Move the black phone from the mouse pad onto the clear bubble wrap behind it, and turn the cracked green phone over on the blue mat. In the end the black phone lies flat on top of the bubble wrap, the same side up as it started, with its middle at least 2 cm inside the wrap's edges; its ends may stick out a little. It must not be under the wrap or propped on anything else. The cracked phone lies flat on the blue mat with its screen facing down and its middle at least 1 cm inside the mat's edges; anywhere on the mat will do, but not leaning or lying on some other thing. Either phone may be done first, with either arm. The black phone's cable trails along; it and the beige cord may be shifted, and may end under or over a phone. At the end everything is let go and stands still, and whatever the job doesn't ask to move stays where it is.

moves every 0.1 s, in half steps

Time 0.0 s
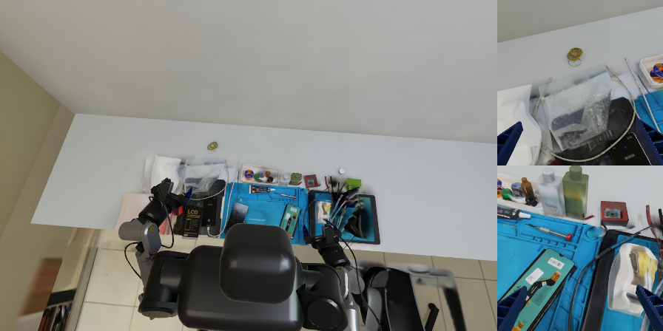C568 R580785293485558580598499519102e574718177 L426756331529555578594500465102e419749222

L504502500e498500501
L515508504496502497500e494500507
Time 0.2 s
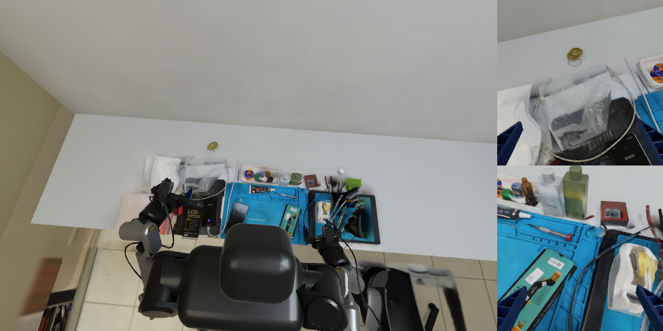C568 R580785293485558580598499519102e574718177 L426757332529556578594500465102e419749222

L532518507490502494500e487500515
L546528509485502492500e482500522
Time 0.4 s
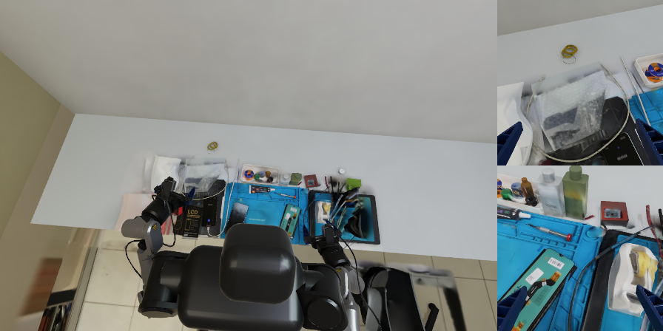C568 R580785293485558580598499519102e574718177 L430759332531558575594496465102e417749224

L560538509482504491500e479498525
L567546506478506491500e475496532
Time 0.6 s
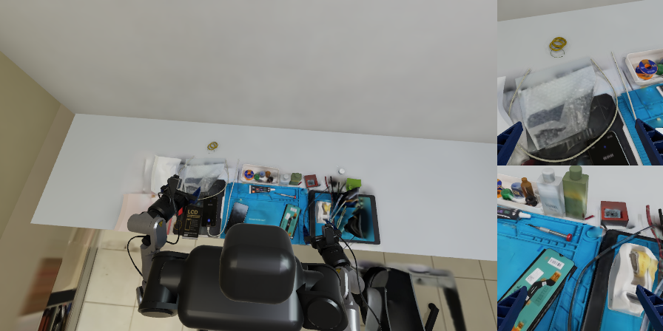C568 R580785293485558580598499519102e574718177 L436763333534562571593489465102e415749226

L572554499474504492500e472496535
L574560492471502496500e472494535
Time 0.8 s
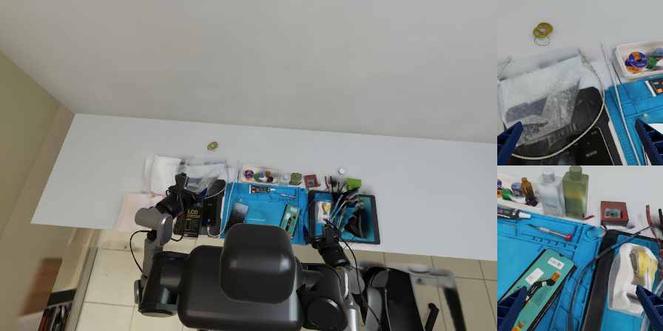C568 R580785293485558580598499519102e574718177 L443769333536568564593483466102e412748230

L571568482471502500500e471492538
L563572475471500505500e469488537
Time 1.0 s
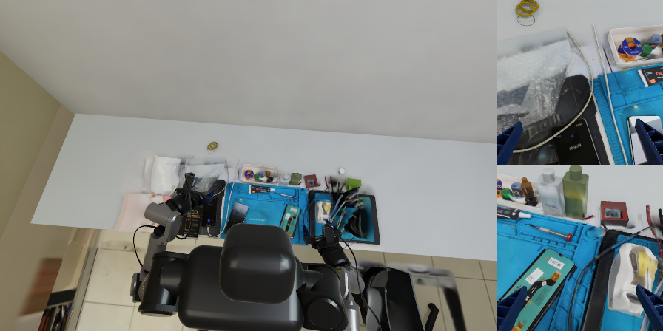C568 R580785293485558580598499519102e574718177 L450776331535575557593480469102e409747234

L553578466470498507500e470486539
L541578461472496511500e471486538
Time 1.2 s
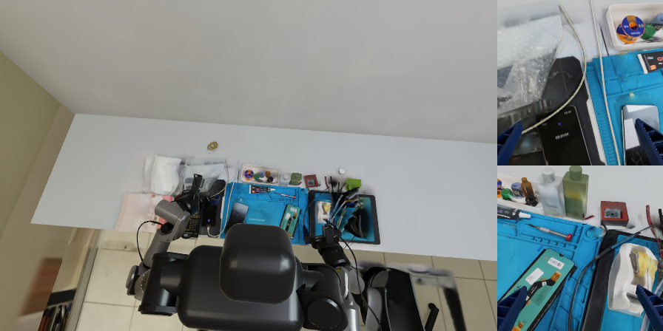C568 R580785293485558580598499519102e574718177 L455784327532581549594479473102e406746237

L525578455476494514500e472484533
L511574453479492517500e472482531
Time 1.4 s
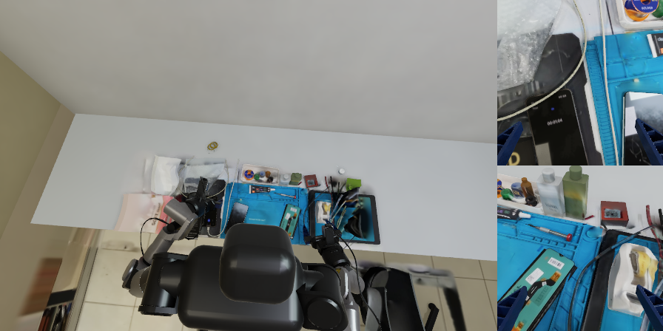C568 R580785293485558580598499519102e574718177 L456792323526587543596482479102e403744241

L497570453483492519500e474482530
L488564455485492520500e477482526
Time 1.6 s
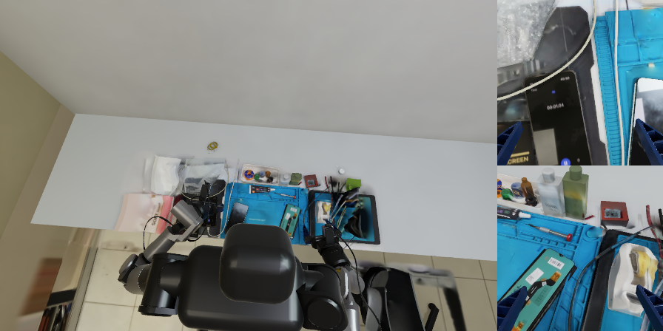C568 R580785293485558580598499519102e574718177 L456799318518591538598488484102e400742244

L480556458489492519500e480482523
L477546465492494517500e483484519
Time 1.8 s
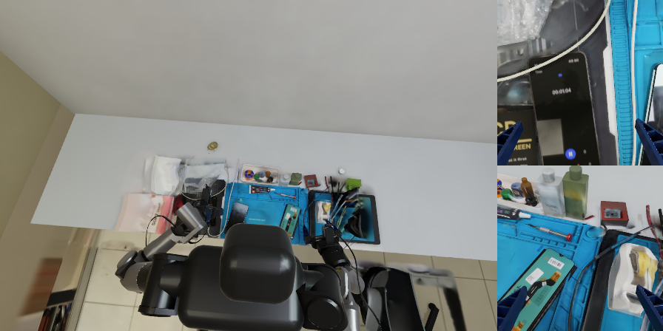C568 R580785293485558580598499519102e574718177 L453805314511593536599493487102e398741246

L477536471496494515500e485486516
L481526478496496511500e490490511
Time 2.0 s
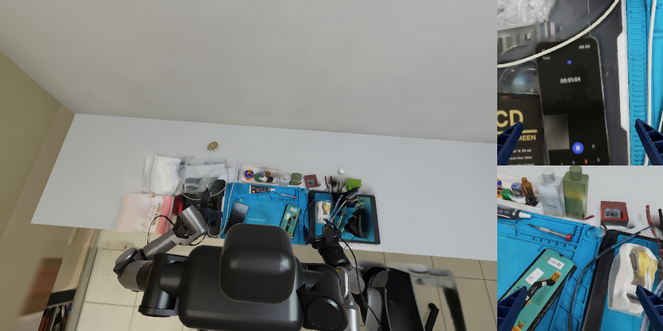C568 R580785293485558580598499519102e574718177 L451808311506594535599498490102e397739247

L488514488498498505500e494494507
L494506496e497498504
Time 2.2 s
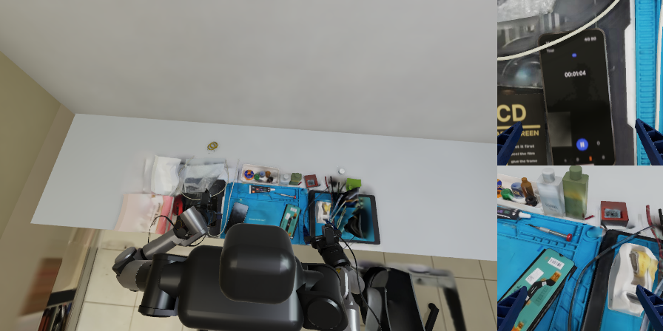C568 R580785293485558580598499519102e574718177 L450809310504594534600499491102e396739247

hold
hold
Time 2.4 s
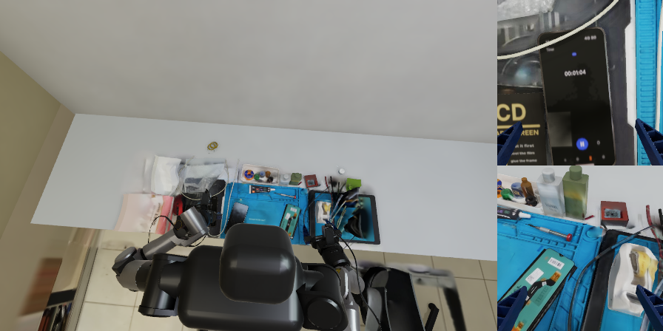C568 R580785293485558580598499519102e574718177 L450809310504594534600500491102e396739248

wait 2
L499508503500498500494
L500516504500498500494
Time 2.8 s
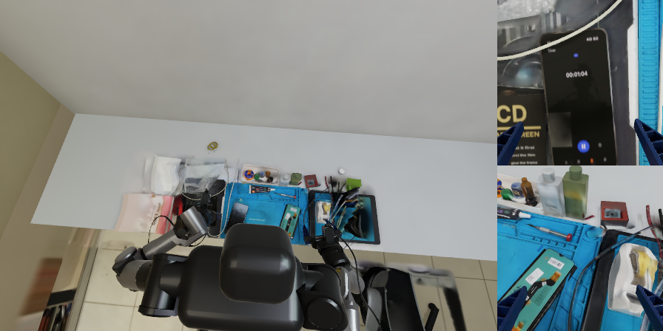C568 R580785293485558580598499519102e574718177 L450810311503594534600500491099e397739248

L502520504498498501500
L502518504498496501500
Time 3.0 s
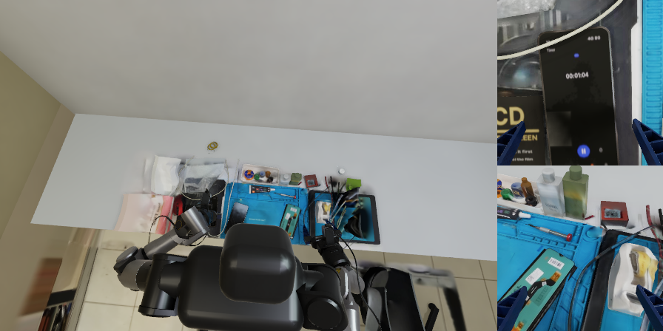C568 R580785293485558580598499519102e574718177 L450812311502594534600500492097e398740248

L504514503e515514490
L504512503e514514487
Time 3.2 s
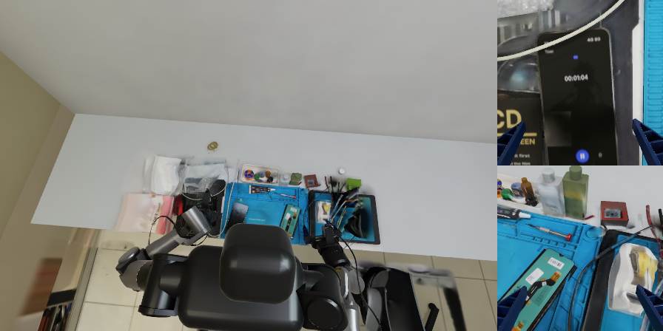C568 R580785293485558580598499519102e574718177 L450814311502594534600500493097e399741247

L501514502500496500500
L499510503
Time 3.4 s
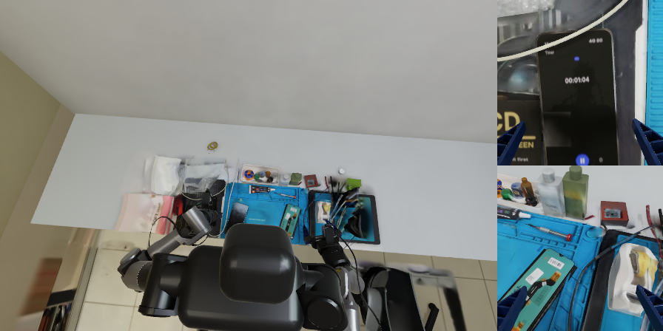C568 R580785293485558580598499519102e574718177 L450815312502594534600501494097e400742246

L502510499
L502510499
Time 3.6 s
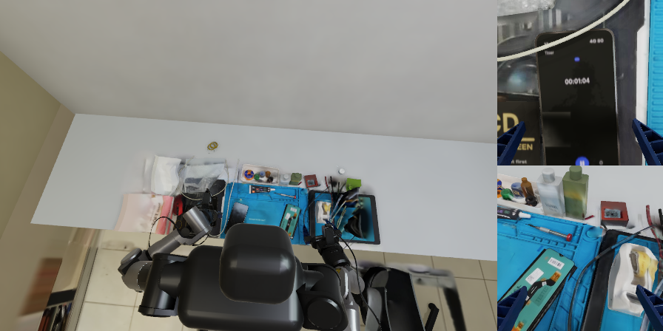C568 R580785293485558580598499519102e574718177 L450816312501594534600501494097e401742246

L501510502
L501510502499498498500
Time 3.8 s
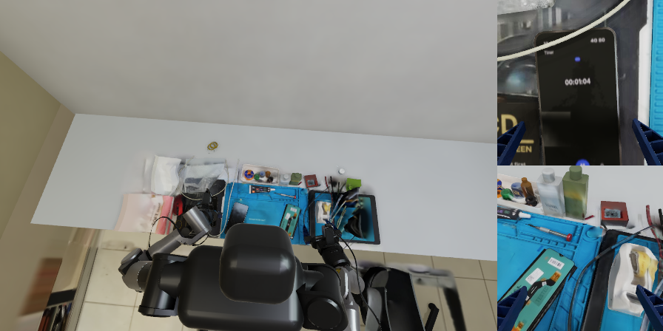C568 R580785293485558580598499519102e574718177 L450817312501594534600501495097e401742246

L502510504
L502510504
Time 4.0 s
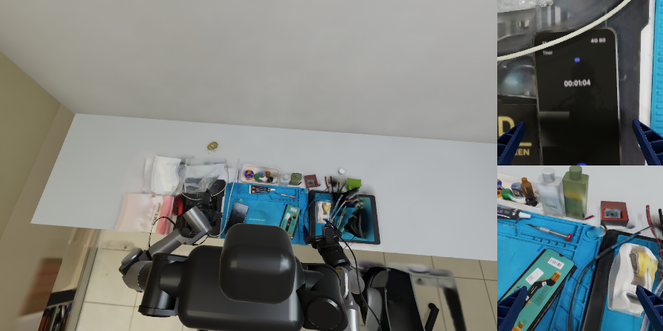C568 R580785293485558580598499519102e574718177 L450818312502594534600500495097e401743246

L502508504e512508492
L502508504500498500500e512510492
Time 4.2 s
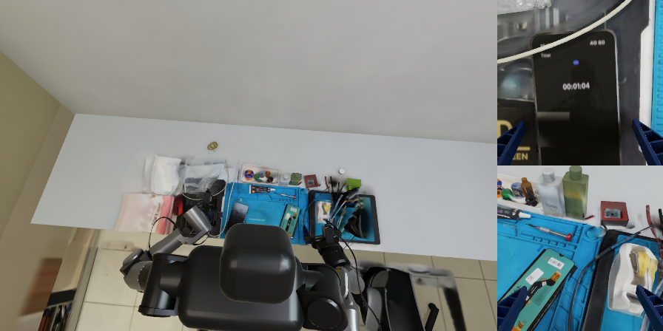C568 R580785293485558580598499519102e574718177 L450818313502594534600500495097e402743246

L501510502
L501510502
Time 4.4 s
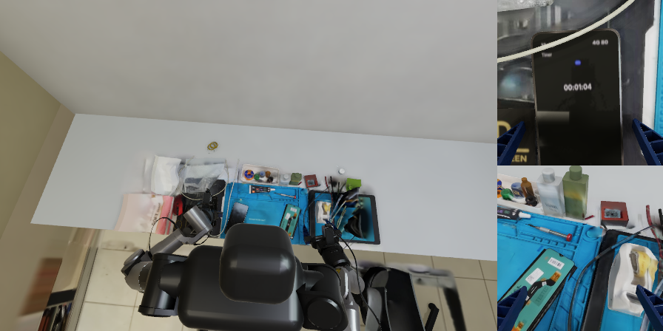C568 R580785293485558580598499519102e574718177 L450820313501594534600500496097e403744246

L501506502
hold
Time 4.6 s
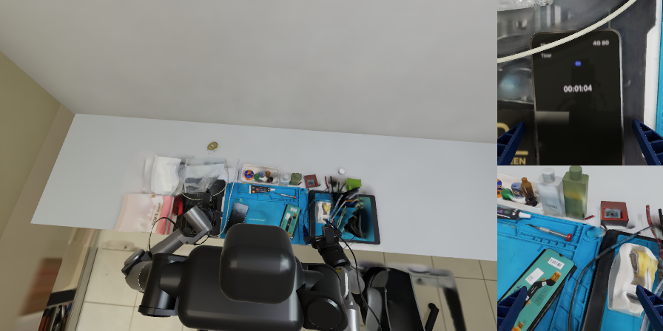C568 R580785293485558580598499519102e574718177 L450820313501594534600500496097e403744246

hold
hold
hold
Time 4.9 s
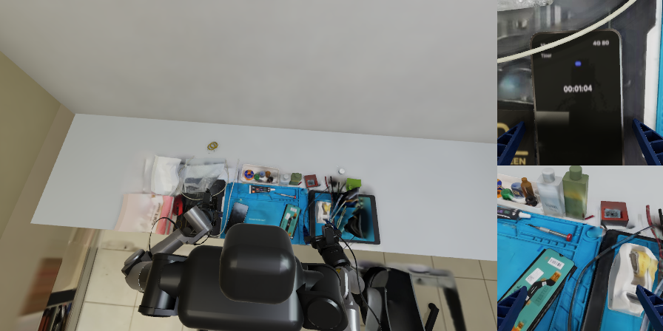C568 R580785293485558580598499519102e574718177 L450820313501594534600500496097e403744246

L502500499500500500460
L502500499500500500460
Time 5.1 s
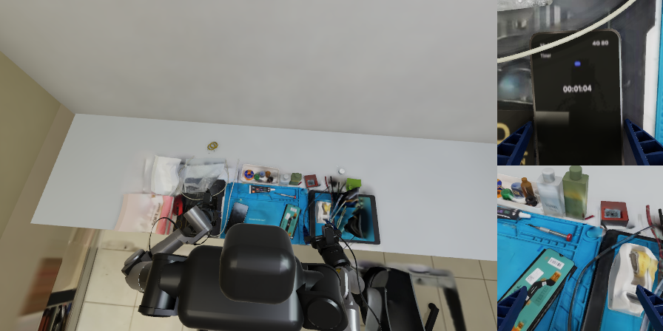C568 R580785293485558580598499519102e574718177 L450820313501594534600500496080e403744246

L502500499500500500460
L500500500500500500460
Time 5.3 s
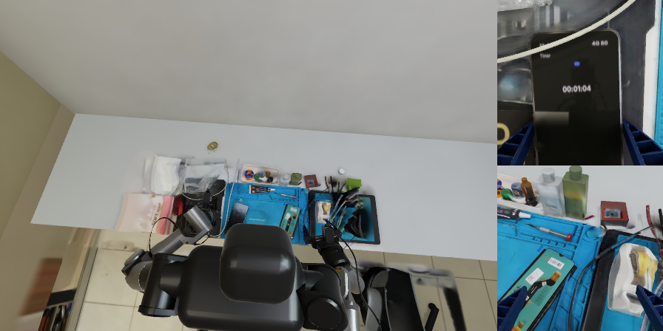C568 R580785293485558580598499519102e574718177 L450820313501594534600500496078e403744246

L500500500500500500460
L500500500500500500460
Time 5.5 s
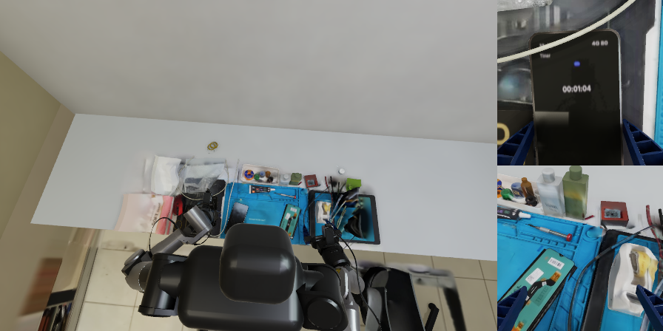C568 R580785293485558580598499519102e574718177 L450820313501594534600500496078e403744246

L499488503
L499476507
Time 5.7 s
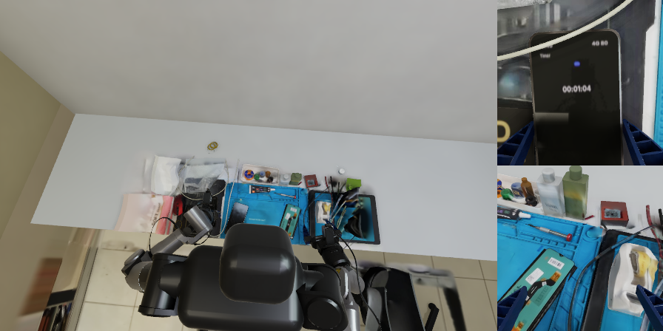C568 R580785293485558580598499519102e574718177 L450819313501594533600500496078e403744246

L498468514
L498472514502502499490
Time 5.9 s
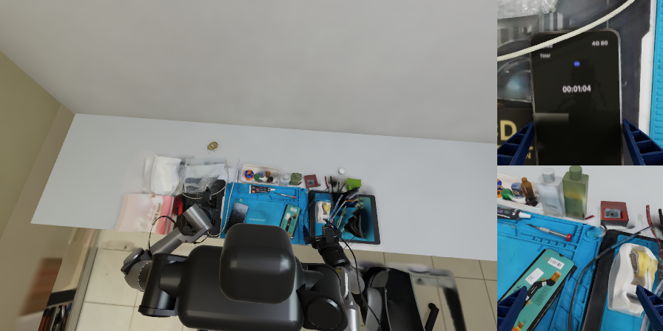C568 R580785293485558580598499519102e574718177 L450816314501594533600500496078e402743247

L497474517502504499490
L497474521503504501490
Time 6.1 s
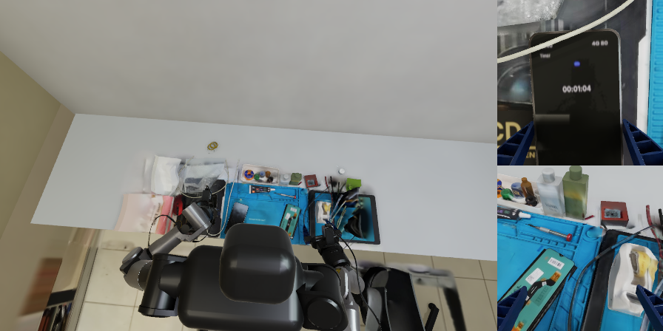C568 R580785293485558580598499519102e574718177 L450815315502594533600500495078e402743248

L496472524503504501490
L497474521502504499490
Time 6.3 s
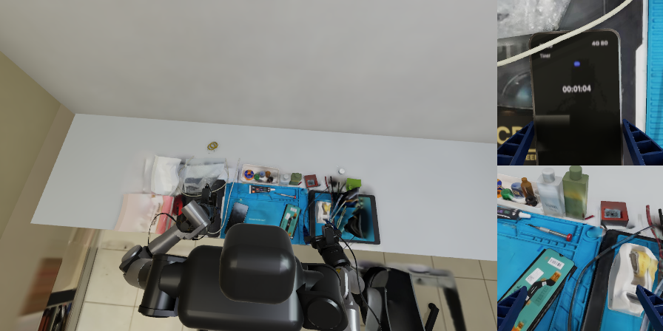C568 R580785293485558580598499519102e574718177 L449813317502594533600500493078e401742250

L496484515e486486518
L497492508e490490511
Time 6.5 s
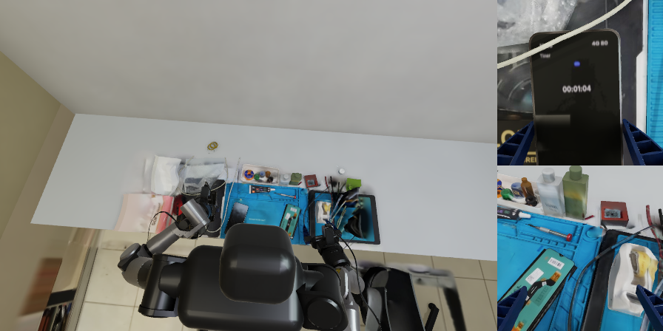C568 R580785293485558580598499519102e574718177 L449811318502594534600500493078e400741251

L502496504
L504498503
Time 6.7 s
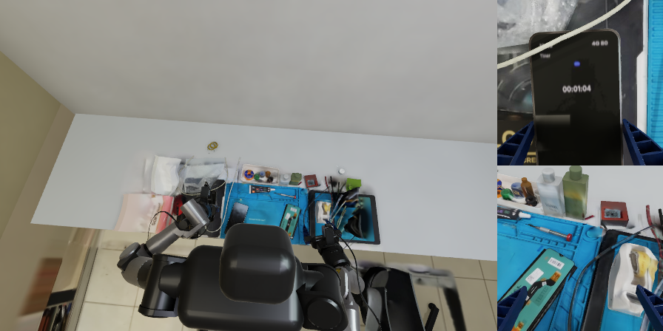C568 R580785293485558580598499519102e574718177 L448811318502594534600500493078e399741252

hold
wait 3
L496496515e502500504
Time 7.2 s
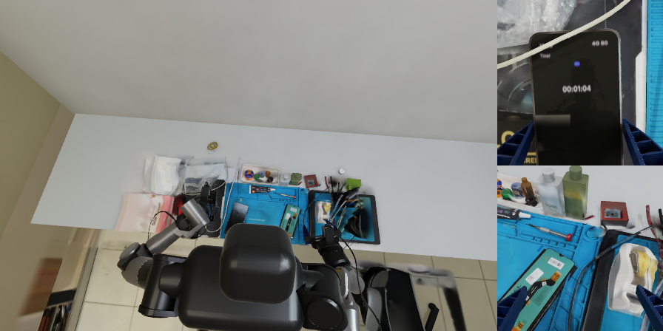C568 R580785293485558580598499519102e574718177 L449811319502594534600500492078e400741252

L485496547506500504490e511504515
L469492590510498506490e524510528
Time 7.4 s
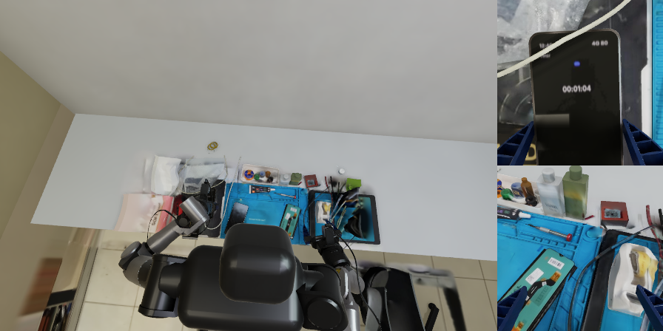C568 R580785293485558580598499519102e574718177 L447811325501593536600502492078e401742254

L459486619512496507490e538514542
L451482636512492507490e546514551
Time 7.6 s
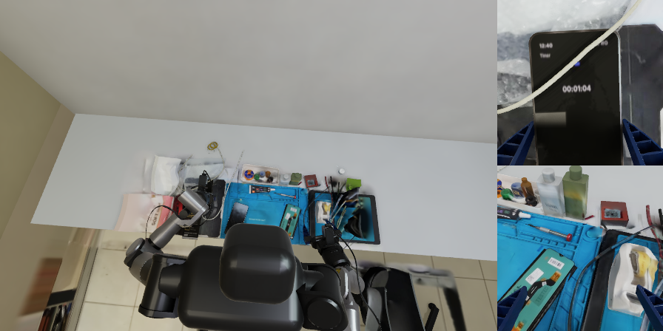C568 R580785293485558580598499519102e574718177 L442810337497592540600506493078e406743258

L448484633507492506490e554512558
L455488621503494501490e560508562
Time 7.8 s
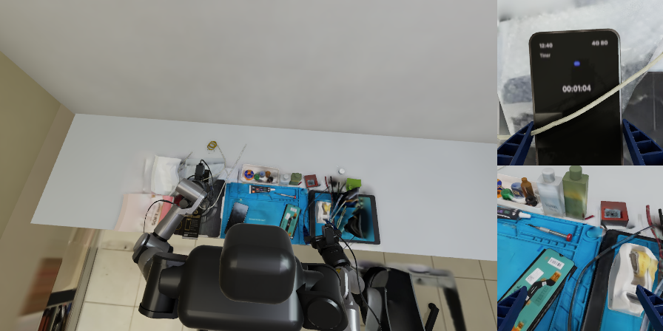C568 R580785293485558580598499519102e574718177 L437809351495591541599508494078e411744264

L467496599499494498490e561502559
L484508574495498494490e560498556
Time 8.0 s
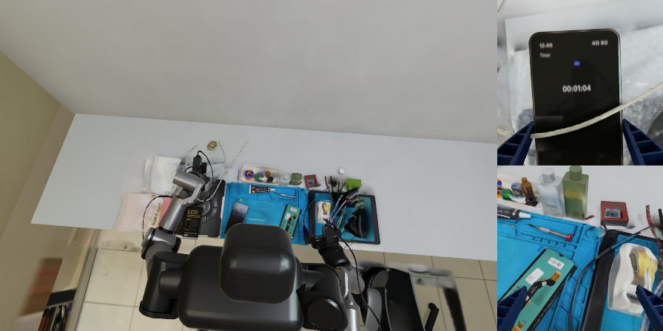C568 R580785293485558580598499519102e574718177 L434809360495592540600508495078e418744270

L501516553491500491490e556494549
L514518533490502489490e548492541
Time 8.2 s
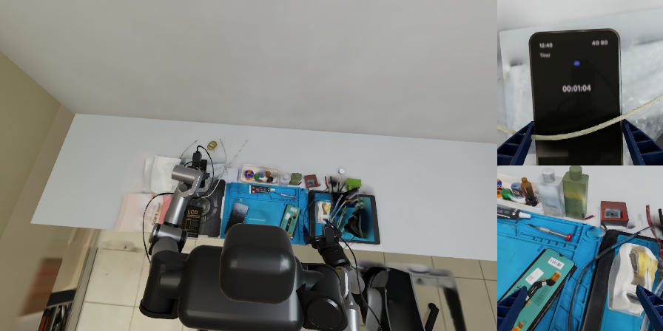C568 R580785293485558580598499519102e574718177 L434811364498593537600504493078e423744275

L520516519493504490490e538492529
L516510510497502493490e523496516
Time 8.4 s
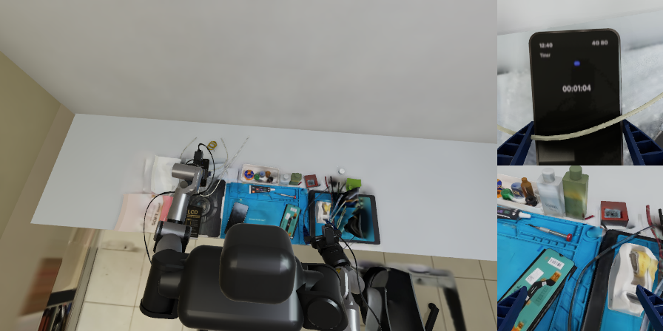C568 R580785293485558580598499519102e574718177 L436813366502594535600501492078e427743278

L506504504e508498507
hold
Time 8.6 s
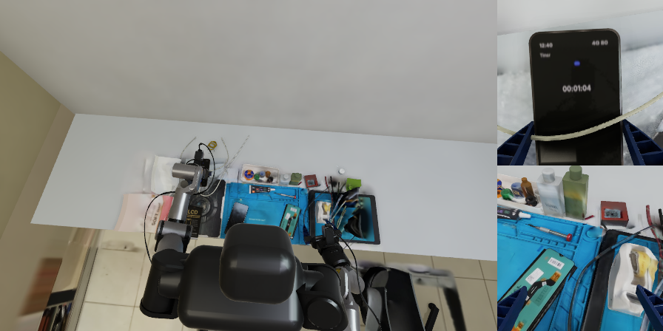C568 R580785293485558580598499519102e574718177 L437813366503594534600500491078e427743278

hold
hold
hold
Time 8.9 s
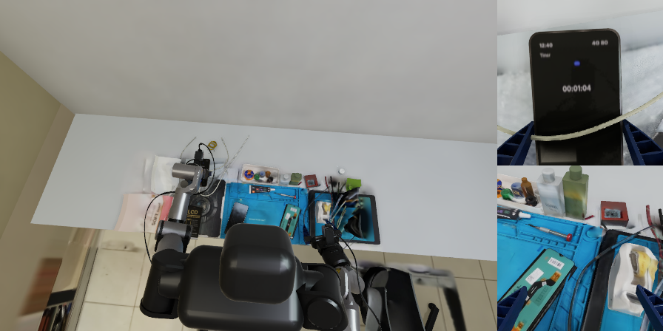C568 R580785293485558580598499519102e574718177 L437813366503594534600500491078e427743278

L498510501
L498520501
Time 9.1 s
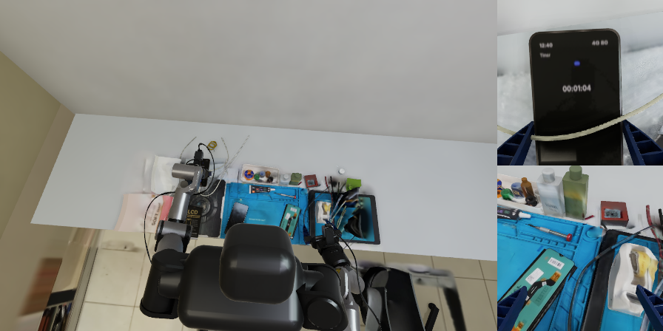C568 R580785293485558580598499519102e574718177 L436814366503594535600500492078e427743278

L502524499
L504522498e486490507
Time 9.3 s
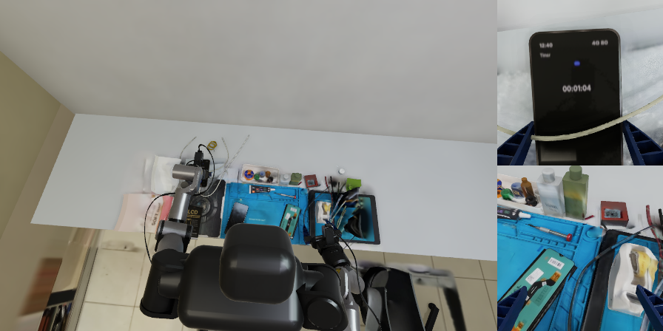C568 R580785293485558580598499519102e574718177 L437817366503594535600500492078e427743278

L504514498e479490508
L495510498
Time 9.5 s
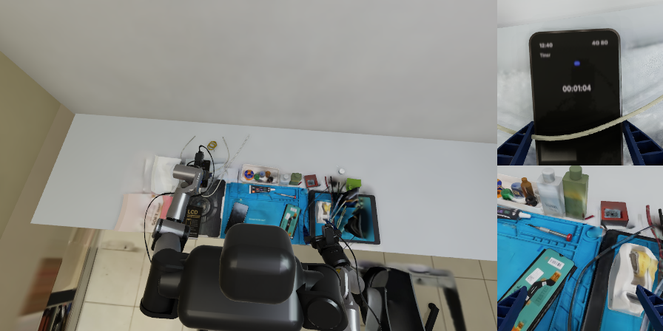C568 R580785293485558580598499519102e574718177 L437818366503594535600500492078e425742279

L500508500
L501504502498500501519
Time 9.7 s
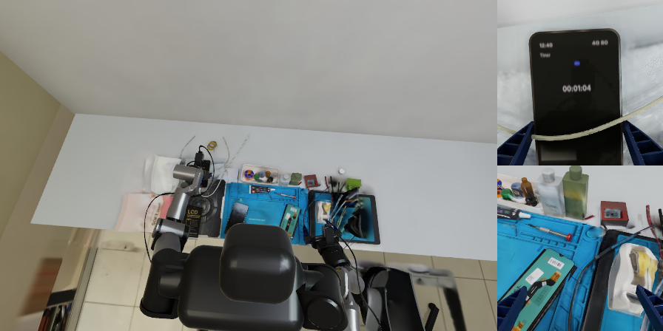C568 R580785293485558580598499519102e574718177 L437819366503594535600500492079e425742279

L502502499498500501519
L503502496500500500516
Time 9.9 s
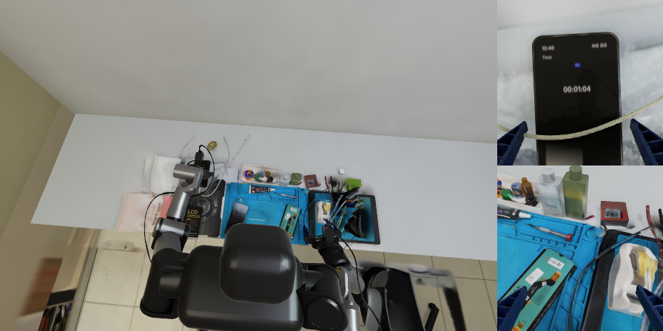C568 R580785293485558580598499519102e574718177 L437818367502594535600500492094e425742280

L502504495
L502504495
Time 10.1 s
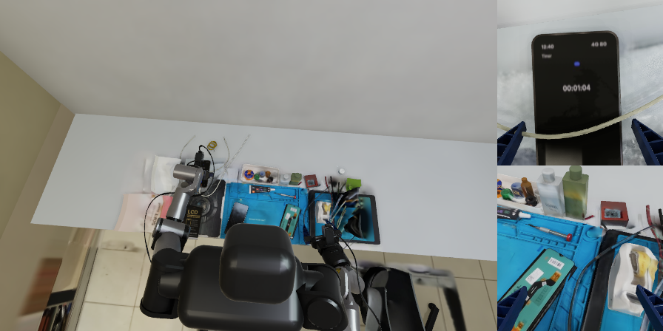C568 R580785293485558580598499519102e574718177 L437819367503594535600500492096e425742279

L501502497
L501504497
L502492495
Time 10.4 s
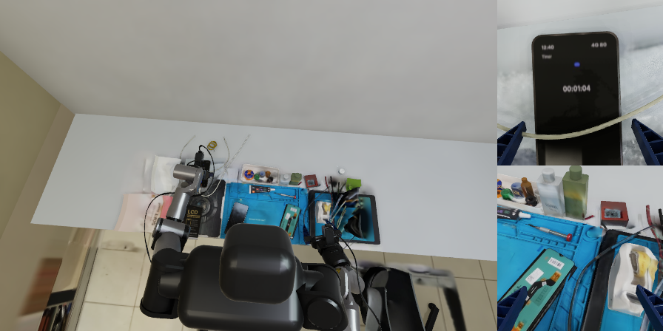C568 R580785293485558580598499519102e574718177 L437818367503594535600500492096e425742279

L501480493
L498474492
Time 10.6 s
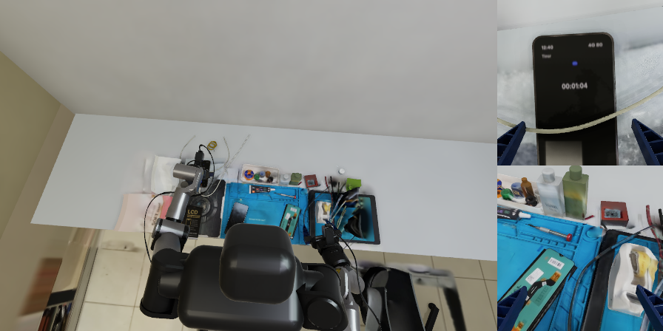C568 R580785293485558580598499519102e574718177 L437816366503594535600500492096e424742279

L498474490e476496496
L498474492e475492499
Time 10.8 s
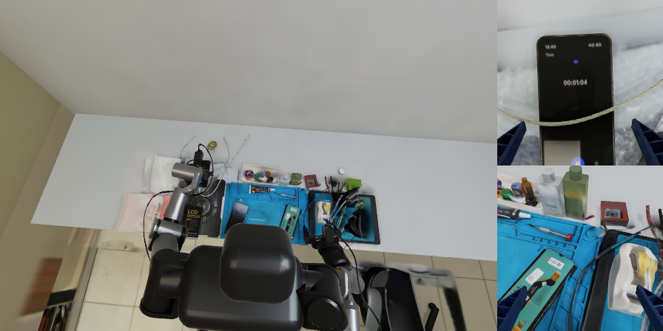C568 R580785293485558580598499519102e574718177 L437812366503594535600500493096e422742278

L497482493
L499494494
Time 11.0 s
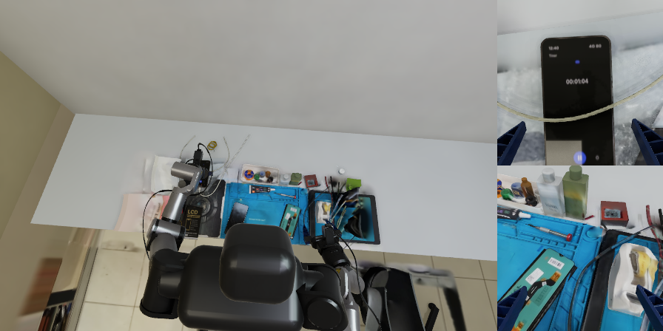C568 R580785293485558580598499519102e574718177 L437811365503594535600500492096e421741278

L499502494
L500502496
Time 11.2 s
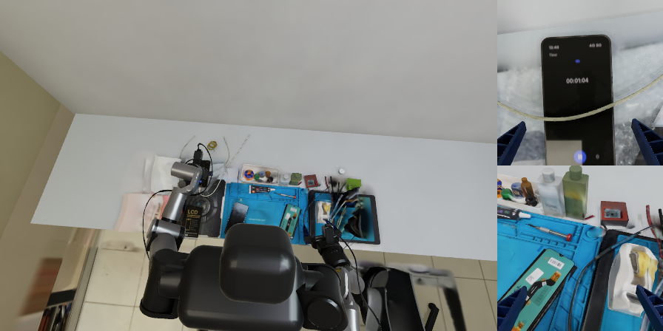C568 R580785293485558580598499519102e574718177 L437811365503594535600500492096e421741278

L500502496
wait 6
R495502503e501502502
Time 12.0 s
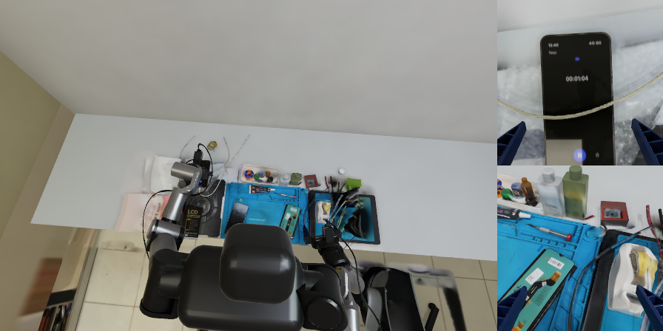C568 R580785293485558580598498519102e574718177 L437811365503594534600500492096e421741278

R481506511502496504500e502512508
R457510522503490507500e504524518
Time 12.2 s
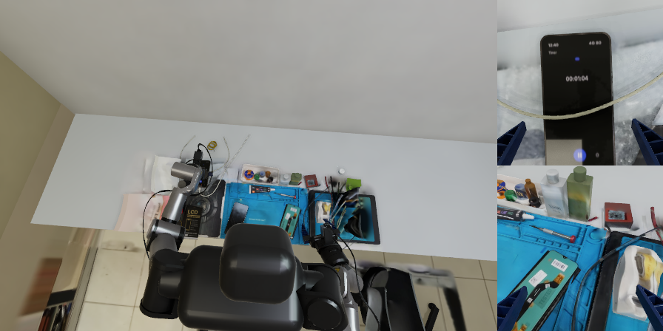C568 R578785294484558580598499520102e574719177 L437811365503594534600500492096e421741278

R438518532502486510500e504536527
R412520544503480512500e505548538
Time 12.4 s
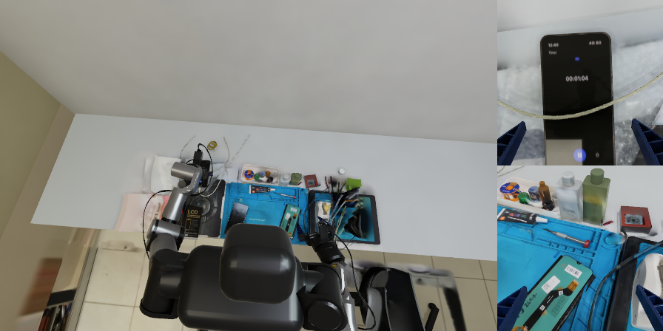C568 R570788298476556579596503527102e574723181 L437811365503594534600500492096e421741278

R392518551504474514500e504556551
R370514557507468514500e505560562
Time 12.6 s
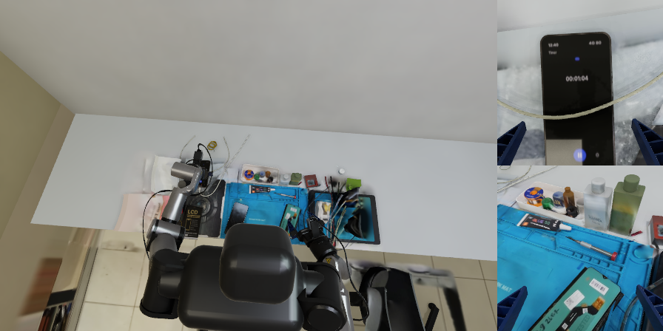C568 R558790303465554577593507537102e575729186 L437811365503594534600500492096e421741278

R348510558510462515500e504562573
R328502553510454515500e503564585
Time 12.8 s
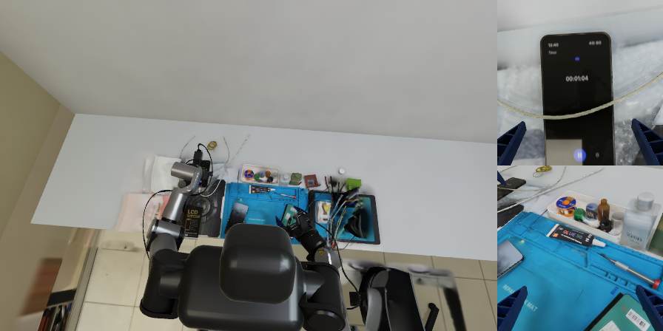C568 R542791308452549572586510551102e575735194 L437811365503594534600500492096e421741278

R313492544510448513500e500562598
R303484533511442510500e496556608
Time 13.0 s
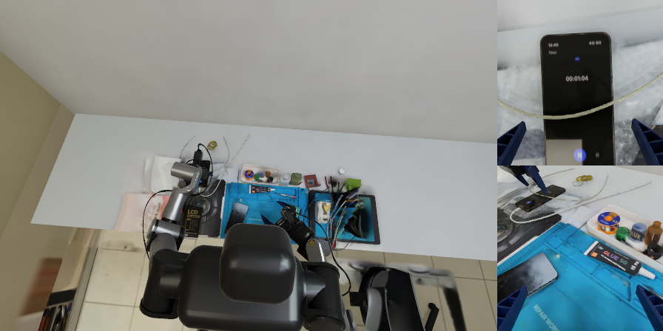C568 R523790312436544563574511567102e575741204 L437811365503594534600500492096e421741278

R297478514514436507500e493550616
R299474496519432502500e489540622
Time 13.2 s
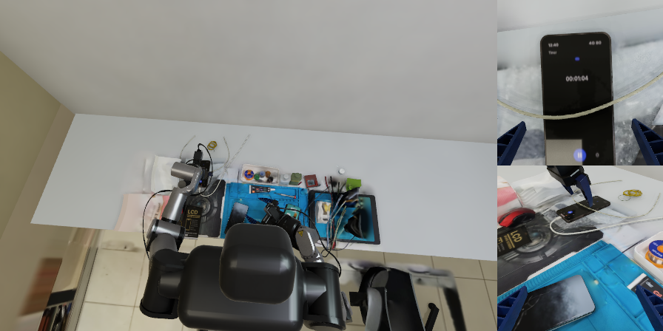C568 R502788313422540548556508583102e574746216 L437811365503594534600500492096e421741278

R307476472519430498500e485528627
R324482451520426491500e480516631
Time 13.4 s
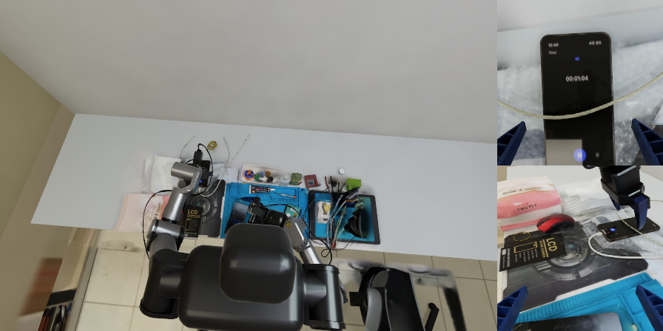C568 R483786308413539529533501595102e573749229 L437811365503594534600500492096e421741278

R347492433524424484500e475504634
R374504425526424481500e471492631
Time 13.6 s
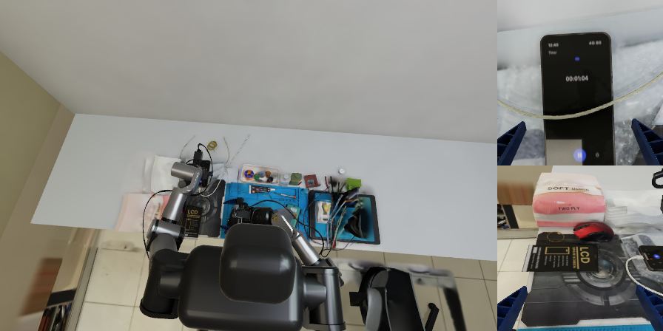C568 R468786301410543508505492600102e570749242 L437811365503594534600500492096e421741278

R408520422527424474500e468480628
R443534425529426468500e465468623
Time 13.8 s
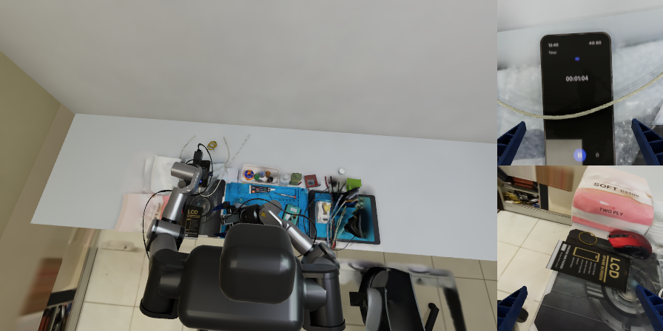C568 R460789293415552489477483596102e567746255 L437811365503594534600500492096e421741278

R474544439530428466500e463460615
R504554456531434463500e461452605
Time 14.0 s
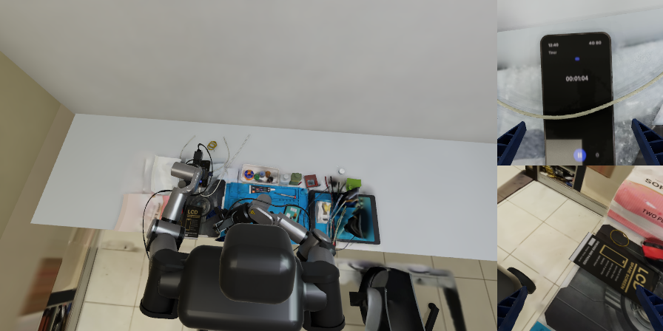C568 R458794286427564475451477584102e563742266 L437811365503594534600500492096e421741278

R529558477532440460500e462446593
R549558497531444459500e460442583
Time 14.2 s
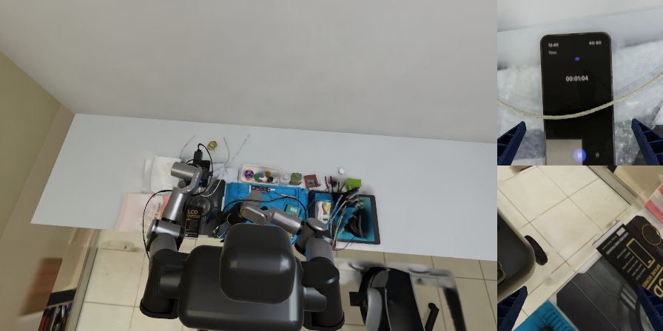C568 R462800284443577469431477569102e559737275 L437811365503594534600500492096e421741278

R562550519530450459500e459442572
R571540537530456459500e463442562
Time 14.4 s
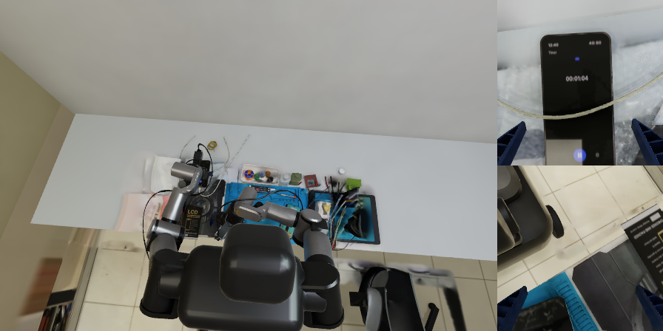C568 R469805287461587469418482554102e556731282 L437811365503594534600500492096e421741278

R572530550529462462500e465444552
R568520554524470467500e469450541
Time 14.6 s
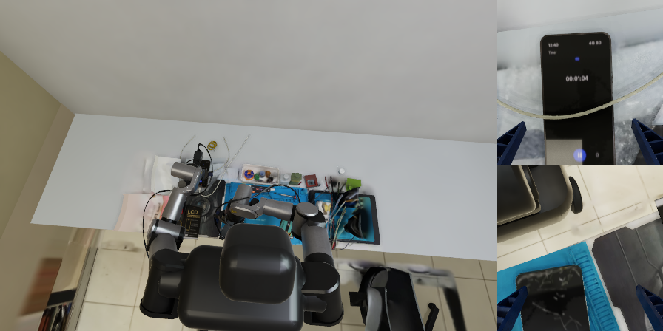C568 R476808292476594474410489541102e552725287 L437811365503594534600500492096e421741278

R561512555521476470500e473456533
R550504549518480476500e478464524
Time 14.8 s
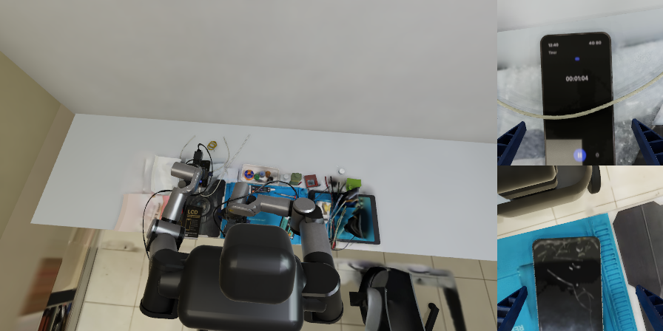C568 R482809297488597479406495533102e550721290 L437811365503594534600500492096e421741278

R536500538514486482500e484474517
R522500523508494489500e491484509
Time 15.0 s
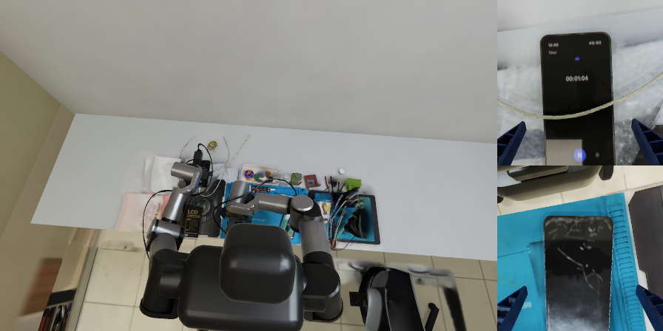C568 R486809300494598483404499529102e549719291 L437811365503594534600500492096e421741278

R508500507e495494504
hold
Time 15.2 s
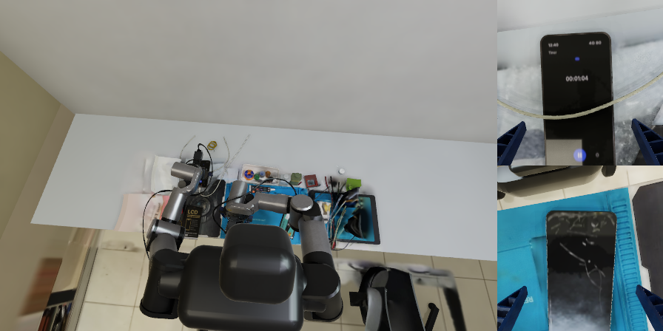C568 R486809301495599484404500529102e549718292 L437811365503594534600500492096e421741278

hold
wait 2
R500510500500500500493
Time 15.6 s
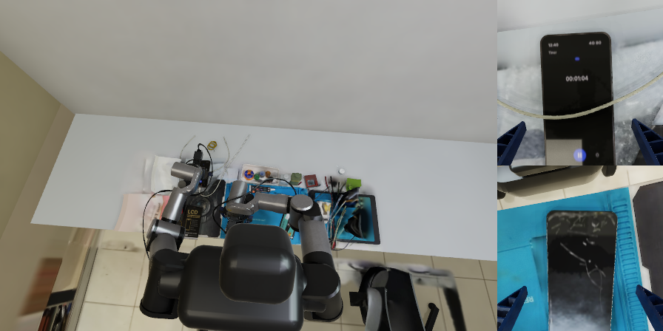C568 R486809301495599484404500529101e548719291 L437811365503594534600500492096e421741278

R501518502500500500493
R502520499
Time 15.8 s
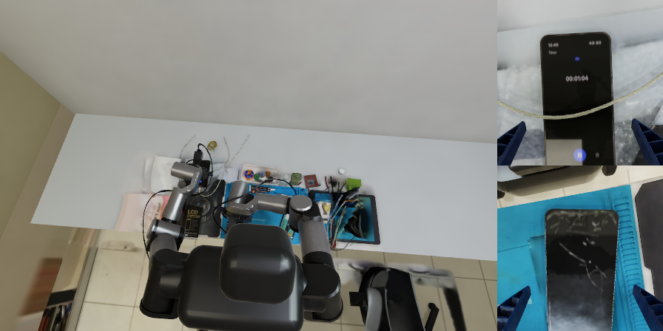C568 R486811301495599484404500529096e548719291 L437811365503594534600500492096e421741278

R502518499500502500500e493486508
R499516498e491482509
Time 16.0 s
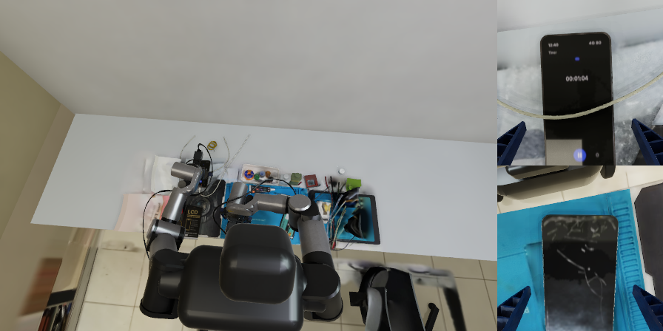C568 R486812300494598483405499530096e547718292 L437811365503594534600500492096e421741278

R506514508
R502514504
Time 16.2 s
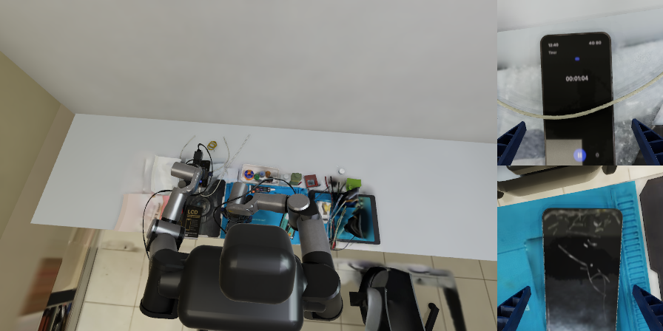C568 R486814301495599484405500530096e547717292 L437811365503594534600500492096e421741278

R500512500
R501510497500502500500
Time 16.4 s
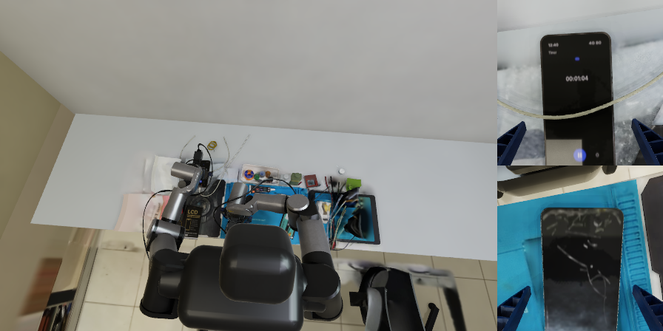C568 R487815301495599484405500530096e546718292 L437811365503594534600500492096e421741278

R499510498e495494503
R498510496e493492503
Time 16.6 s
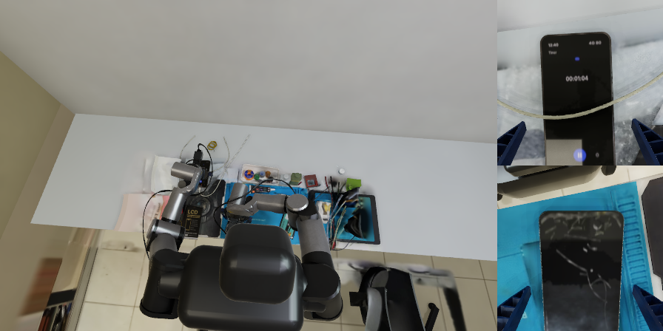C568 R486816301494598484405500531096e546718292 L437811365503594534600500492096e421741278

R501508502
R500508500
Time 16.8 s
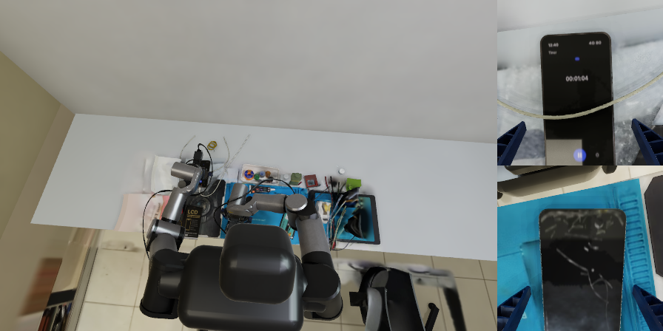C568 R486817301495599484405500531096e546717292 L437811365503594534600500492096e421741278

R499508498
R498510496
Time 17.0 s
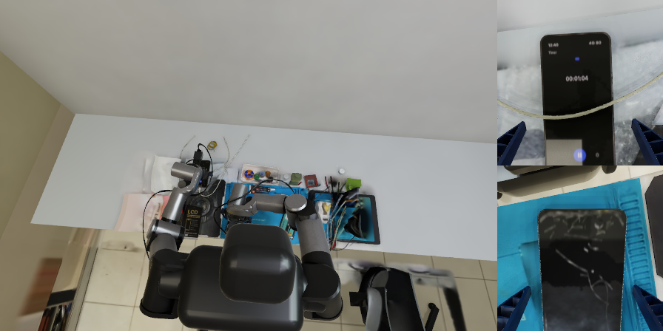C568 R486818301495599484405500531096e545718292 L437811365503594534600500492096e421741278

R499510498
R499510498
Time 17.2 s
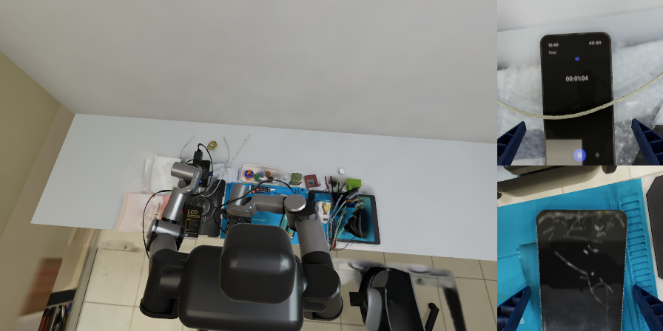C568 R486819301495599484405500531096e545718292 L437811365503594534600500492096e421741278

R499510498
R498510496498502501500
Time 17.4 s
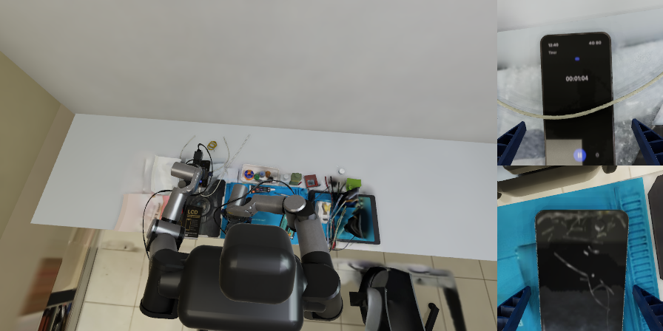C568 R486819301495599484405500531096e545718291 L437811365503594534600500492096e421741278

R499508498
hold
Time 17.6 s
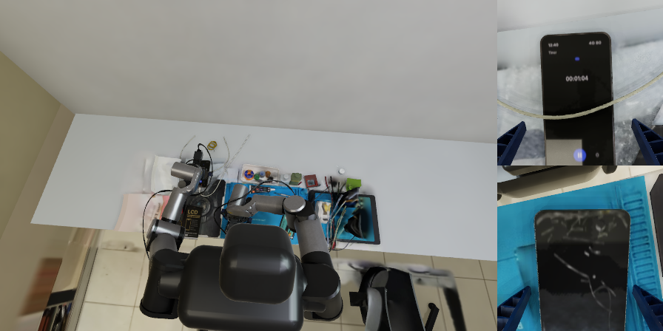C568 R486820301495598483405500532096e544719291 L437811365503594534600500492096e421741278

hold
hold
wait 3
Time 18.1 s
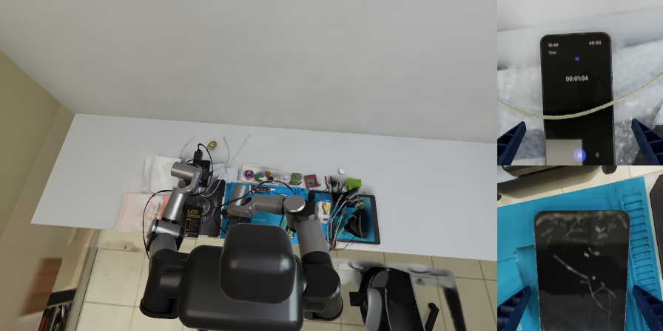C568 R486820300494598483405500531096e544719291 L437811365503594534600500492096e421741278

R500498500500500500460
R500498500500500500460
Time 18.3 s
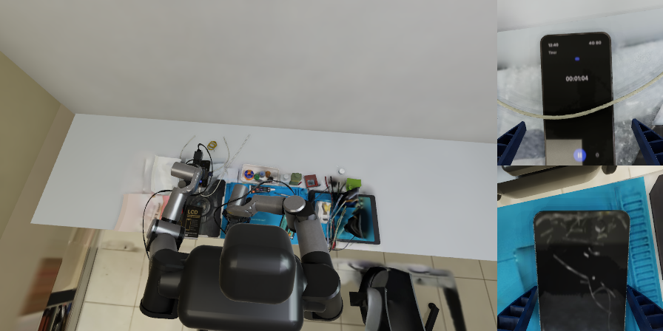C568 R486820300494598483405500531081e544719291 L437811365503594534600500492096e421741278

R500500500500500500460
R500500500500500500460
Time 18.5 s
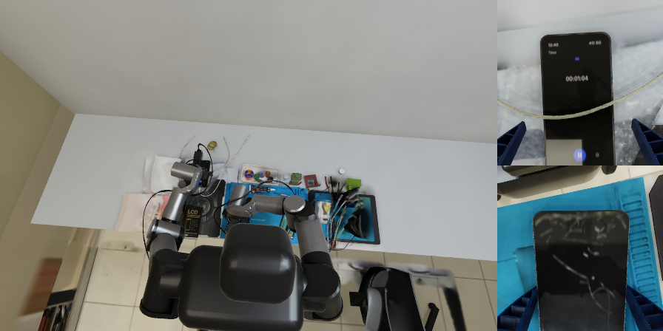C568 R486820300494598483405500531080e544719291 L437811365503594534600500492096e421741278

R500500500500500500460
R500500500500500500460
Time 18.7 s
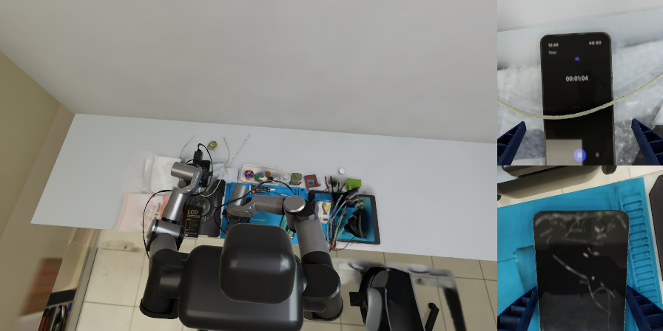C568 R486820300494598483405500531080e544719291 L437811365503594534600500492096e421741278

R500488500
R500474500
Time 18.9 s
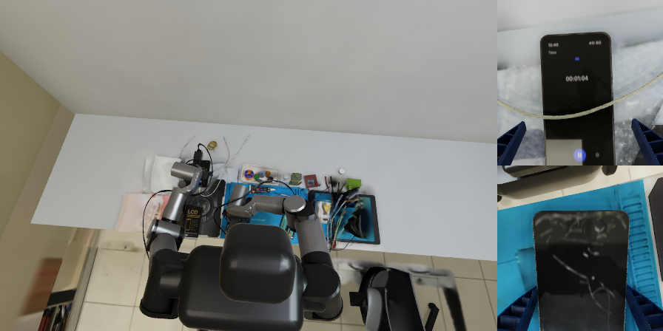C568 R486819300494598483405500532080e545718291 L437811365503594534600500492096e421741278

R499468503
R500474504
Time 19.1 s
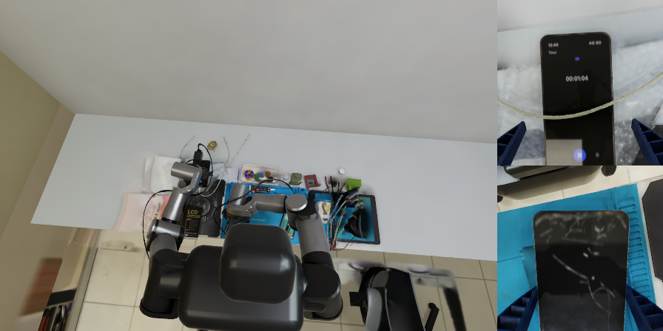C568 R486816300494598483405500531080e546717292 L437811365503594534600500492096e421741278

R501474502
R501470502
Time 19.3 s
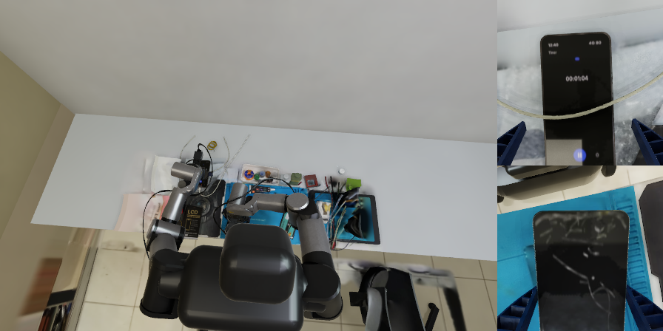C568 R486814300494598483405500532080e547716293 L437811365503594534600500492096e421741278

R500470504
R500482504
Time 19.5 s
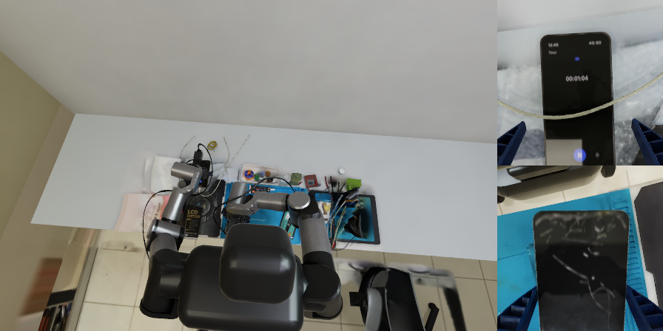C568 R486811300494598483405500531080e547714294 L437811365503594534600500492096e421741278

R502494504e499486507
Re496488506
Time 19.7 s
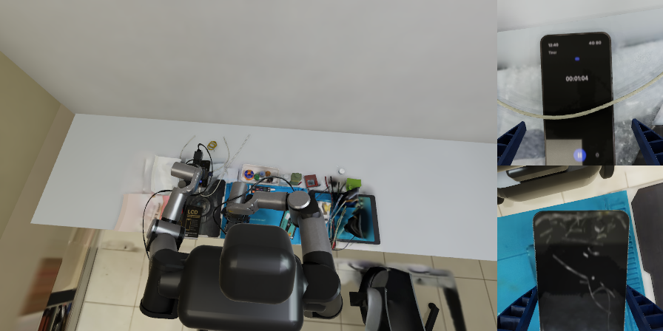C568 R486811300494598483405500532080e547714294 L437811365503594534600500492096e421741278

R504498505
hold
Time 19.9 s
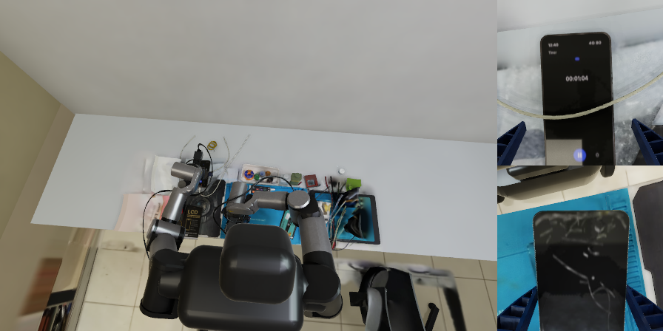C568 R486811300494598483405500531080e547713294 L437811365503594534600500492096e421741278

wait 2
R498498496498504501490e502502499
R483494484489520505490e505510496
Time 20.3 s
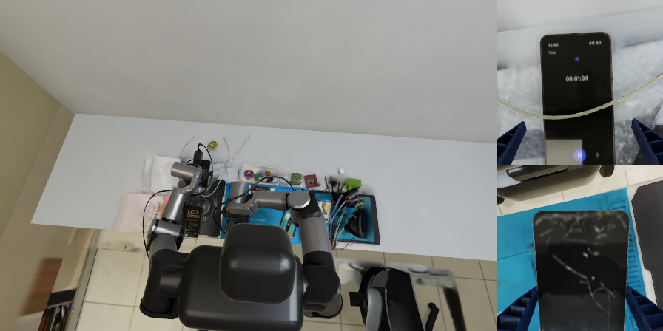C568 R485810299493598482406500535080e548713294 L437811365503594534600500492096e421741278

R464484466475540512490e511520490
R447470459464558517490e519530484
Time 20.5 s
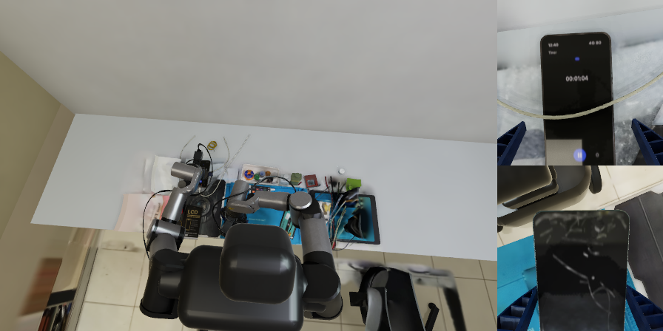C568 R482809296487596476411500545080e548715294 L437811365503594534600500492096e421741278

R436456459451574519490e526538479
R428438465439586520490e531544472
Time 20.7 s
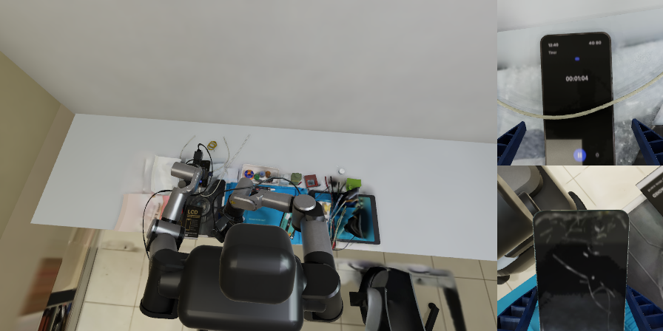C568 R473803290468587462432507573080e552720291 L437811365503594534600500492096e421741278

R429420485428594521490e537548465
R436404510418598523490e540552459
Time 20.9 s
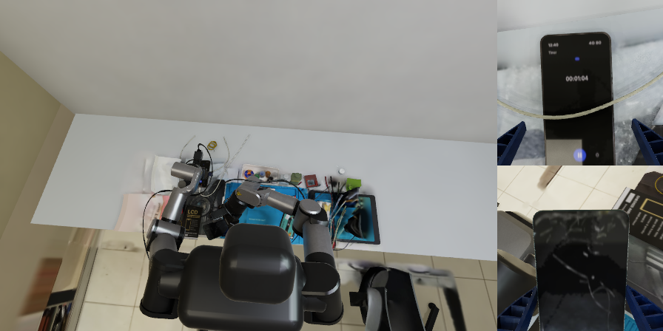C568 R466793289447571454459526588080e555725287 L437811365503594534600500492096e421741278

R453394542410598525490e544552453
R481390573405596527490e543550446
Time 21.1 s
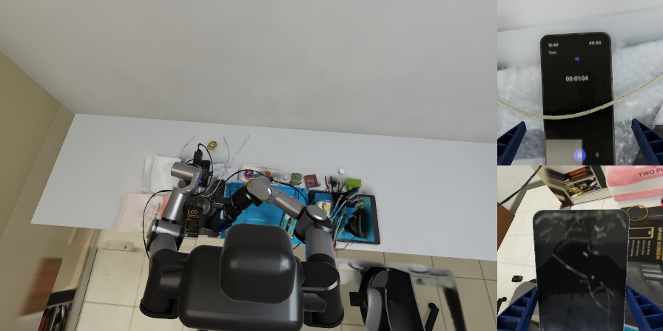C568 R461781294425549456487554583080e560730282 L437811365503594534600500492096e421741278

R515394601401592529490e545548441
R552406619401584534490e543544437
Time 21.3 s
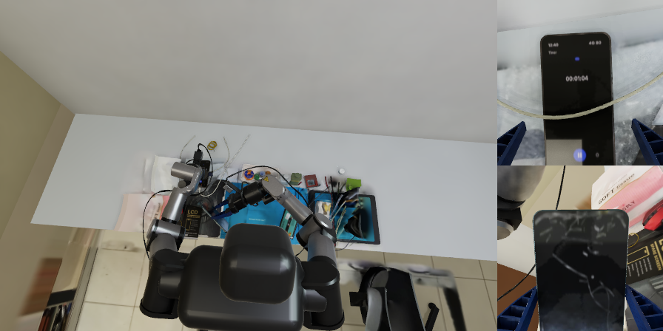C568 R463770305408526469503581559080e564735276 L437811365503594534600500492096e421741278

R587422627407576537490e541538436
R614440625416568538490e538534436
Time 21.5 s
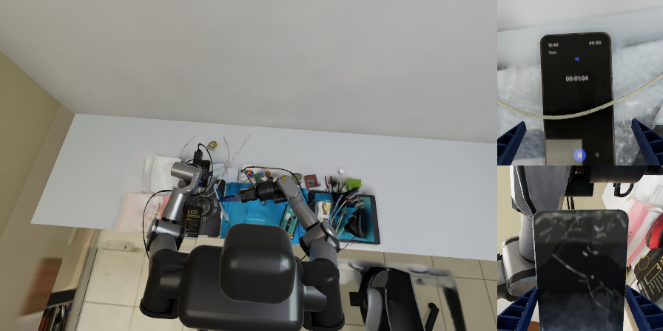C568 R473761318401505490502596527080e568738270 L437811365503594534600500492096e421741278

R631456613425560538490e535528439
R636470595437552536490e531522443
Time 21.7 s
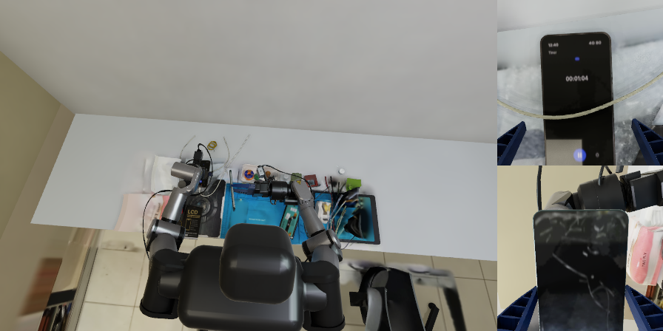C568 R486757329401492511492600502080e572741264 L437811365503594534600500492096e421741278

R626486571452540529490e524516453
R600492548466530523490e517510465
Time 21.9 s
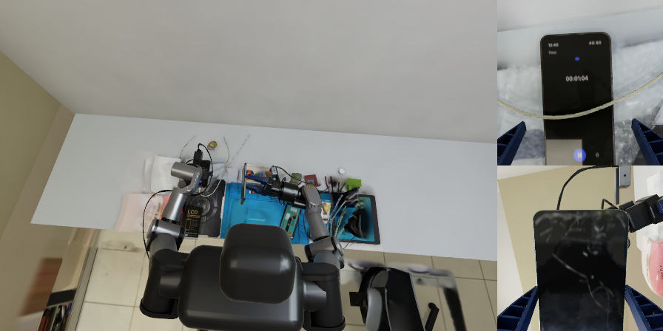C568 R498755336405485526481597487080e574742260 L437811365503594534600500492096e421741278

R561496526481518516490e509506478
R524498509494506505490e503502492
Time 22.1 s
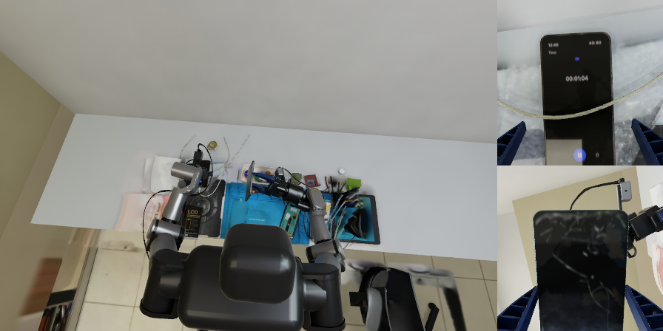C568 R503755338407483531477596483080e575743258 L437811365503594534600500492096e421741278

R505498502
R500496500
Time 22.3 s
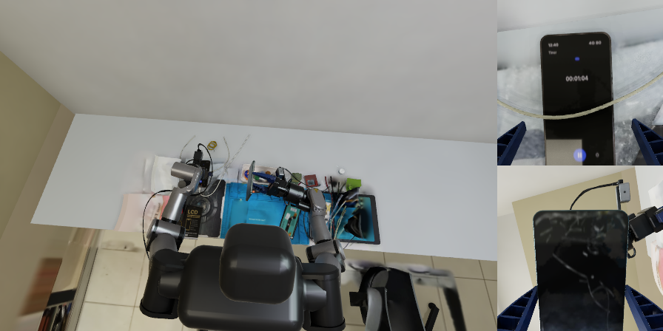C568 R504755338407483532477596483080e575743258 L437811365503594534600500492096e421741278

hold
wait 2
L504498503501500497500e498498501
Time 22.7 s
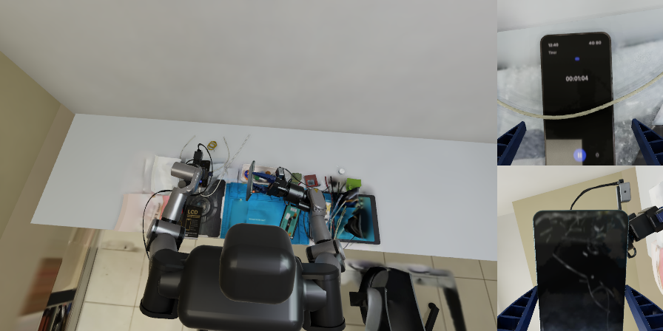C568 R504755338407483531477596483080e575743258 L437811365503594534600500492096e420741278

L511488510506500493500e490498498
L525476519512502488500e482496495
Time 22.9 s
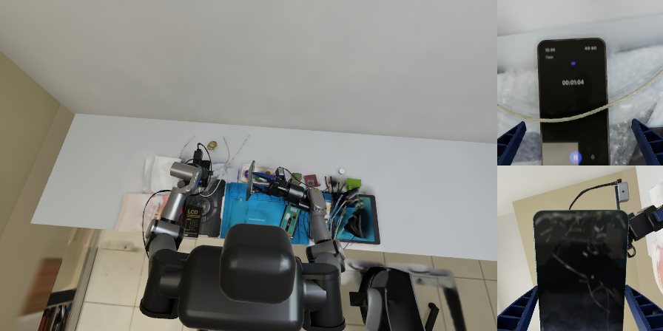C568 R504755338407483531477596483080e575743258 L439809366506593537600496492096e419741277

L538464524517504481500e473494490
L551452524518504474500e465492488
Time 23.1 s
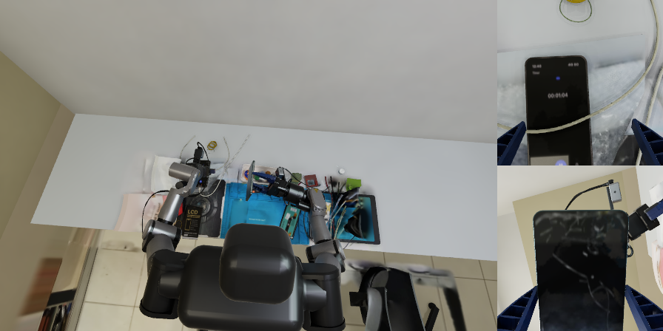C568 R504755338407483531476596483080e575743258 L443805369515589543599488490096e416740276

L564440518520504468500e458488487
L577430508520506462500e452486483
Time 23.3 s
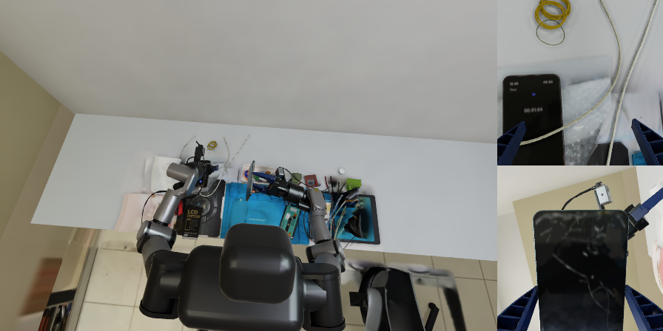C568 R504755338407483531476596483080e575743258 L451797371527583550596476488096e412739275

L585426488515508457500e449482480
L593420472512508455500e448478478
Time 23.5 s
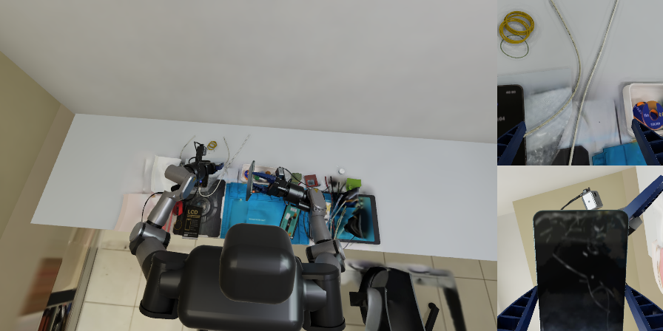C568 R504755338407483531476596483080e575743258 L461789370542574553590460484096e406737273

L597418452506510451500e447476476
L596420432498510448500e449472476
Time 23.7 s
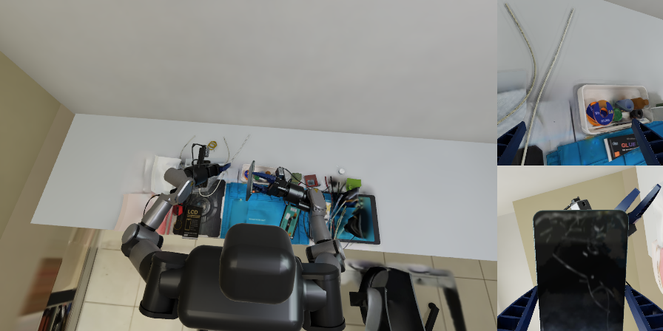C568 R504755338407483531476596483080e575743258 L472780364557563552580444480096e401734270

L588422419489508450500e450470475
L580426407483506450500e452468474
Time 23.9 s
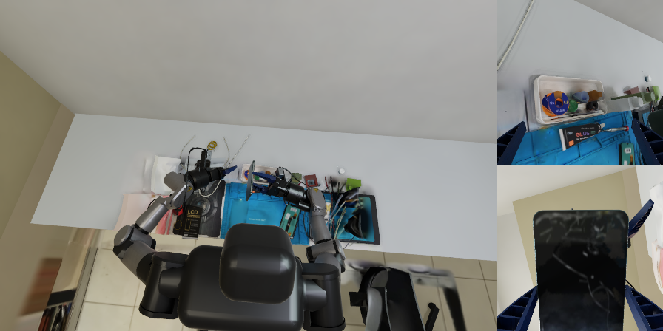C568 R504755338407483531476596483080e575743258 L481771355570553548567428482096e396731268

L570428405477502451500e455466475
L558438406472502456500e458464478
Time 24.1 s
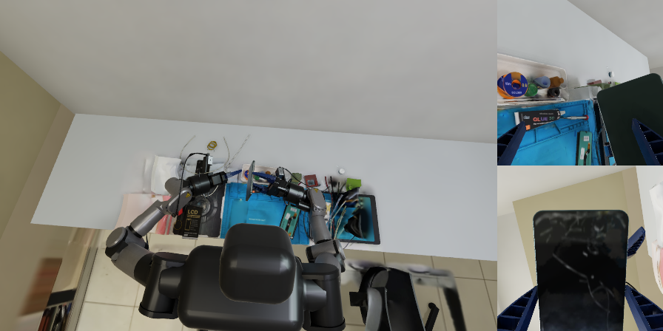C568 R504755338407483531476596483080e575743258 L488763346579544543553416489096e391727265

L545444412471500458500e464466480
L532454423469498464500e468468480
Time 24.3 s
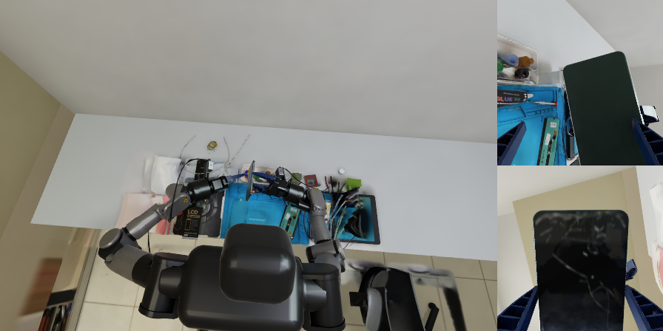C568 R504755338407483531476596483080e575743258 L492757337585535539539408499096e387724263

L522464434469496472500e474472483
L516470450475496479500e481476487
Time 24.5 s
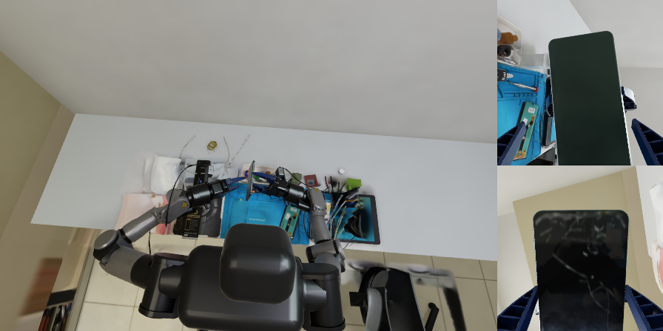C568 R504755338407483531476596483080e575743258 L495753331587531537530405509096e385721262

L512478464482498484500e487482491
L505490478489498490500e493490494
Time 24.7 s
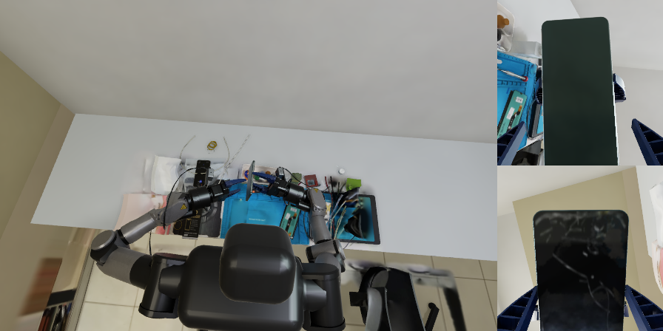C568 R504755338407483531476596483080e575743258 L496751328589529536525404515096e384719261

L500498491e496496497
hold
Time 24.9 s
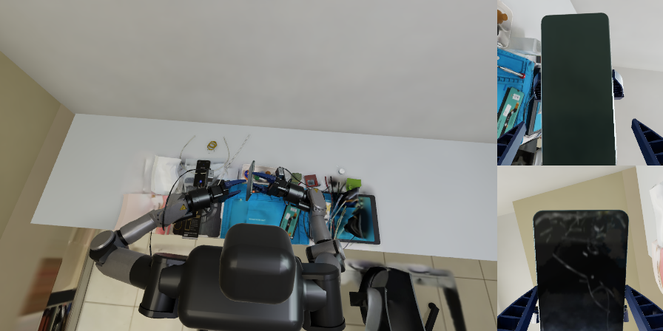C568 R504755338407483531476596483080e575743258 L496751327589528536524404516096e383719261

hold
hold
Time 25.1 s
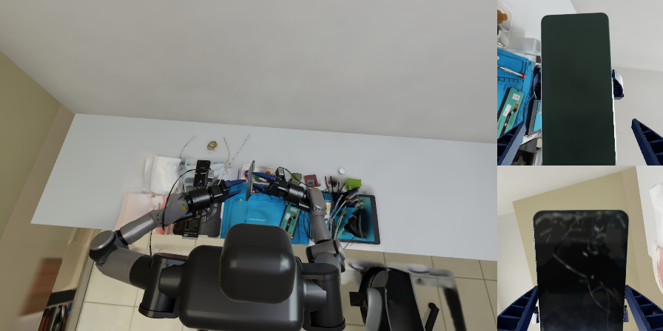C568 R504755338407483531476596483080e575743258 L496751327589528536524404516096e383719261

hold
L508504503
L513506505501498502500
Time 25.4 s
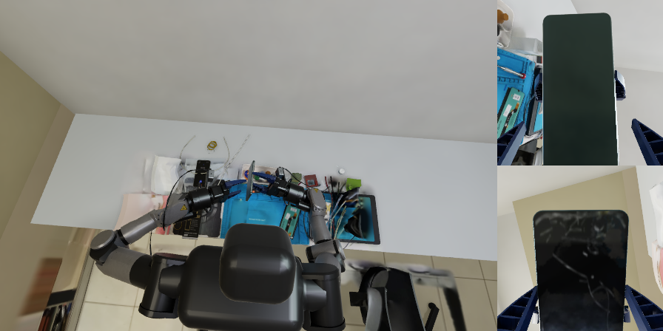C568 R504755338407483531476596483080e575743258 L496752328589529536524404517096e384719262

L517504508
L515502504503498501500
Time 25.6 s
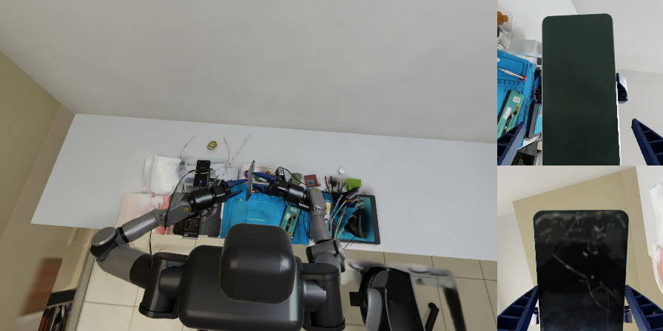C568 R504755338407483531476596483080e575743258 L498752328588529537524404517096e384718264

L513504505
L512504501
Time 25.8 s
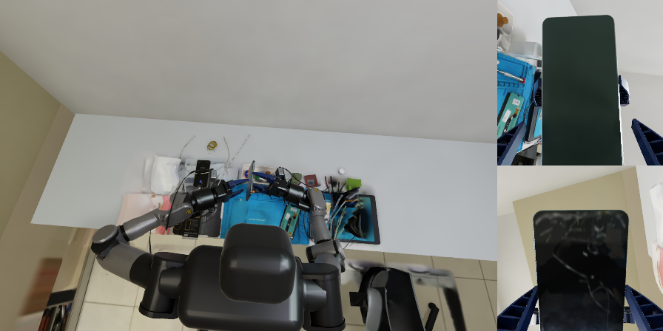C568 R504755338407483531476596483080e575743258 L499753328588529538524404516096e385718265

L512500503
L512500506
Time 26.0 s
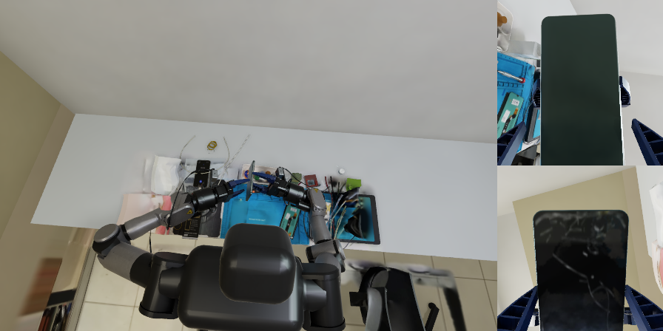C568 R504755338407483531476596483080e575743258 L500753329588529538524404517096e385718266

L512500506
L509502505
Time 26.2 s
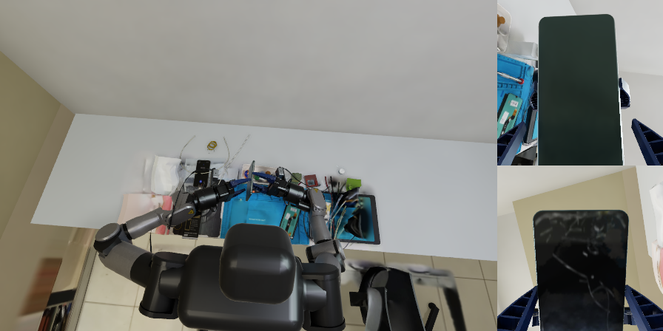C568 R504755338407483531476596483080e575743258 L501753329588529538524404516096e386719267

L509502505
L509502505
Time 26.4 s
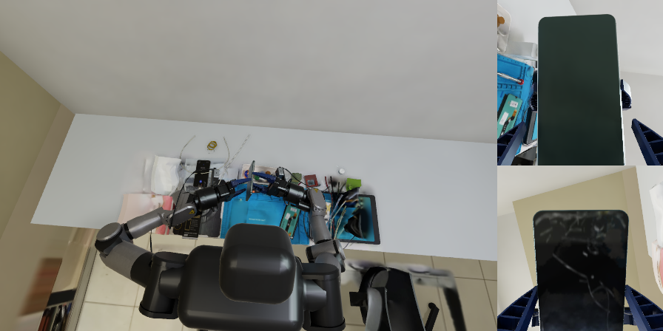C568 R504755338407483531476596483080e575743258 L502754330588529538524404516096e387720267

L511502504e515530489
L511502504e516536483
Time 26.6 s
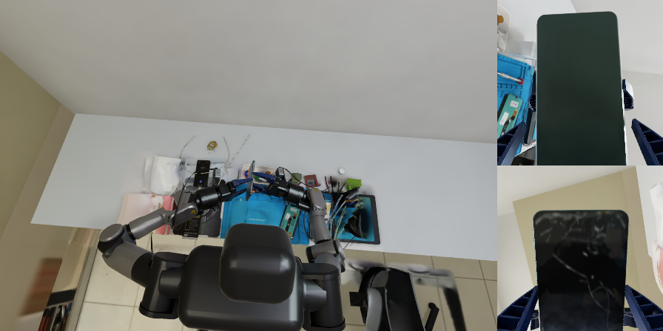C568 R504755338407483531476596483080e575743258 L503754330588529538525404516096e388722266

L508500507
L506500508
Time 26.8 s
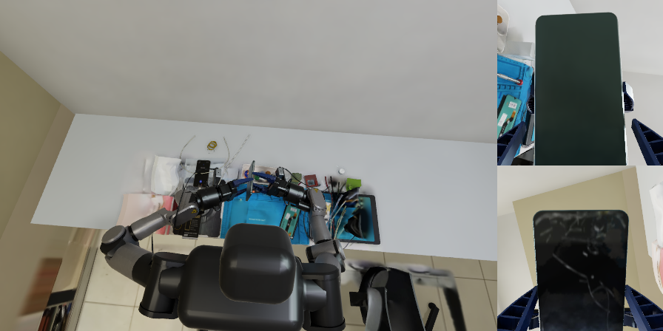C568 R504755338407483531476596483080e575743258 L504754330588529538524404516096e389725265

L507502506
L506500504e514526487
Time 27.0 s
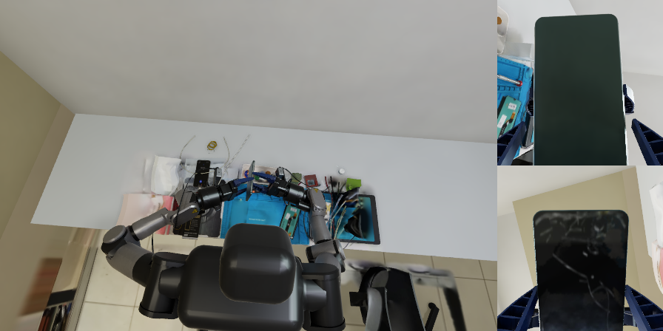C568 R504755338407483531476596483080e575743258 L504754330588529538524404516096e390726265

Le511522486
L500498504
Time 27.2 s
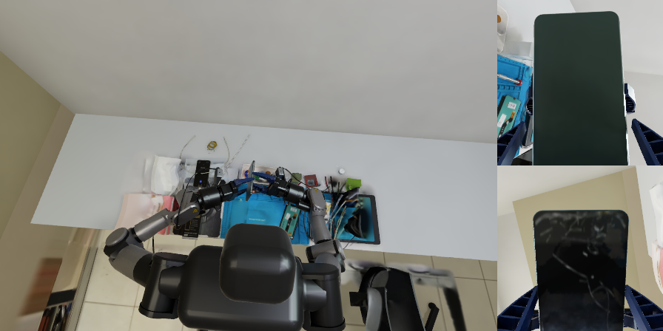C568 R504755338407483531476596483080e575743258 L505755330588529538524404516096e391728264

L499498503
hold
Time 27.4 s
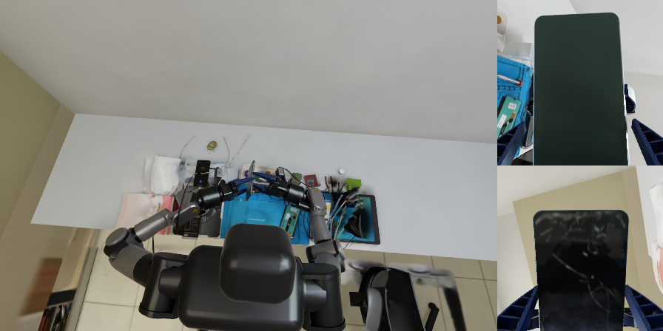C568 R504755338407483531476596483080e575743258 L504755331588529538524404516096e391728264

hold
hold
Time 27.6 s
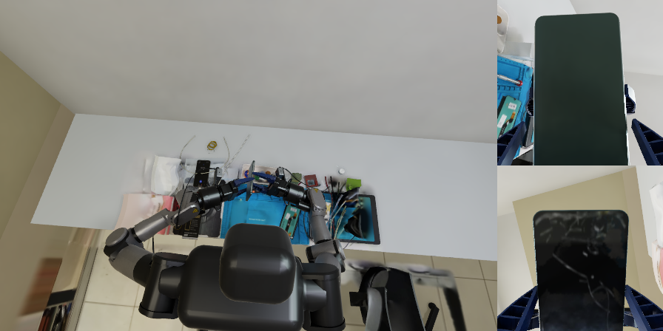C568 R504755338407483531476596483080e575743258 L504755331588529538524404516096e391728264

L501498502502500499460
L501498502502500499460
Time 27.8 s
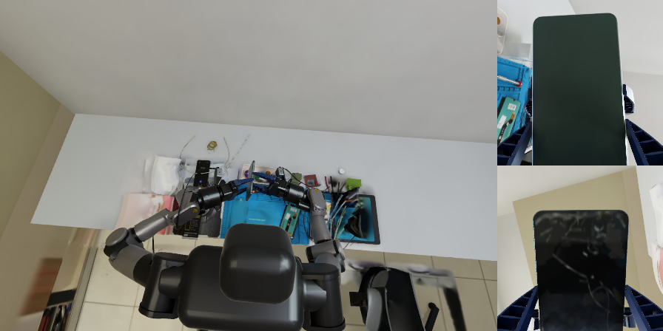C568 R504755338407483531476596483080e575743258 L504754331588528538524404516081e391728264

L500500500500500500460
L500500500500498500460
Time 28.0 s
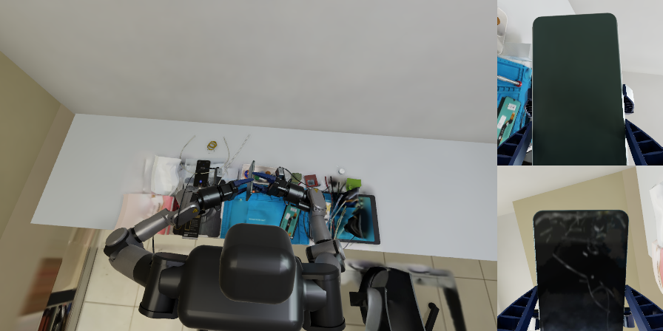C568 R504755338407483531476596483080e575743258 L504754331588528538524404516080e391728264

L500500500500498500460
L500500500499500498460
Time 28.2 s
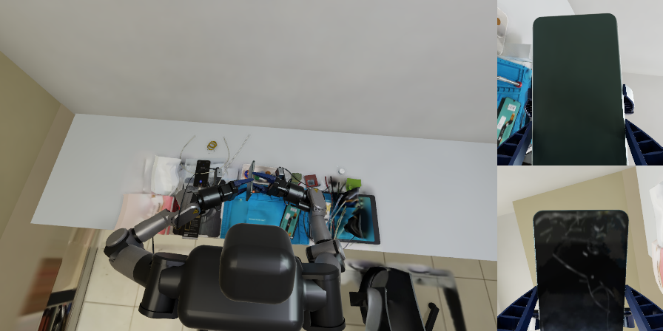C568 R504755338407483531477596483080e575743258 L504754331588528539524404516080e391728264

R500500500500500500523
R500500500501500502522
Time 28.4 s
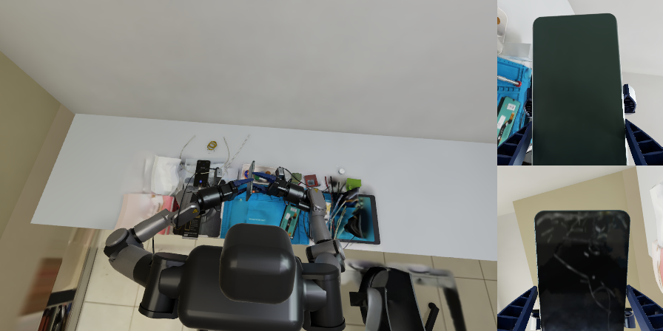C568 R503755338407482531476596484091e575743258 L504754331588528538524404516080e391728264

R500500500500500500518
R501504502
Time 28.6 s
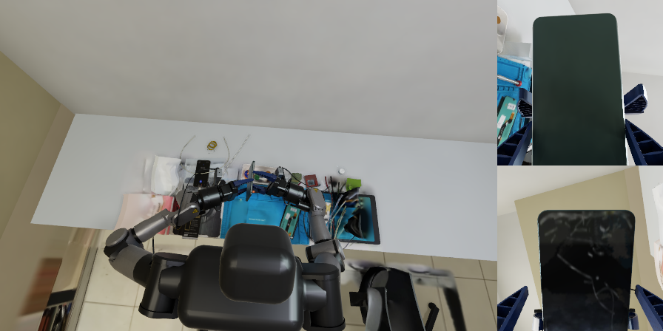C568 R503754338407481531475596484101e575743258 L504754330588528538524404516080e391728264

R502504499
R502506499
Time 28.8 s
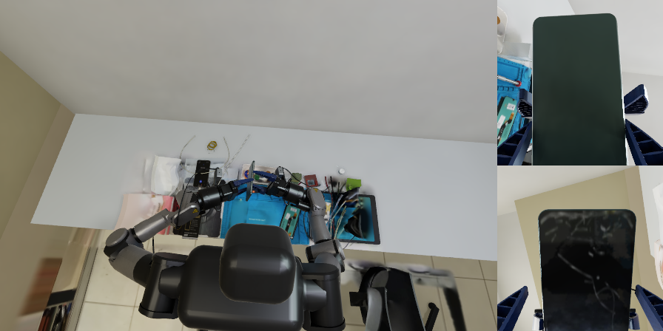C568 R503754338407481531475596484101e575743258 L504754331588528538524404516080e391728264

R502508499
R503508501
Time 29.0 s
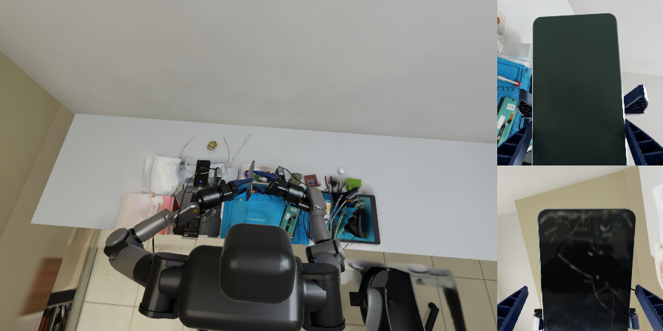C568 R503754338407481531476596484101e575743258 L504754331588528538523404516080e391728264

R503508501
R502506499
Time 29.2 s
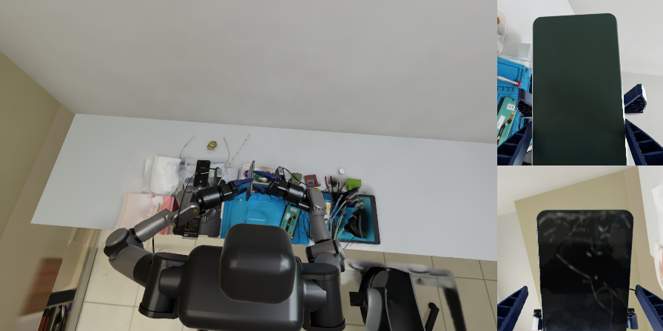C568 R503754338407482531476596483101e575743258 L504754331588528538523404516080e391728264

R502504499
R502504499
R502506499
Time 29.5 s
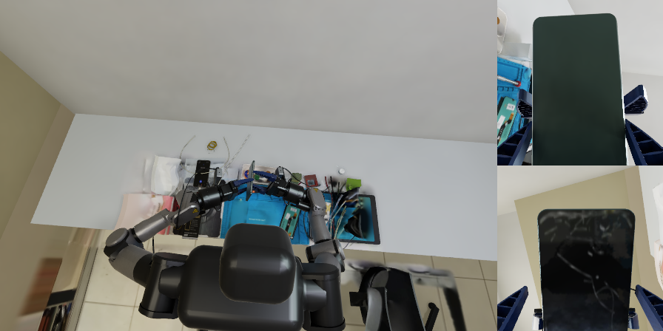C568 R503754338407481531476596484101e575743258 L504754331588528538523404516080e391728264

R502508499
R502506499
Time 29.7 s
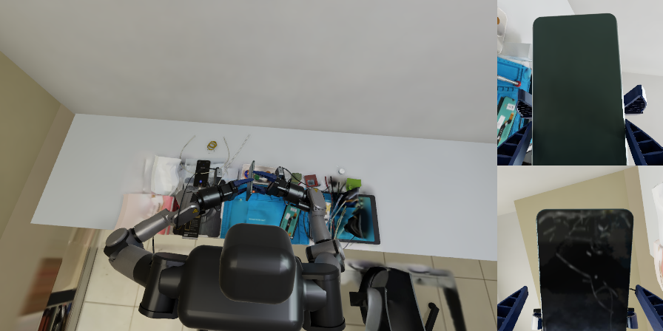C568 R503754338407482531476596484101e575743258 L504754331588528538523404516080e391728264

R502504499
R502504499
R500504500
R500504500
R500504500
hold
R534516497496504497500e513498490
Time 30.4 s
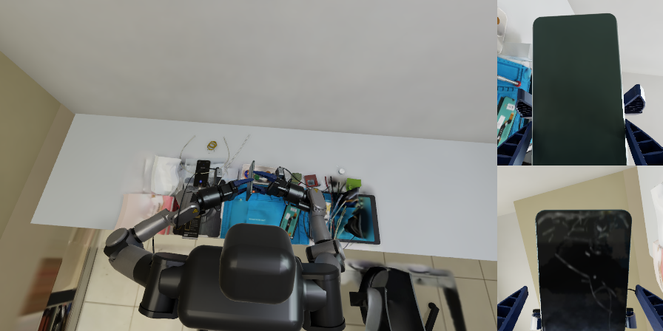C568 R504755338407482532476596483101e576743257 L504754331588528538523404516080e391728264

R615544490491514491500e548492462
R704568472483526484500e587480430
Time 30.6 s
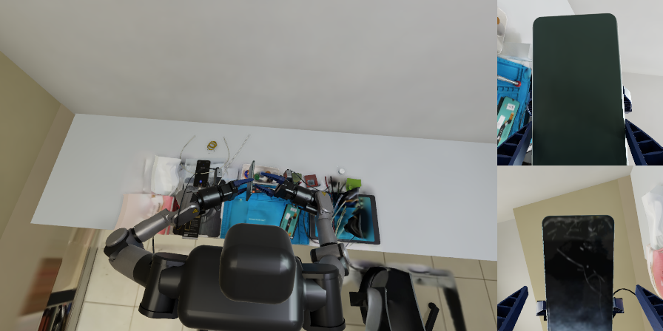C568 R519759336408487538478596481101e581741253 L504754331588528538523404516080e391728264

R744568451481530478500e600466413
R721548438485526478500e589460418
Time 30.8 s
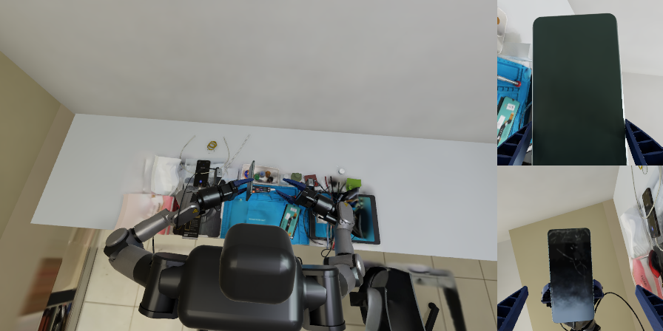C568 R543765331412496547484596477101e591738245 L504754331588528538523404516080e391728264

R645524451490518485500e558466444
R560512476494506492500e524484475
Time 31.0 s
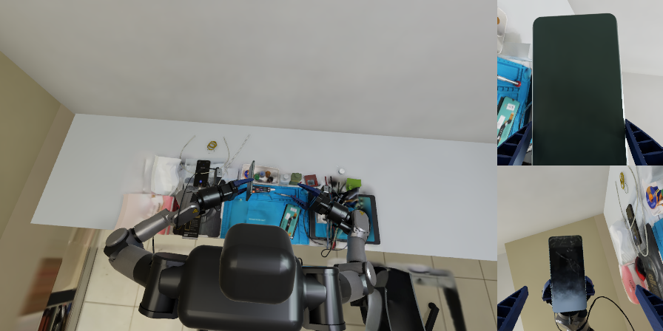C568 R555767327414502552487596475101e596735239 L504754331588528538523404516080e391728264

R510502493
hold
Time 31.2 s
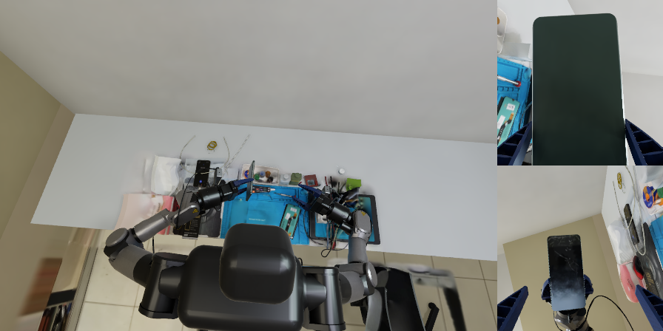C568 R556767326414502551487596475101e597735239 L504754331588528538523404516080e391728264

hold
hold
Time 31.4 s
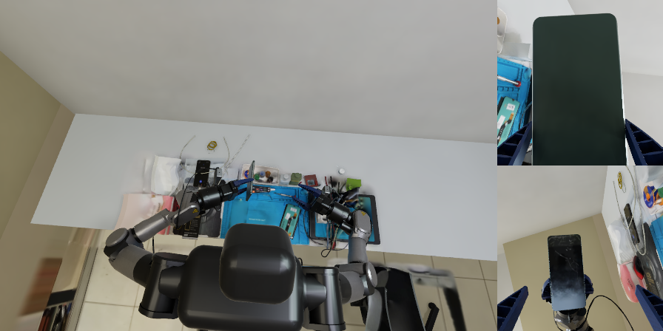C568 R556767326414502551487596475101e597735239 L504754331588528538523404516080e391728264

hold
L504506498502502504490e503500505
L516520488510510511490e507500514
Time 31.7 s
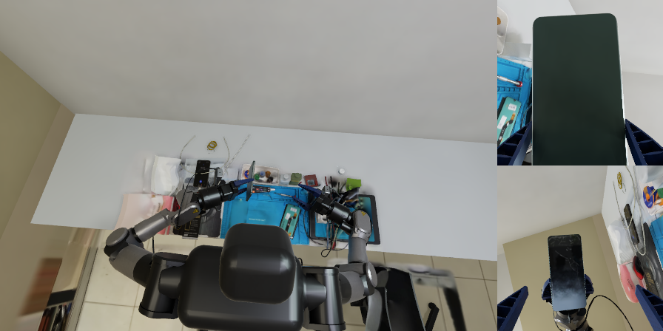C568 R556767326414502552487596475101e597735239 L505755330588529538526404514080e391728265

L534538473520522519490e515500526
L548556457527532525490e523502540
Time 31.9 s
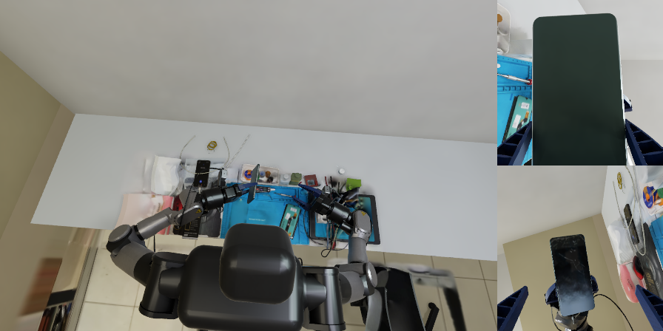C568 R556767326414502552487596475101e597735239 L509760327589533532534406502080e393728268

L554570446537540531490e529498548
L552586438545550539490e534494557
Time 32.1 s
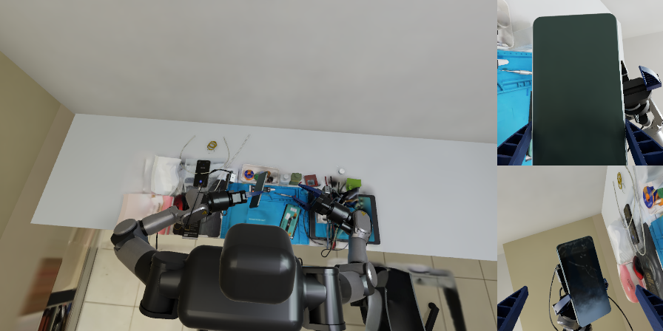C568 R556767326414502552487596475101e597735239 L514768321588541524545413482080e396728273

L543598431551558542490e541490563
L526606433554564543490e541484563
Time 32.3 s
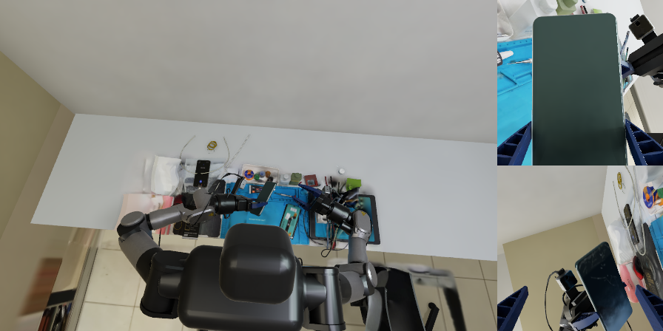C568 R556767326414502552487596475101e597735239 L518779314585551513551427455080e400726279

L506612438556568544490e543478564
L486612451559570545490e544472561
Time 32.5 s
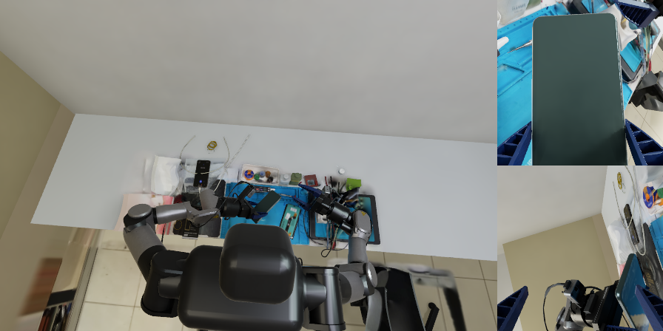C568 R556767326414502552487596475101e597735239 L518791308578562505546448428080e404724286

L464608466556570544490e542470555
L449598482553566541490e538468548
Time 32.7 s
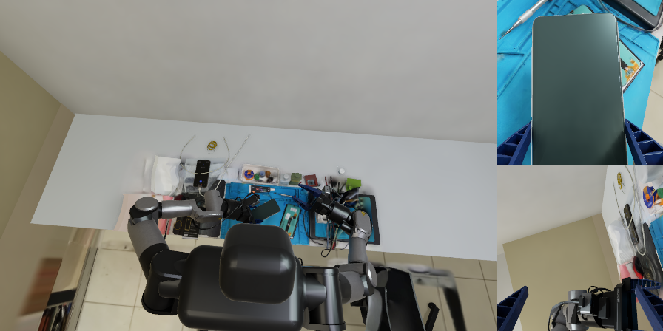C568 R556767326414502552487596475101e597735239 L513802305568574500532471410080e409721291

L440584500547560538490e535468541
L443564509537550531490e529472533
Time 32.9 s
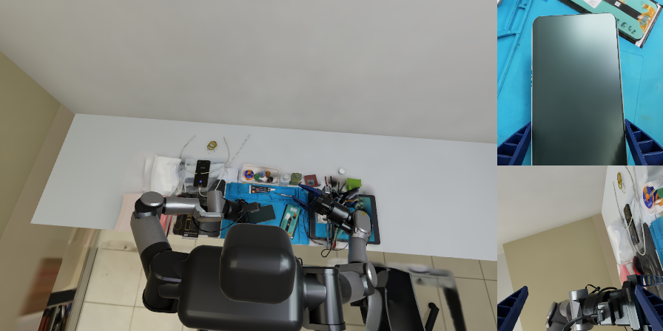C568 R556767326414502552487596475101e597735239 L507810305558582499514489402080e412718295

L452544516527536525490e522478523
L471526509516522515490e513486514
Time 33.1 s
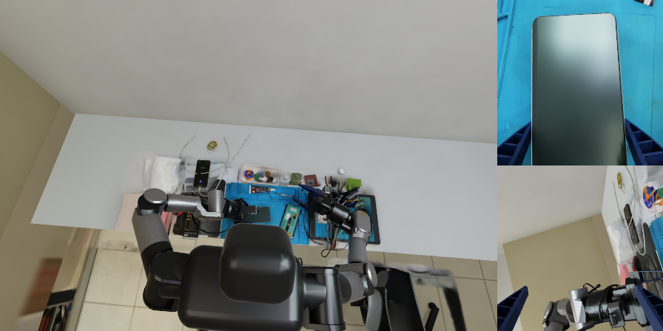C568 R556767326414502552487596475101e597735239 L503814307552585500505497400080e414716297

L490510502505510506490e507494506
hold
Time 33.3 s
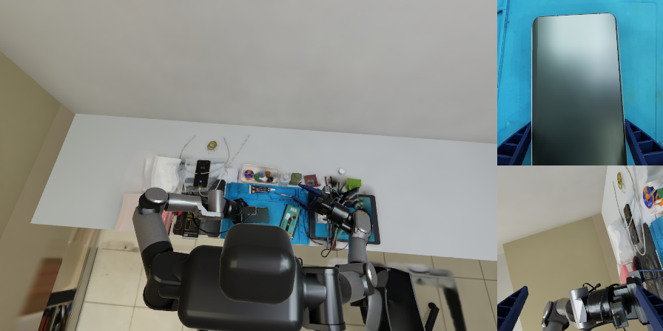C568 R556767326414502552487596475101e597735239 L502815307550587500501500400080e414715298

hold
hold
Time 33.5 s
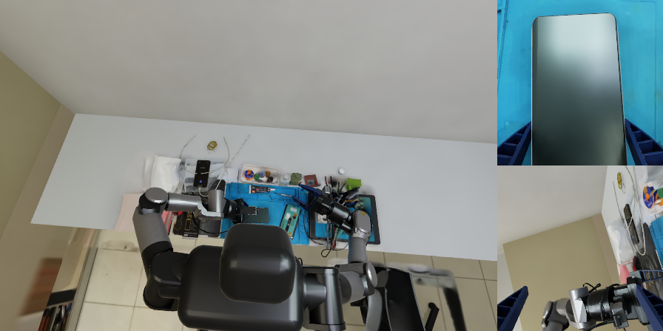C568 R556767326414502552487596475101e597735239 L502815307550587500501500400080e415715298

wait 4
L500512500
L500524500
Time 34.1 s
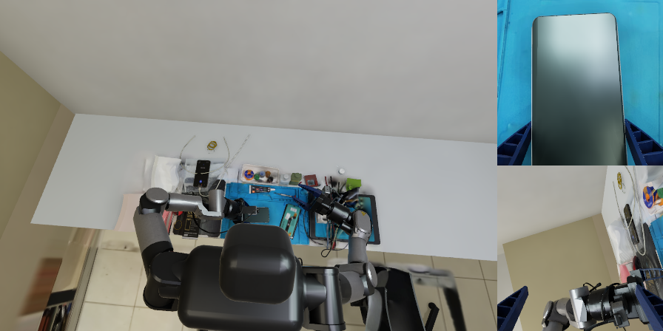C568 R556767326414502552487596475101e597735239 L502816308550587500501500400080e415716298

L498530496
L497524495
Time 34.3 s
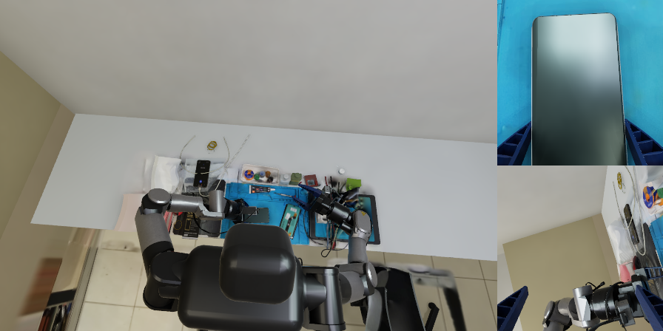C568 R556767326414502552487596475101e597735239 L502819308550587500501500400080e416717297

L497516495
L498512496
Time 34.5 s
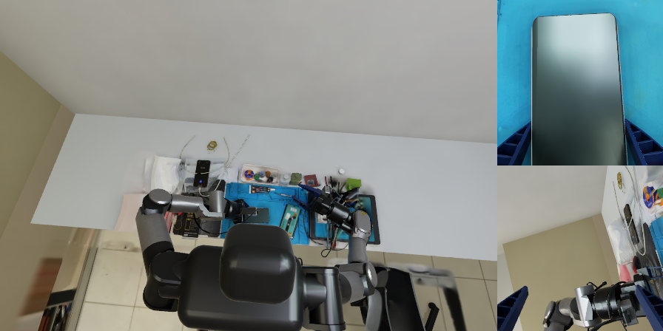C568 R556767326414502552487596475101e597735239 L502820308550587500501500400080e417718297

L498508496500500500517
L498504496500500500517
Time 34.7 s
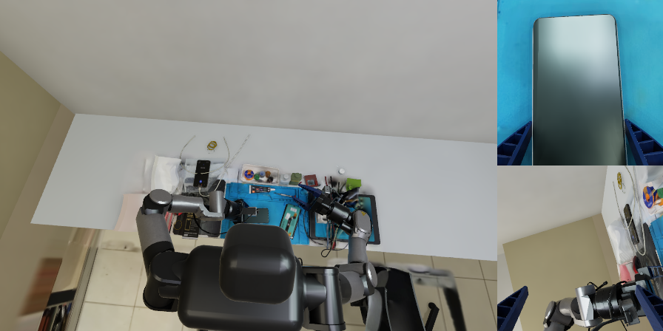C568 R556767326414502552487596475101e597735239 L502820308550587501501500400088e417719297

L500502496499500498514
L500502496
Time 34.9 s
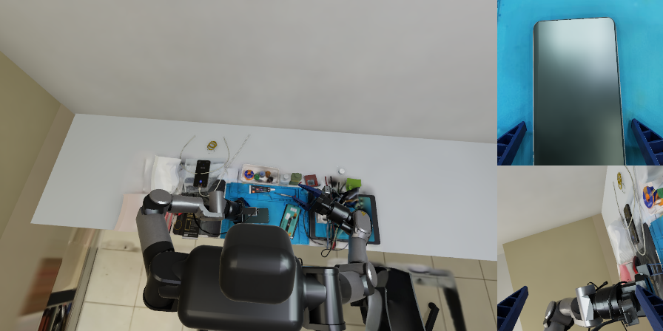C568 R556767326414502552487596475101e597735239 L503820308551586501500500400095e417719297

L496504495
L494504496
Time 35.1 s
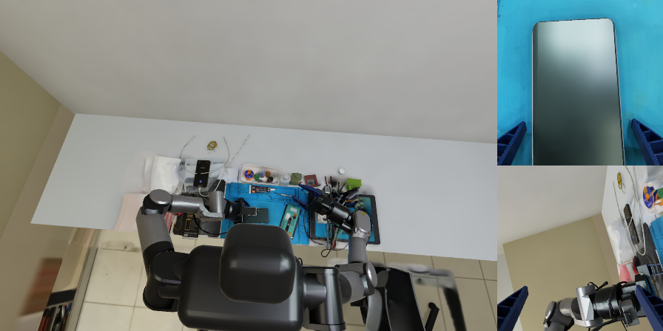C568 R556767326414502552487596475101e597735239 L503820308551586500500500400095e416719297

L495504498
L492492497
L489480496
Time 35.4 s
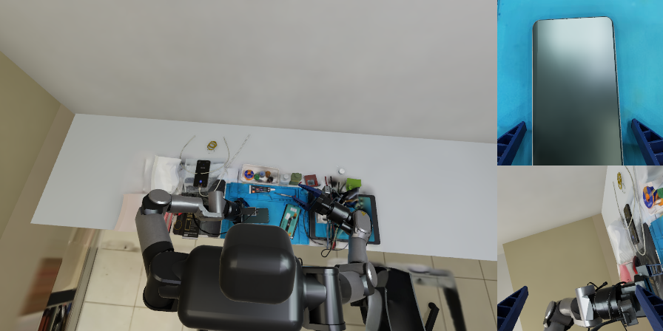C568 R556767326414502552487596475101e597735239 L502819307551586500501500400095e416718297

L490472498
L491472500
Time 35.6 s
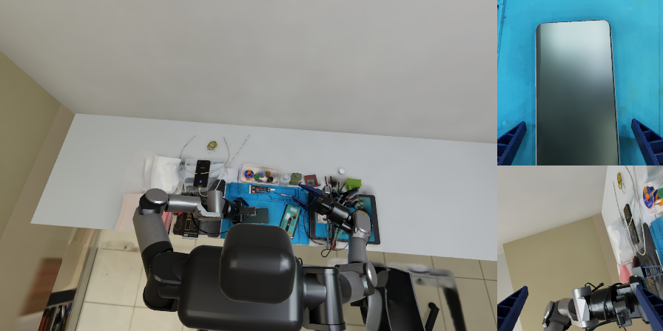C568 R556767326414502552487596475101e597735239 L501816307551586500501500400095e414716297

L493478499
L490480498
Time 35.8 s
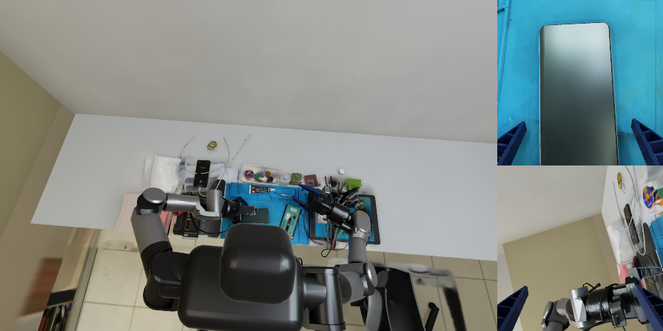C568 R556767326414502552487596475101e597735239 L500814307551586500501500400095e413714297

L488476497
L487474500
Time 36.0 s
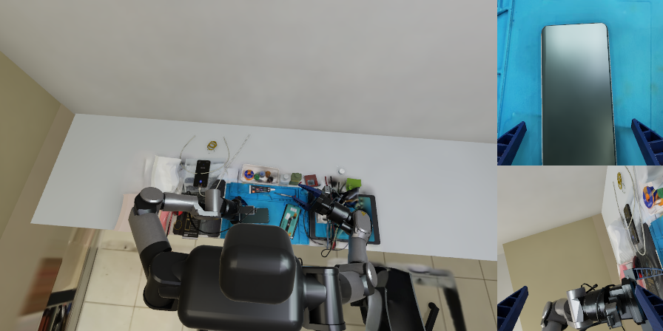C568 R556767326414502552487596475101e597735239 L499811307551586500500500400095e411712297

L488474499
L487474500
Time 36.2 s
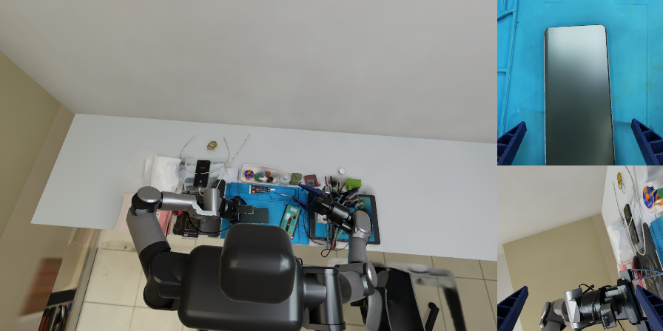C568 R556767326414502552487596475101e597735239 L498809307551586500500500400095e410711297

L486474498
L486474498
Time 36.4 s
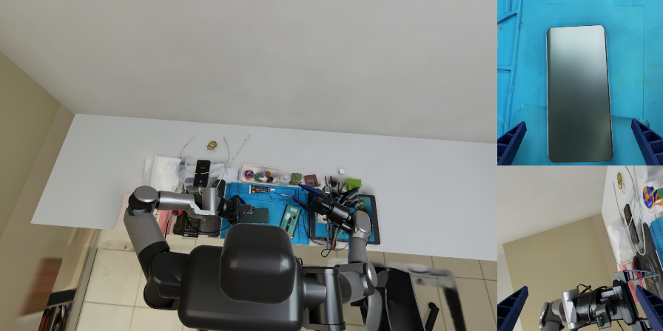C568 R556767326414502552487596475101e597735239 L497806307551586500500500400095e408708297

L490482498
L496492500
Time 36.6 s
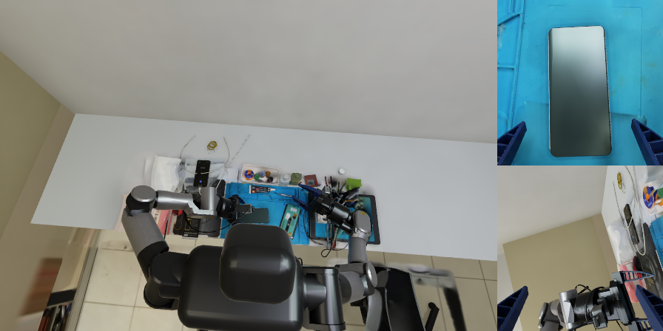C568 R556767326414502552487596475101e597735239 L496804307551586500501500400095e407707297

hold
L498500496
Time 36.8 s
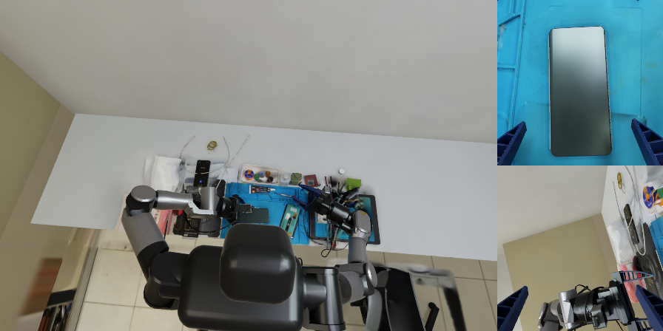C568 R556767326414502552487596475101e597735239 L496804307551586500501500400095e407707297

L498500496
L496502497
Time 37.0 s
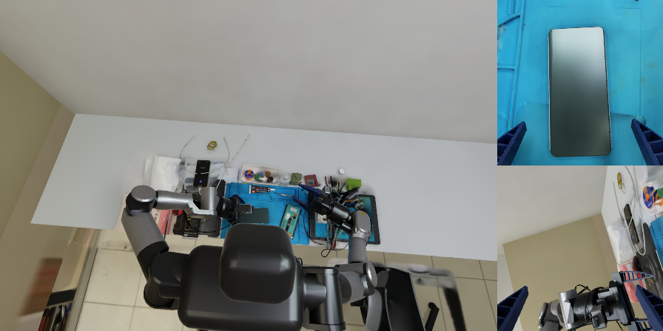C568 R556767326414502552487596475101e597735239 L496804307551586500501500400095e407707297

L496502497
L496502497
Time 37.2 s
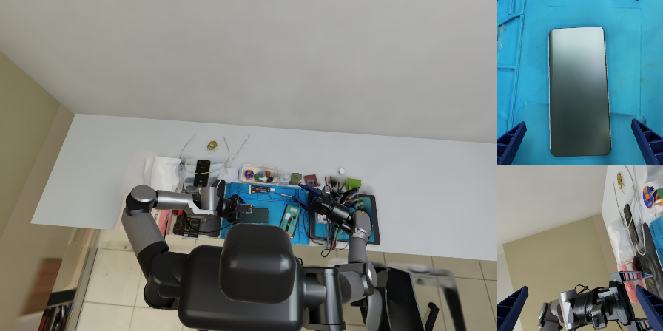C568 R556767326414502552487596475101e597735239 L496804307551586500501500400095e407707297

L496502497
L496502497
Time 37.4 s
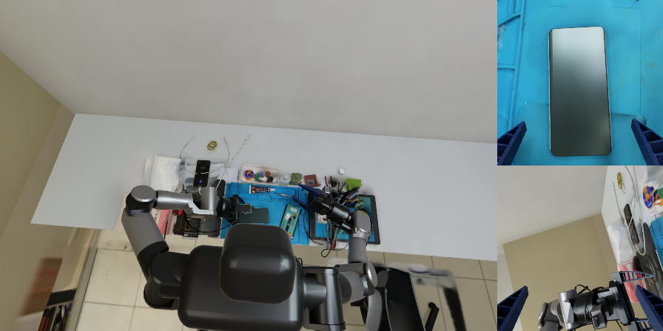C568 R556767326414502552487596475101e597735239 L496804307551586501501500400095e407707297

L496502497
hold
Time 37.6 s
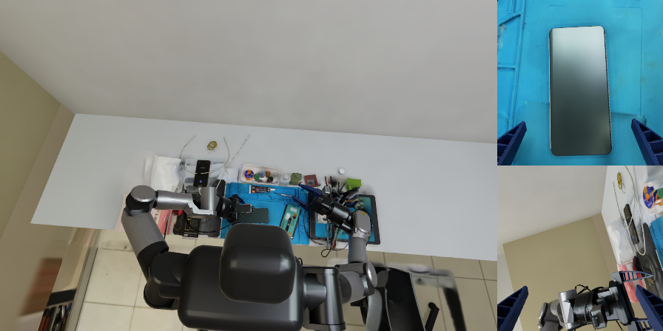C568 R556767326414502552487596475101e597735239 L496804307550586501501500400095e407707297

hold
hold
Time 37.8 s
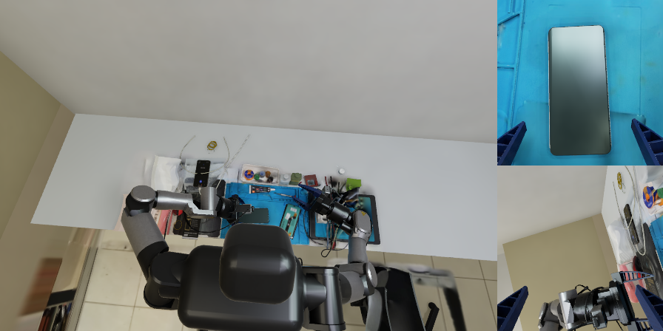C568 R556767326414502552487596475101e597735239 L496804307550586500501500400095e407707297

hold
hold
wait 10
done
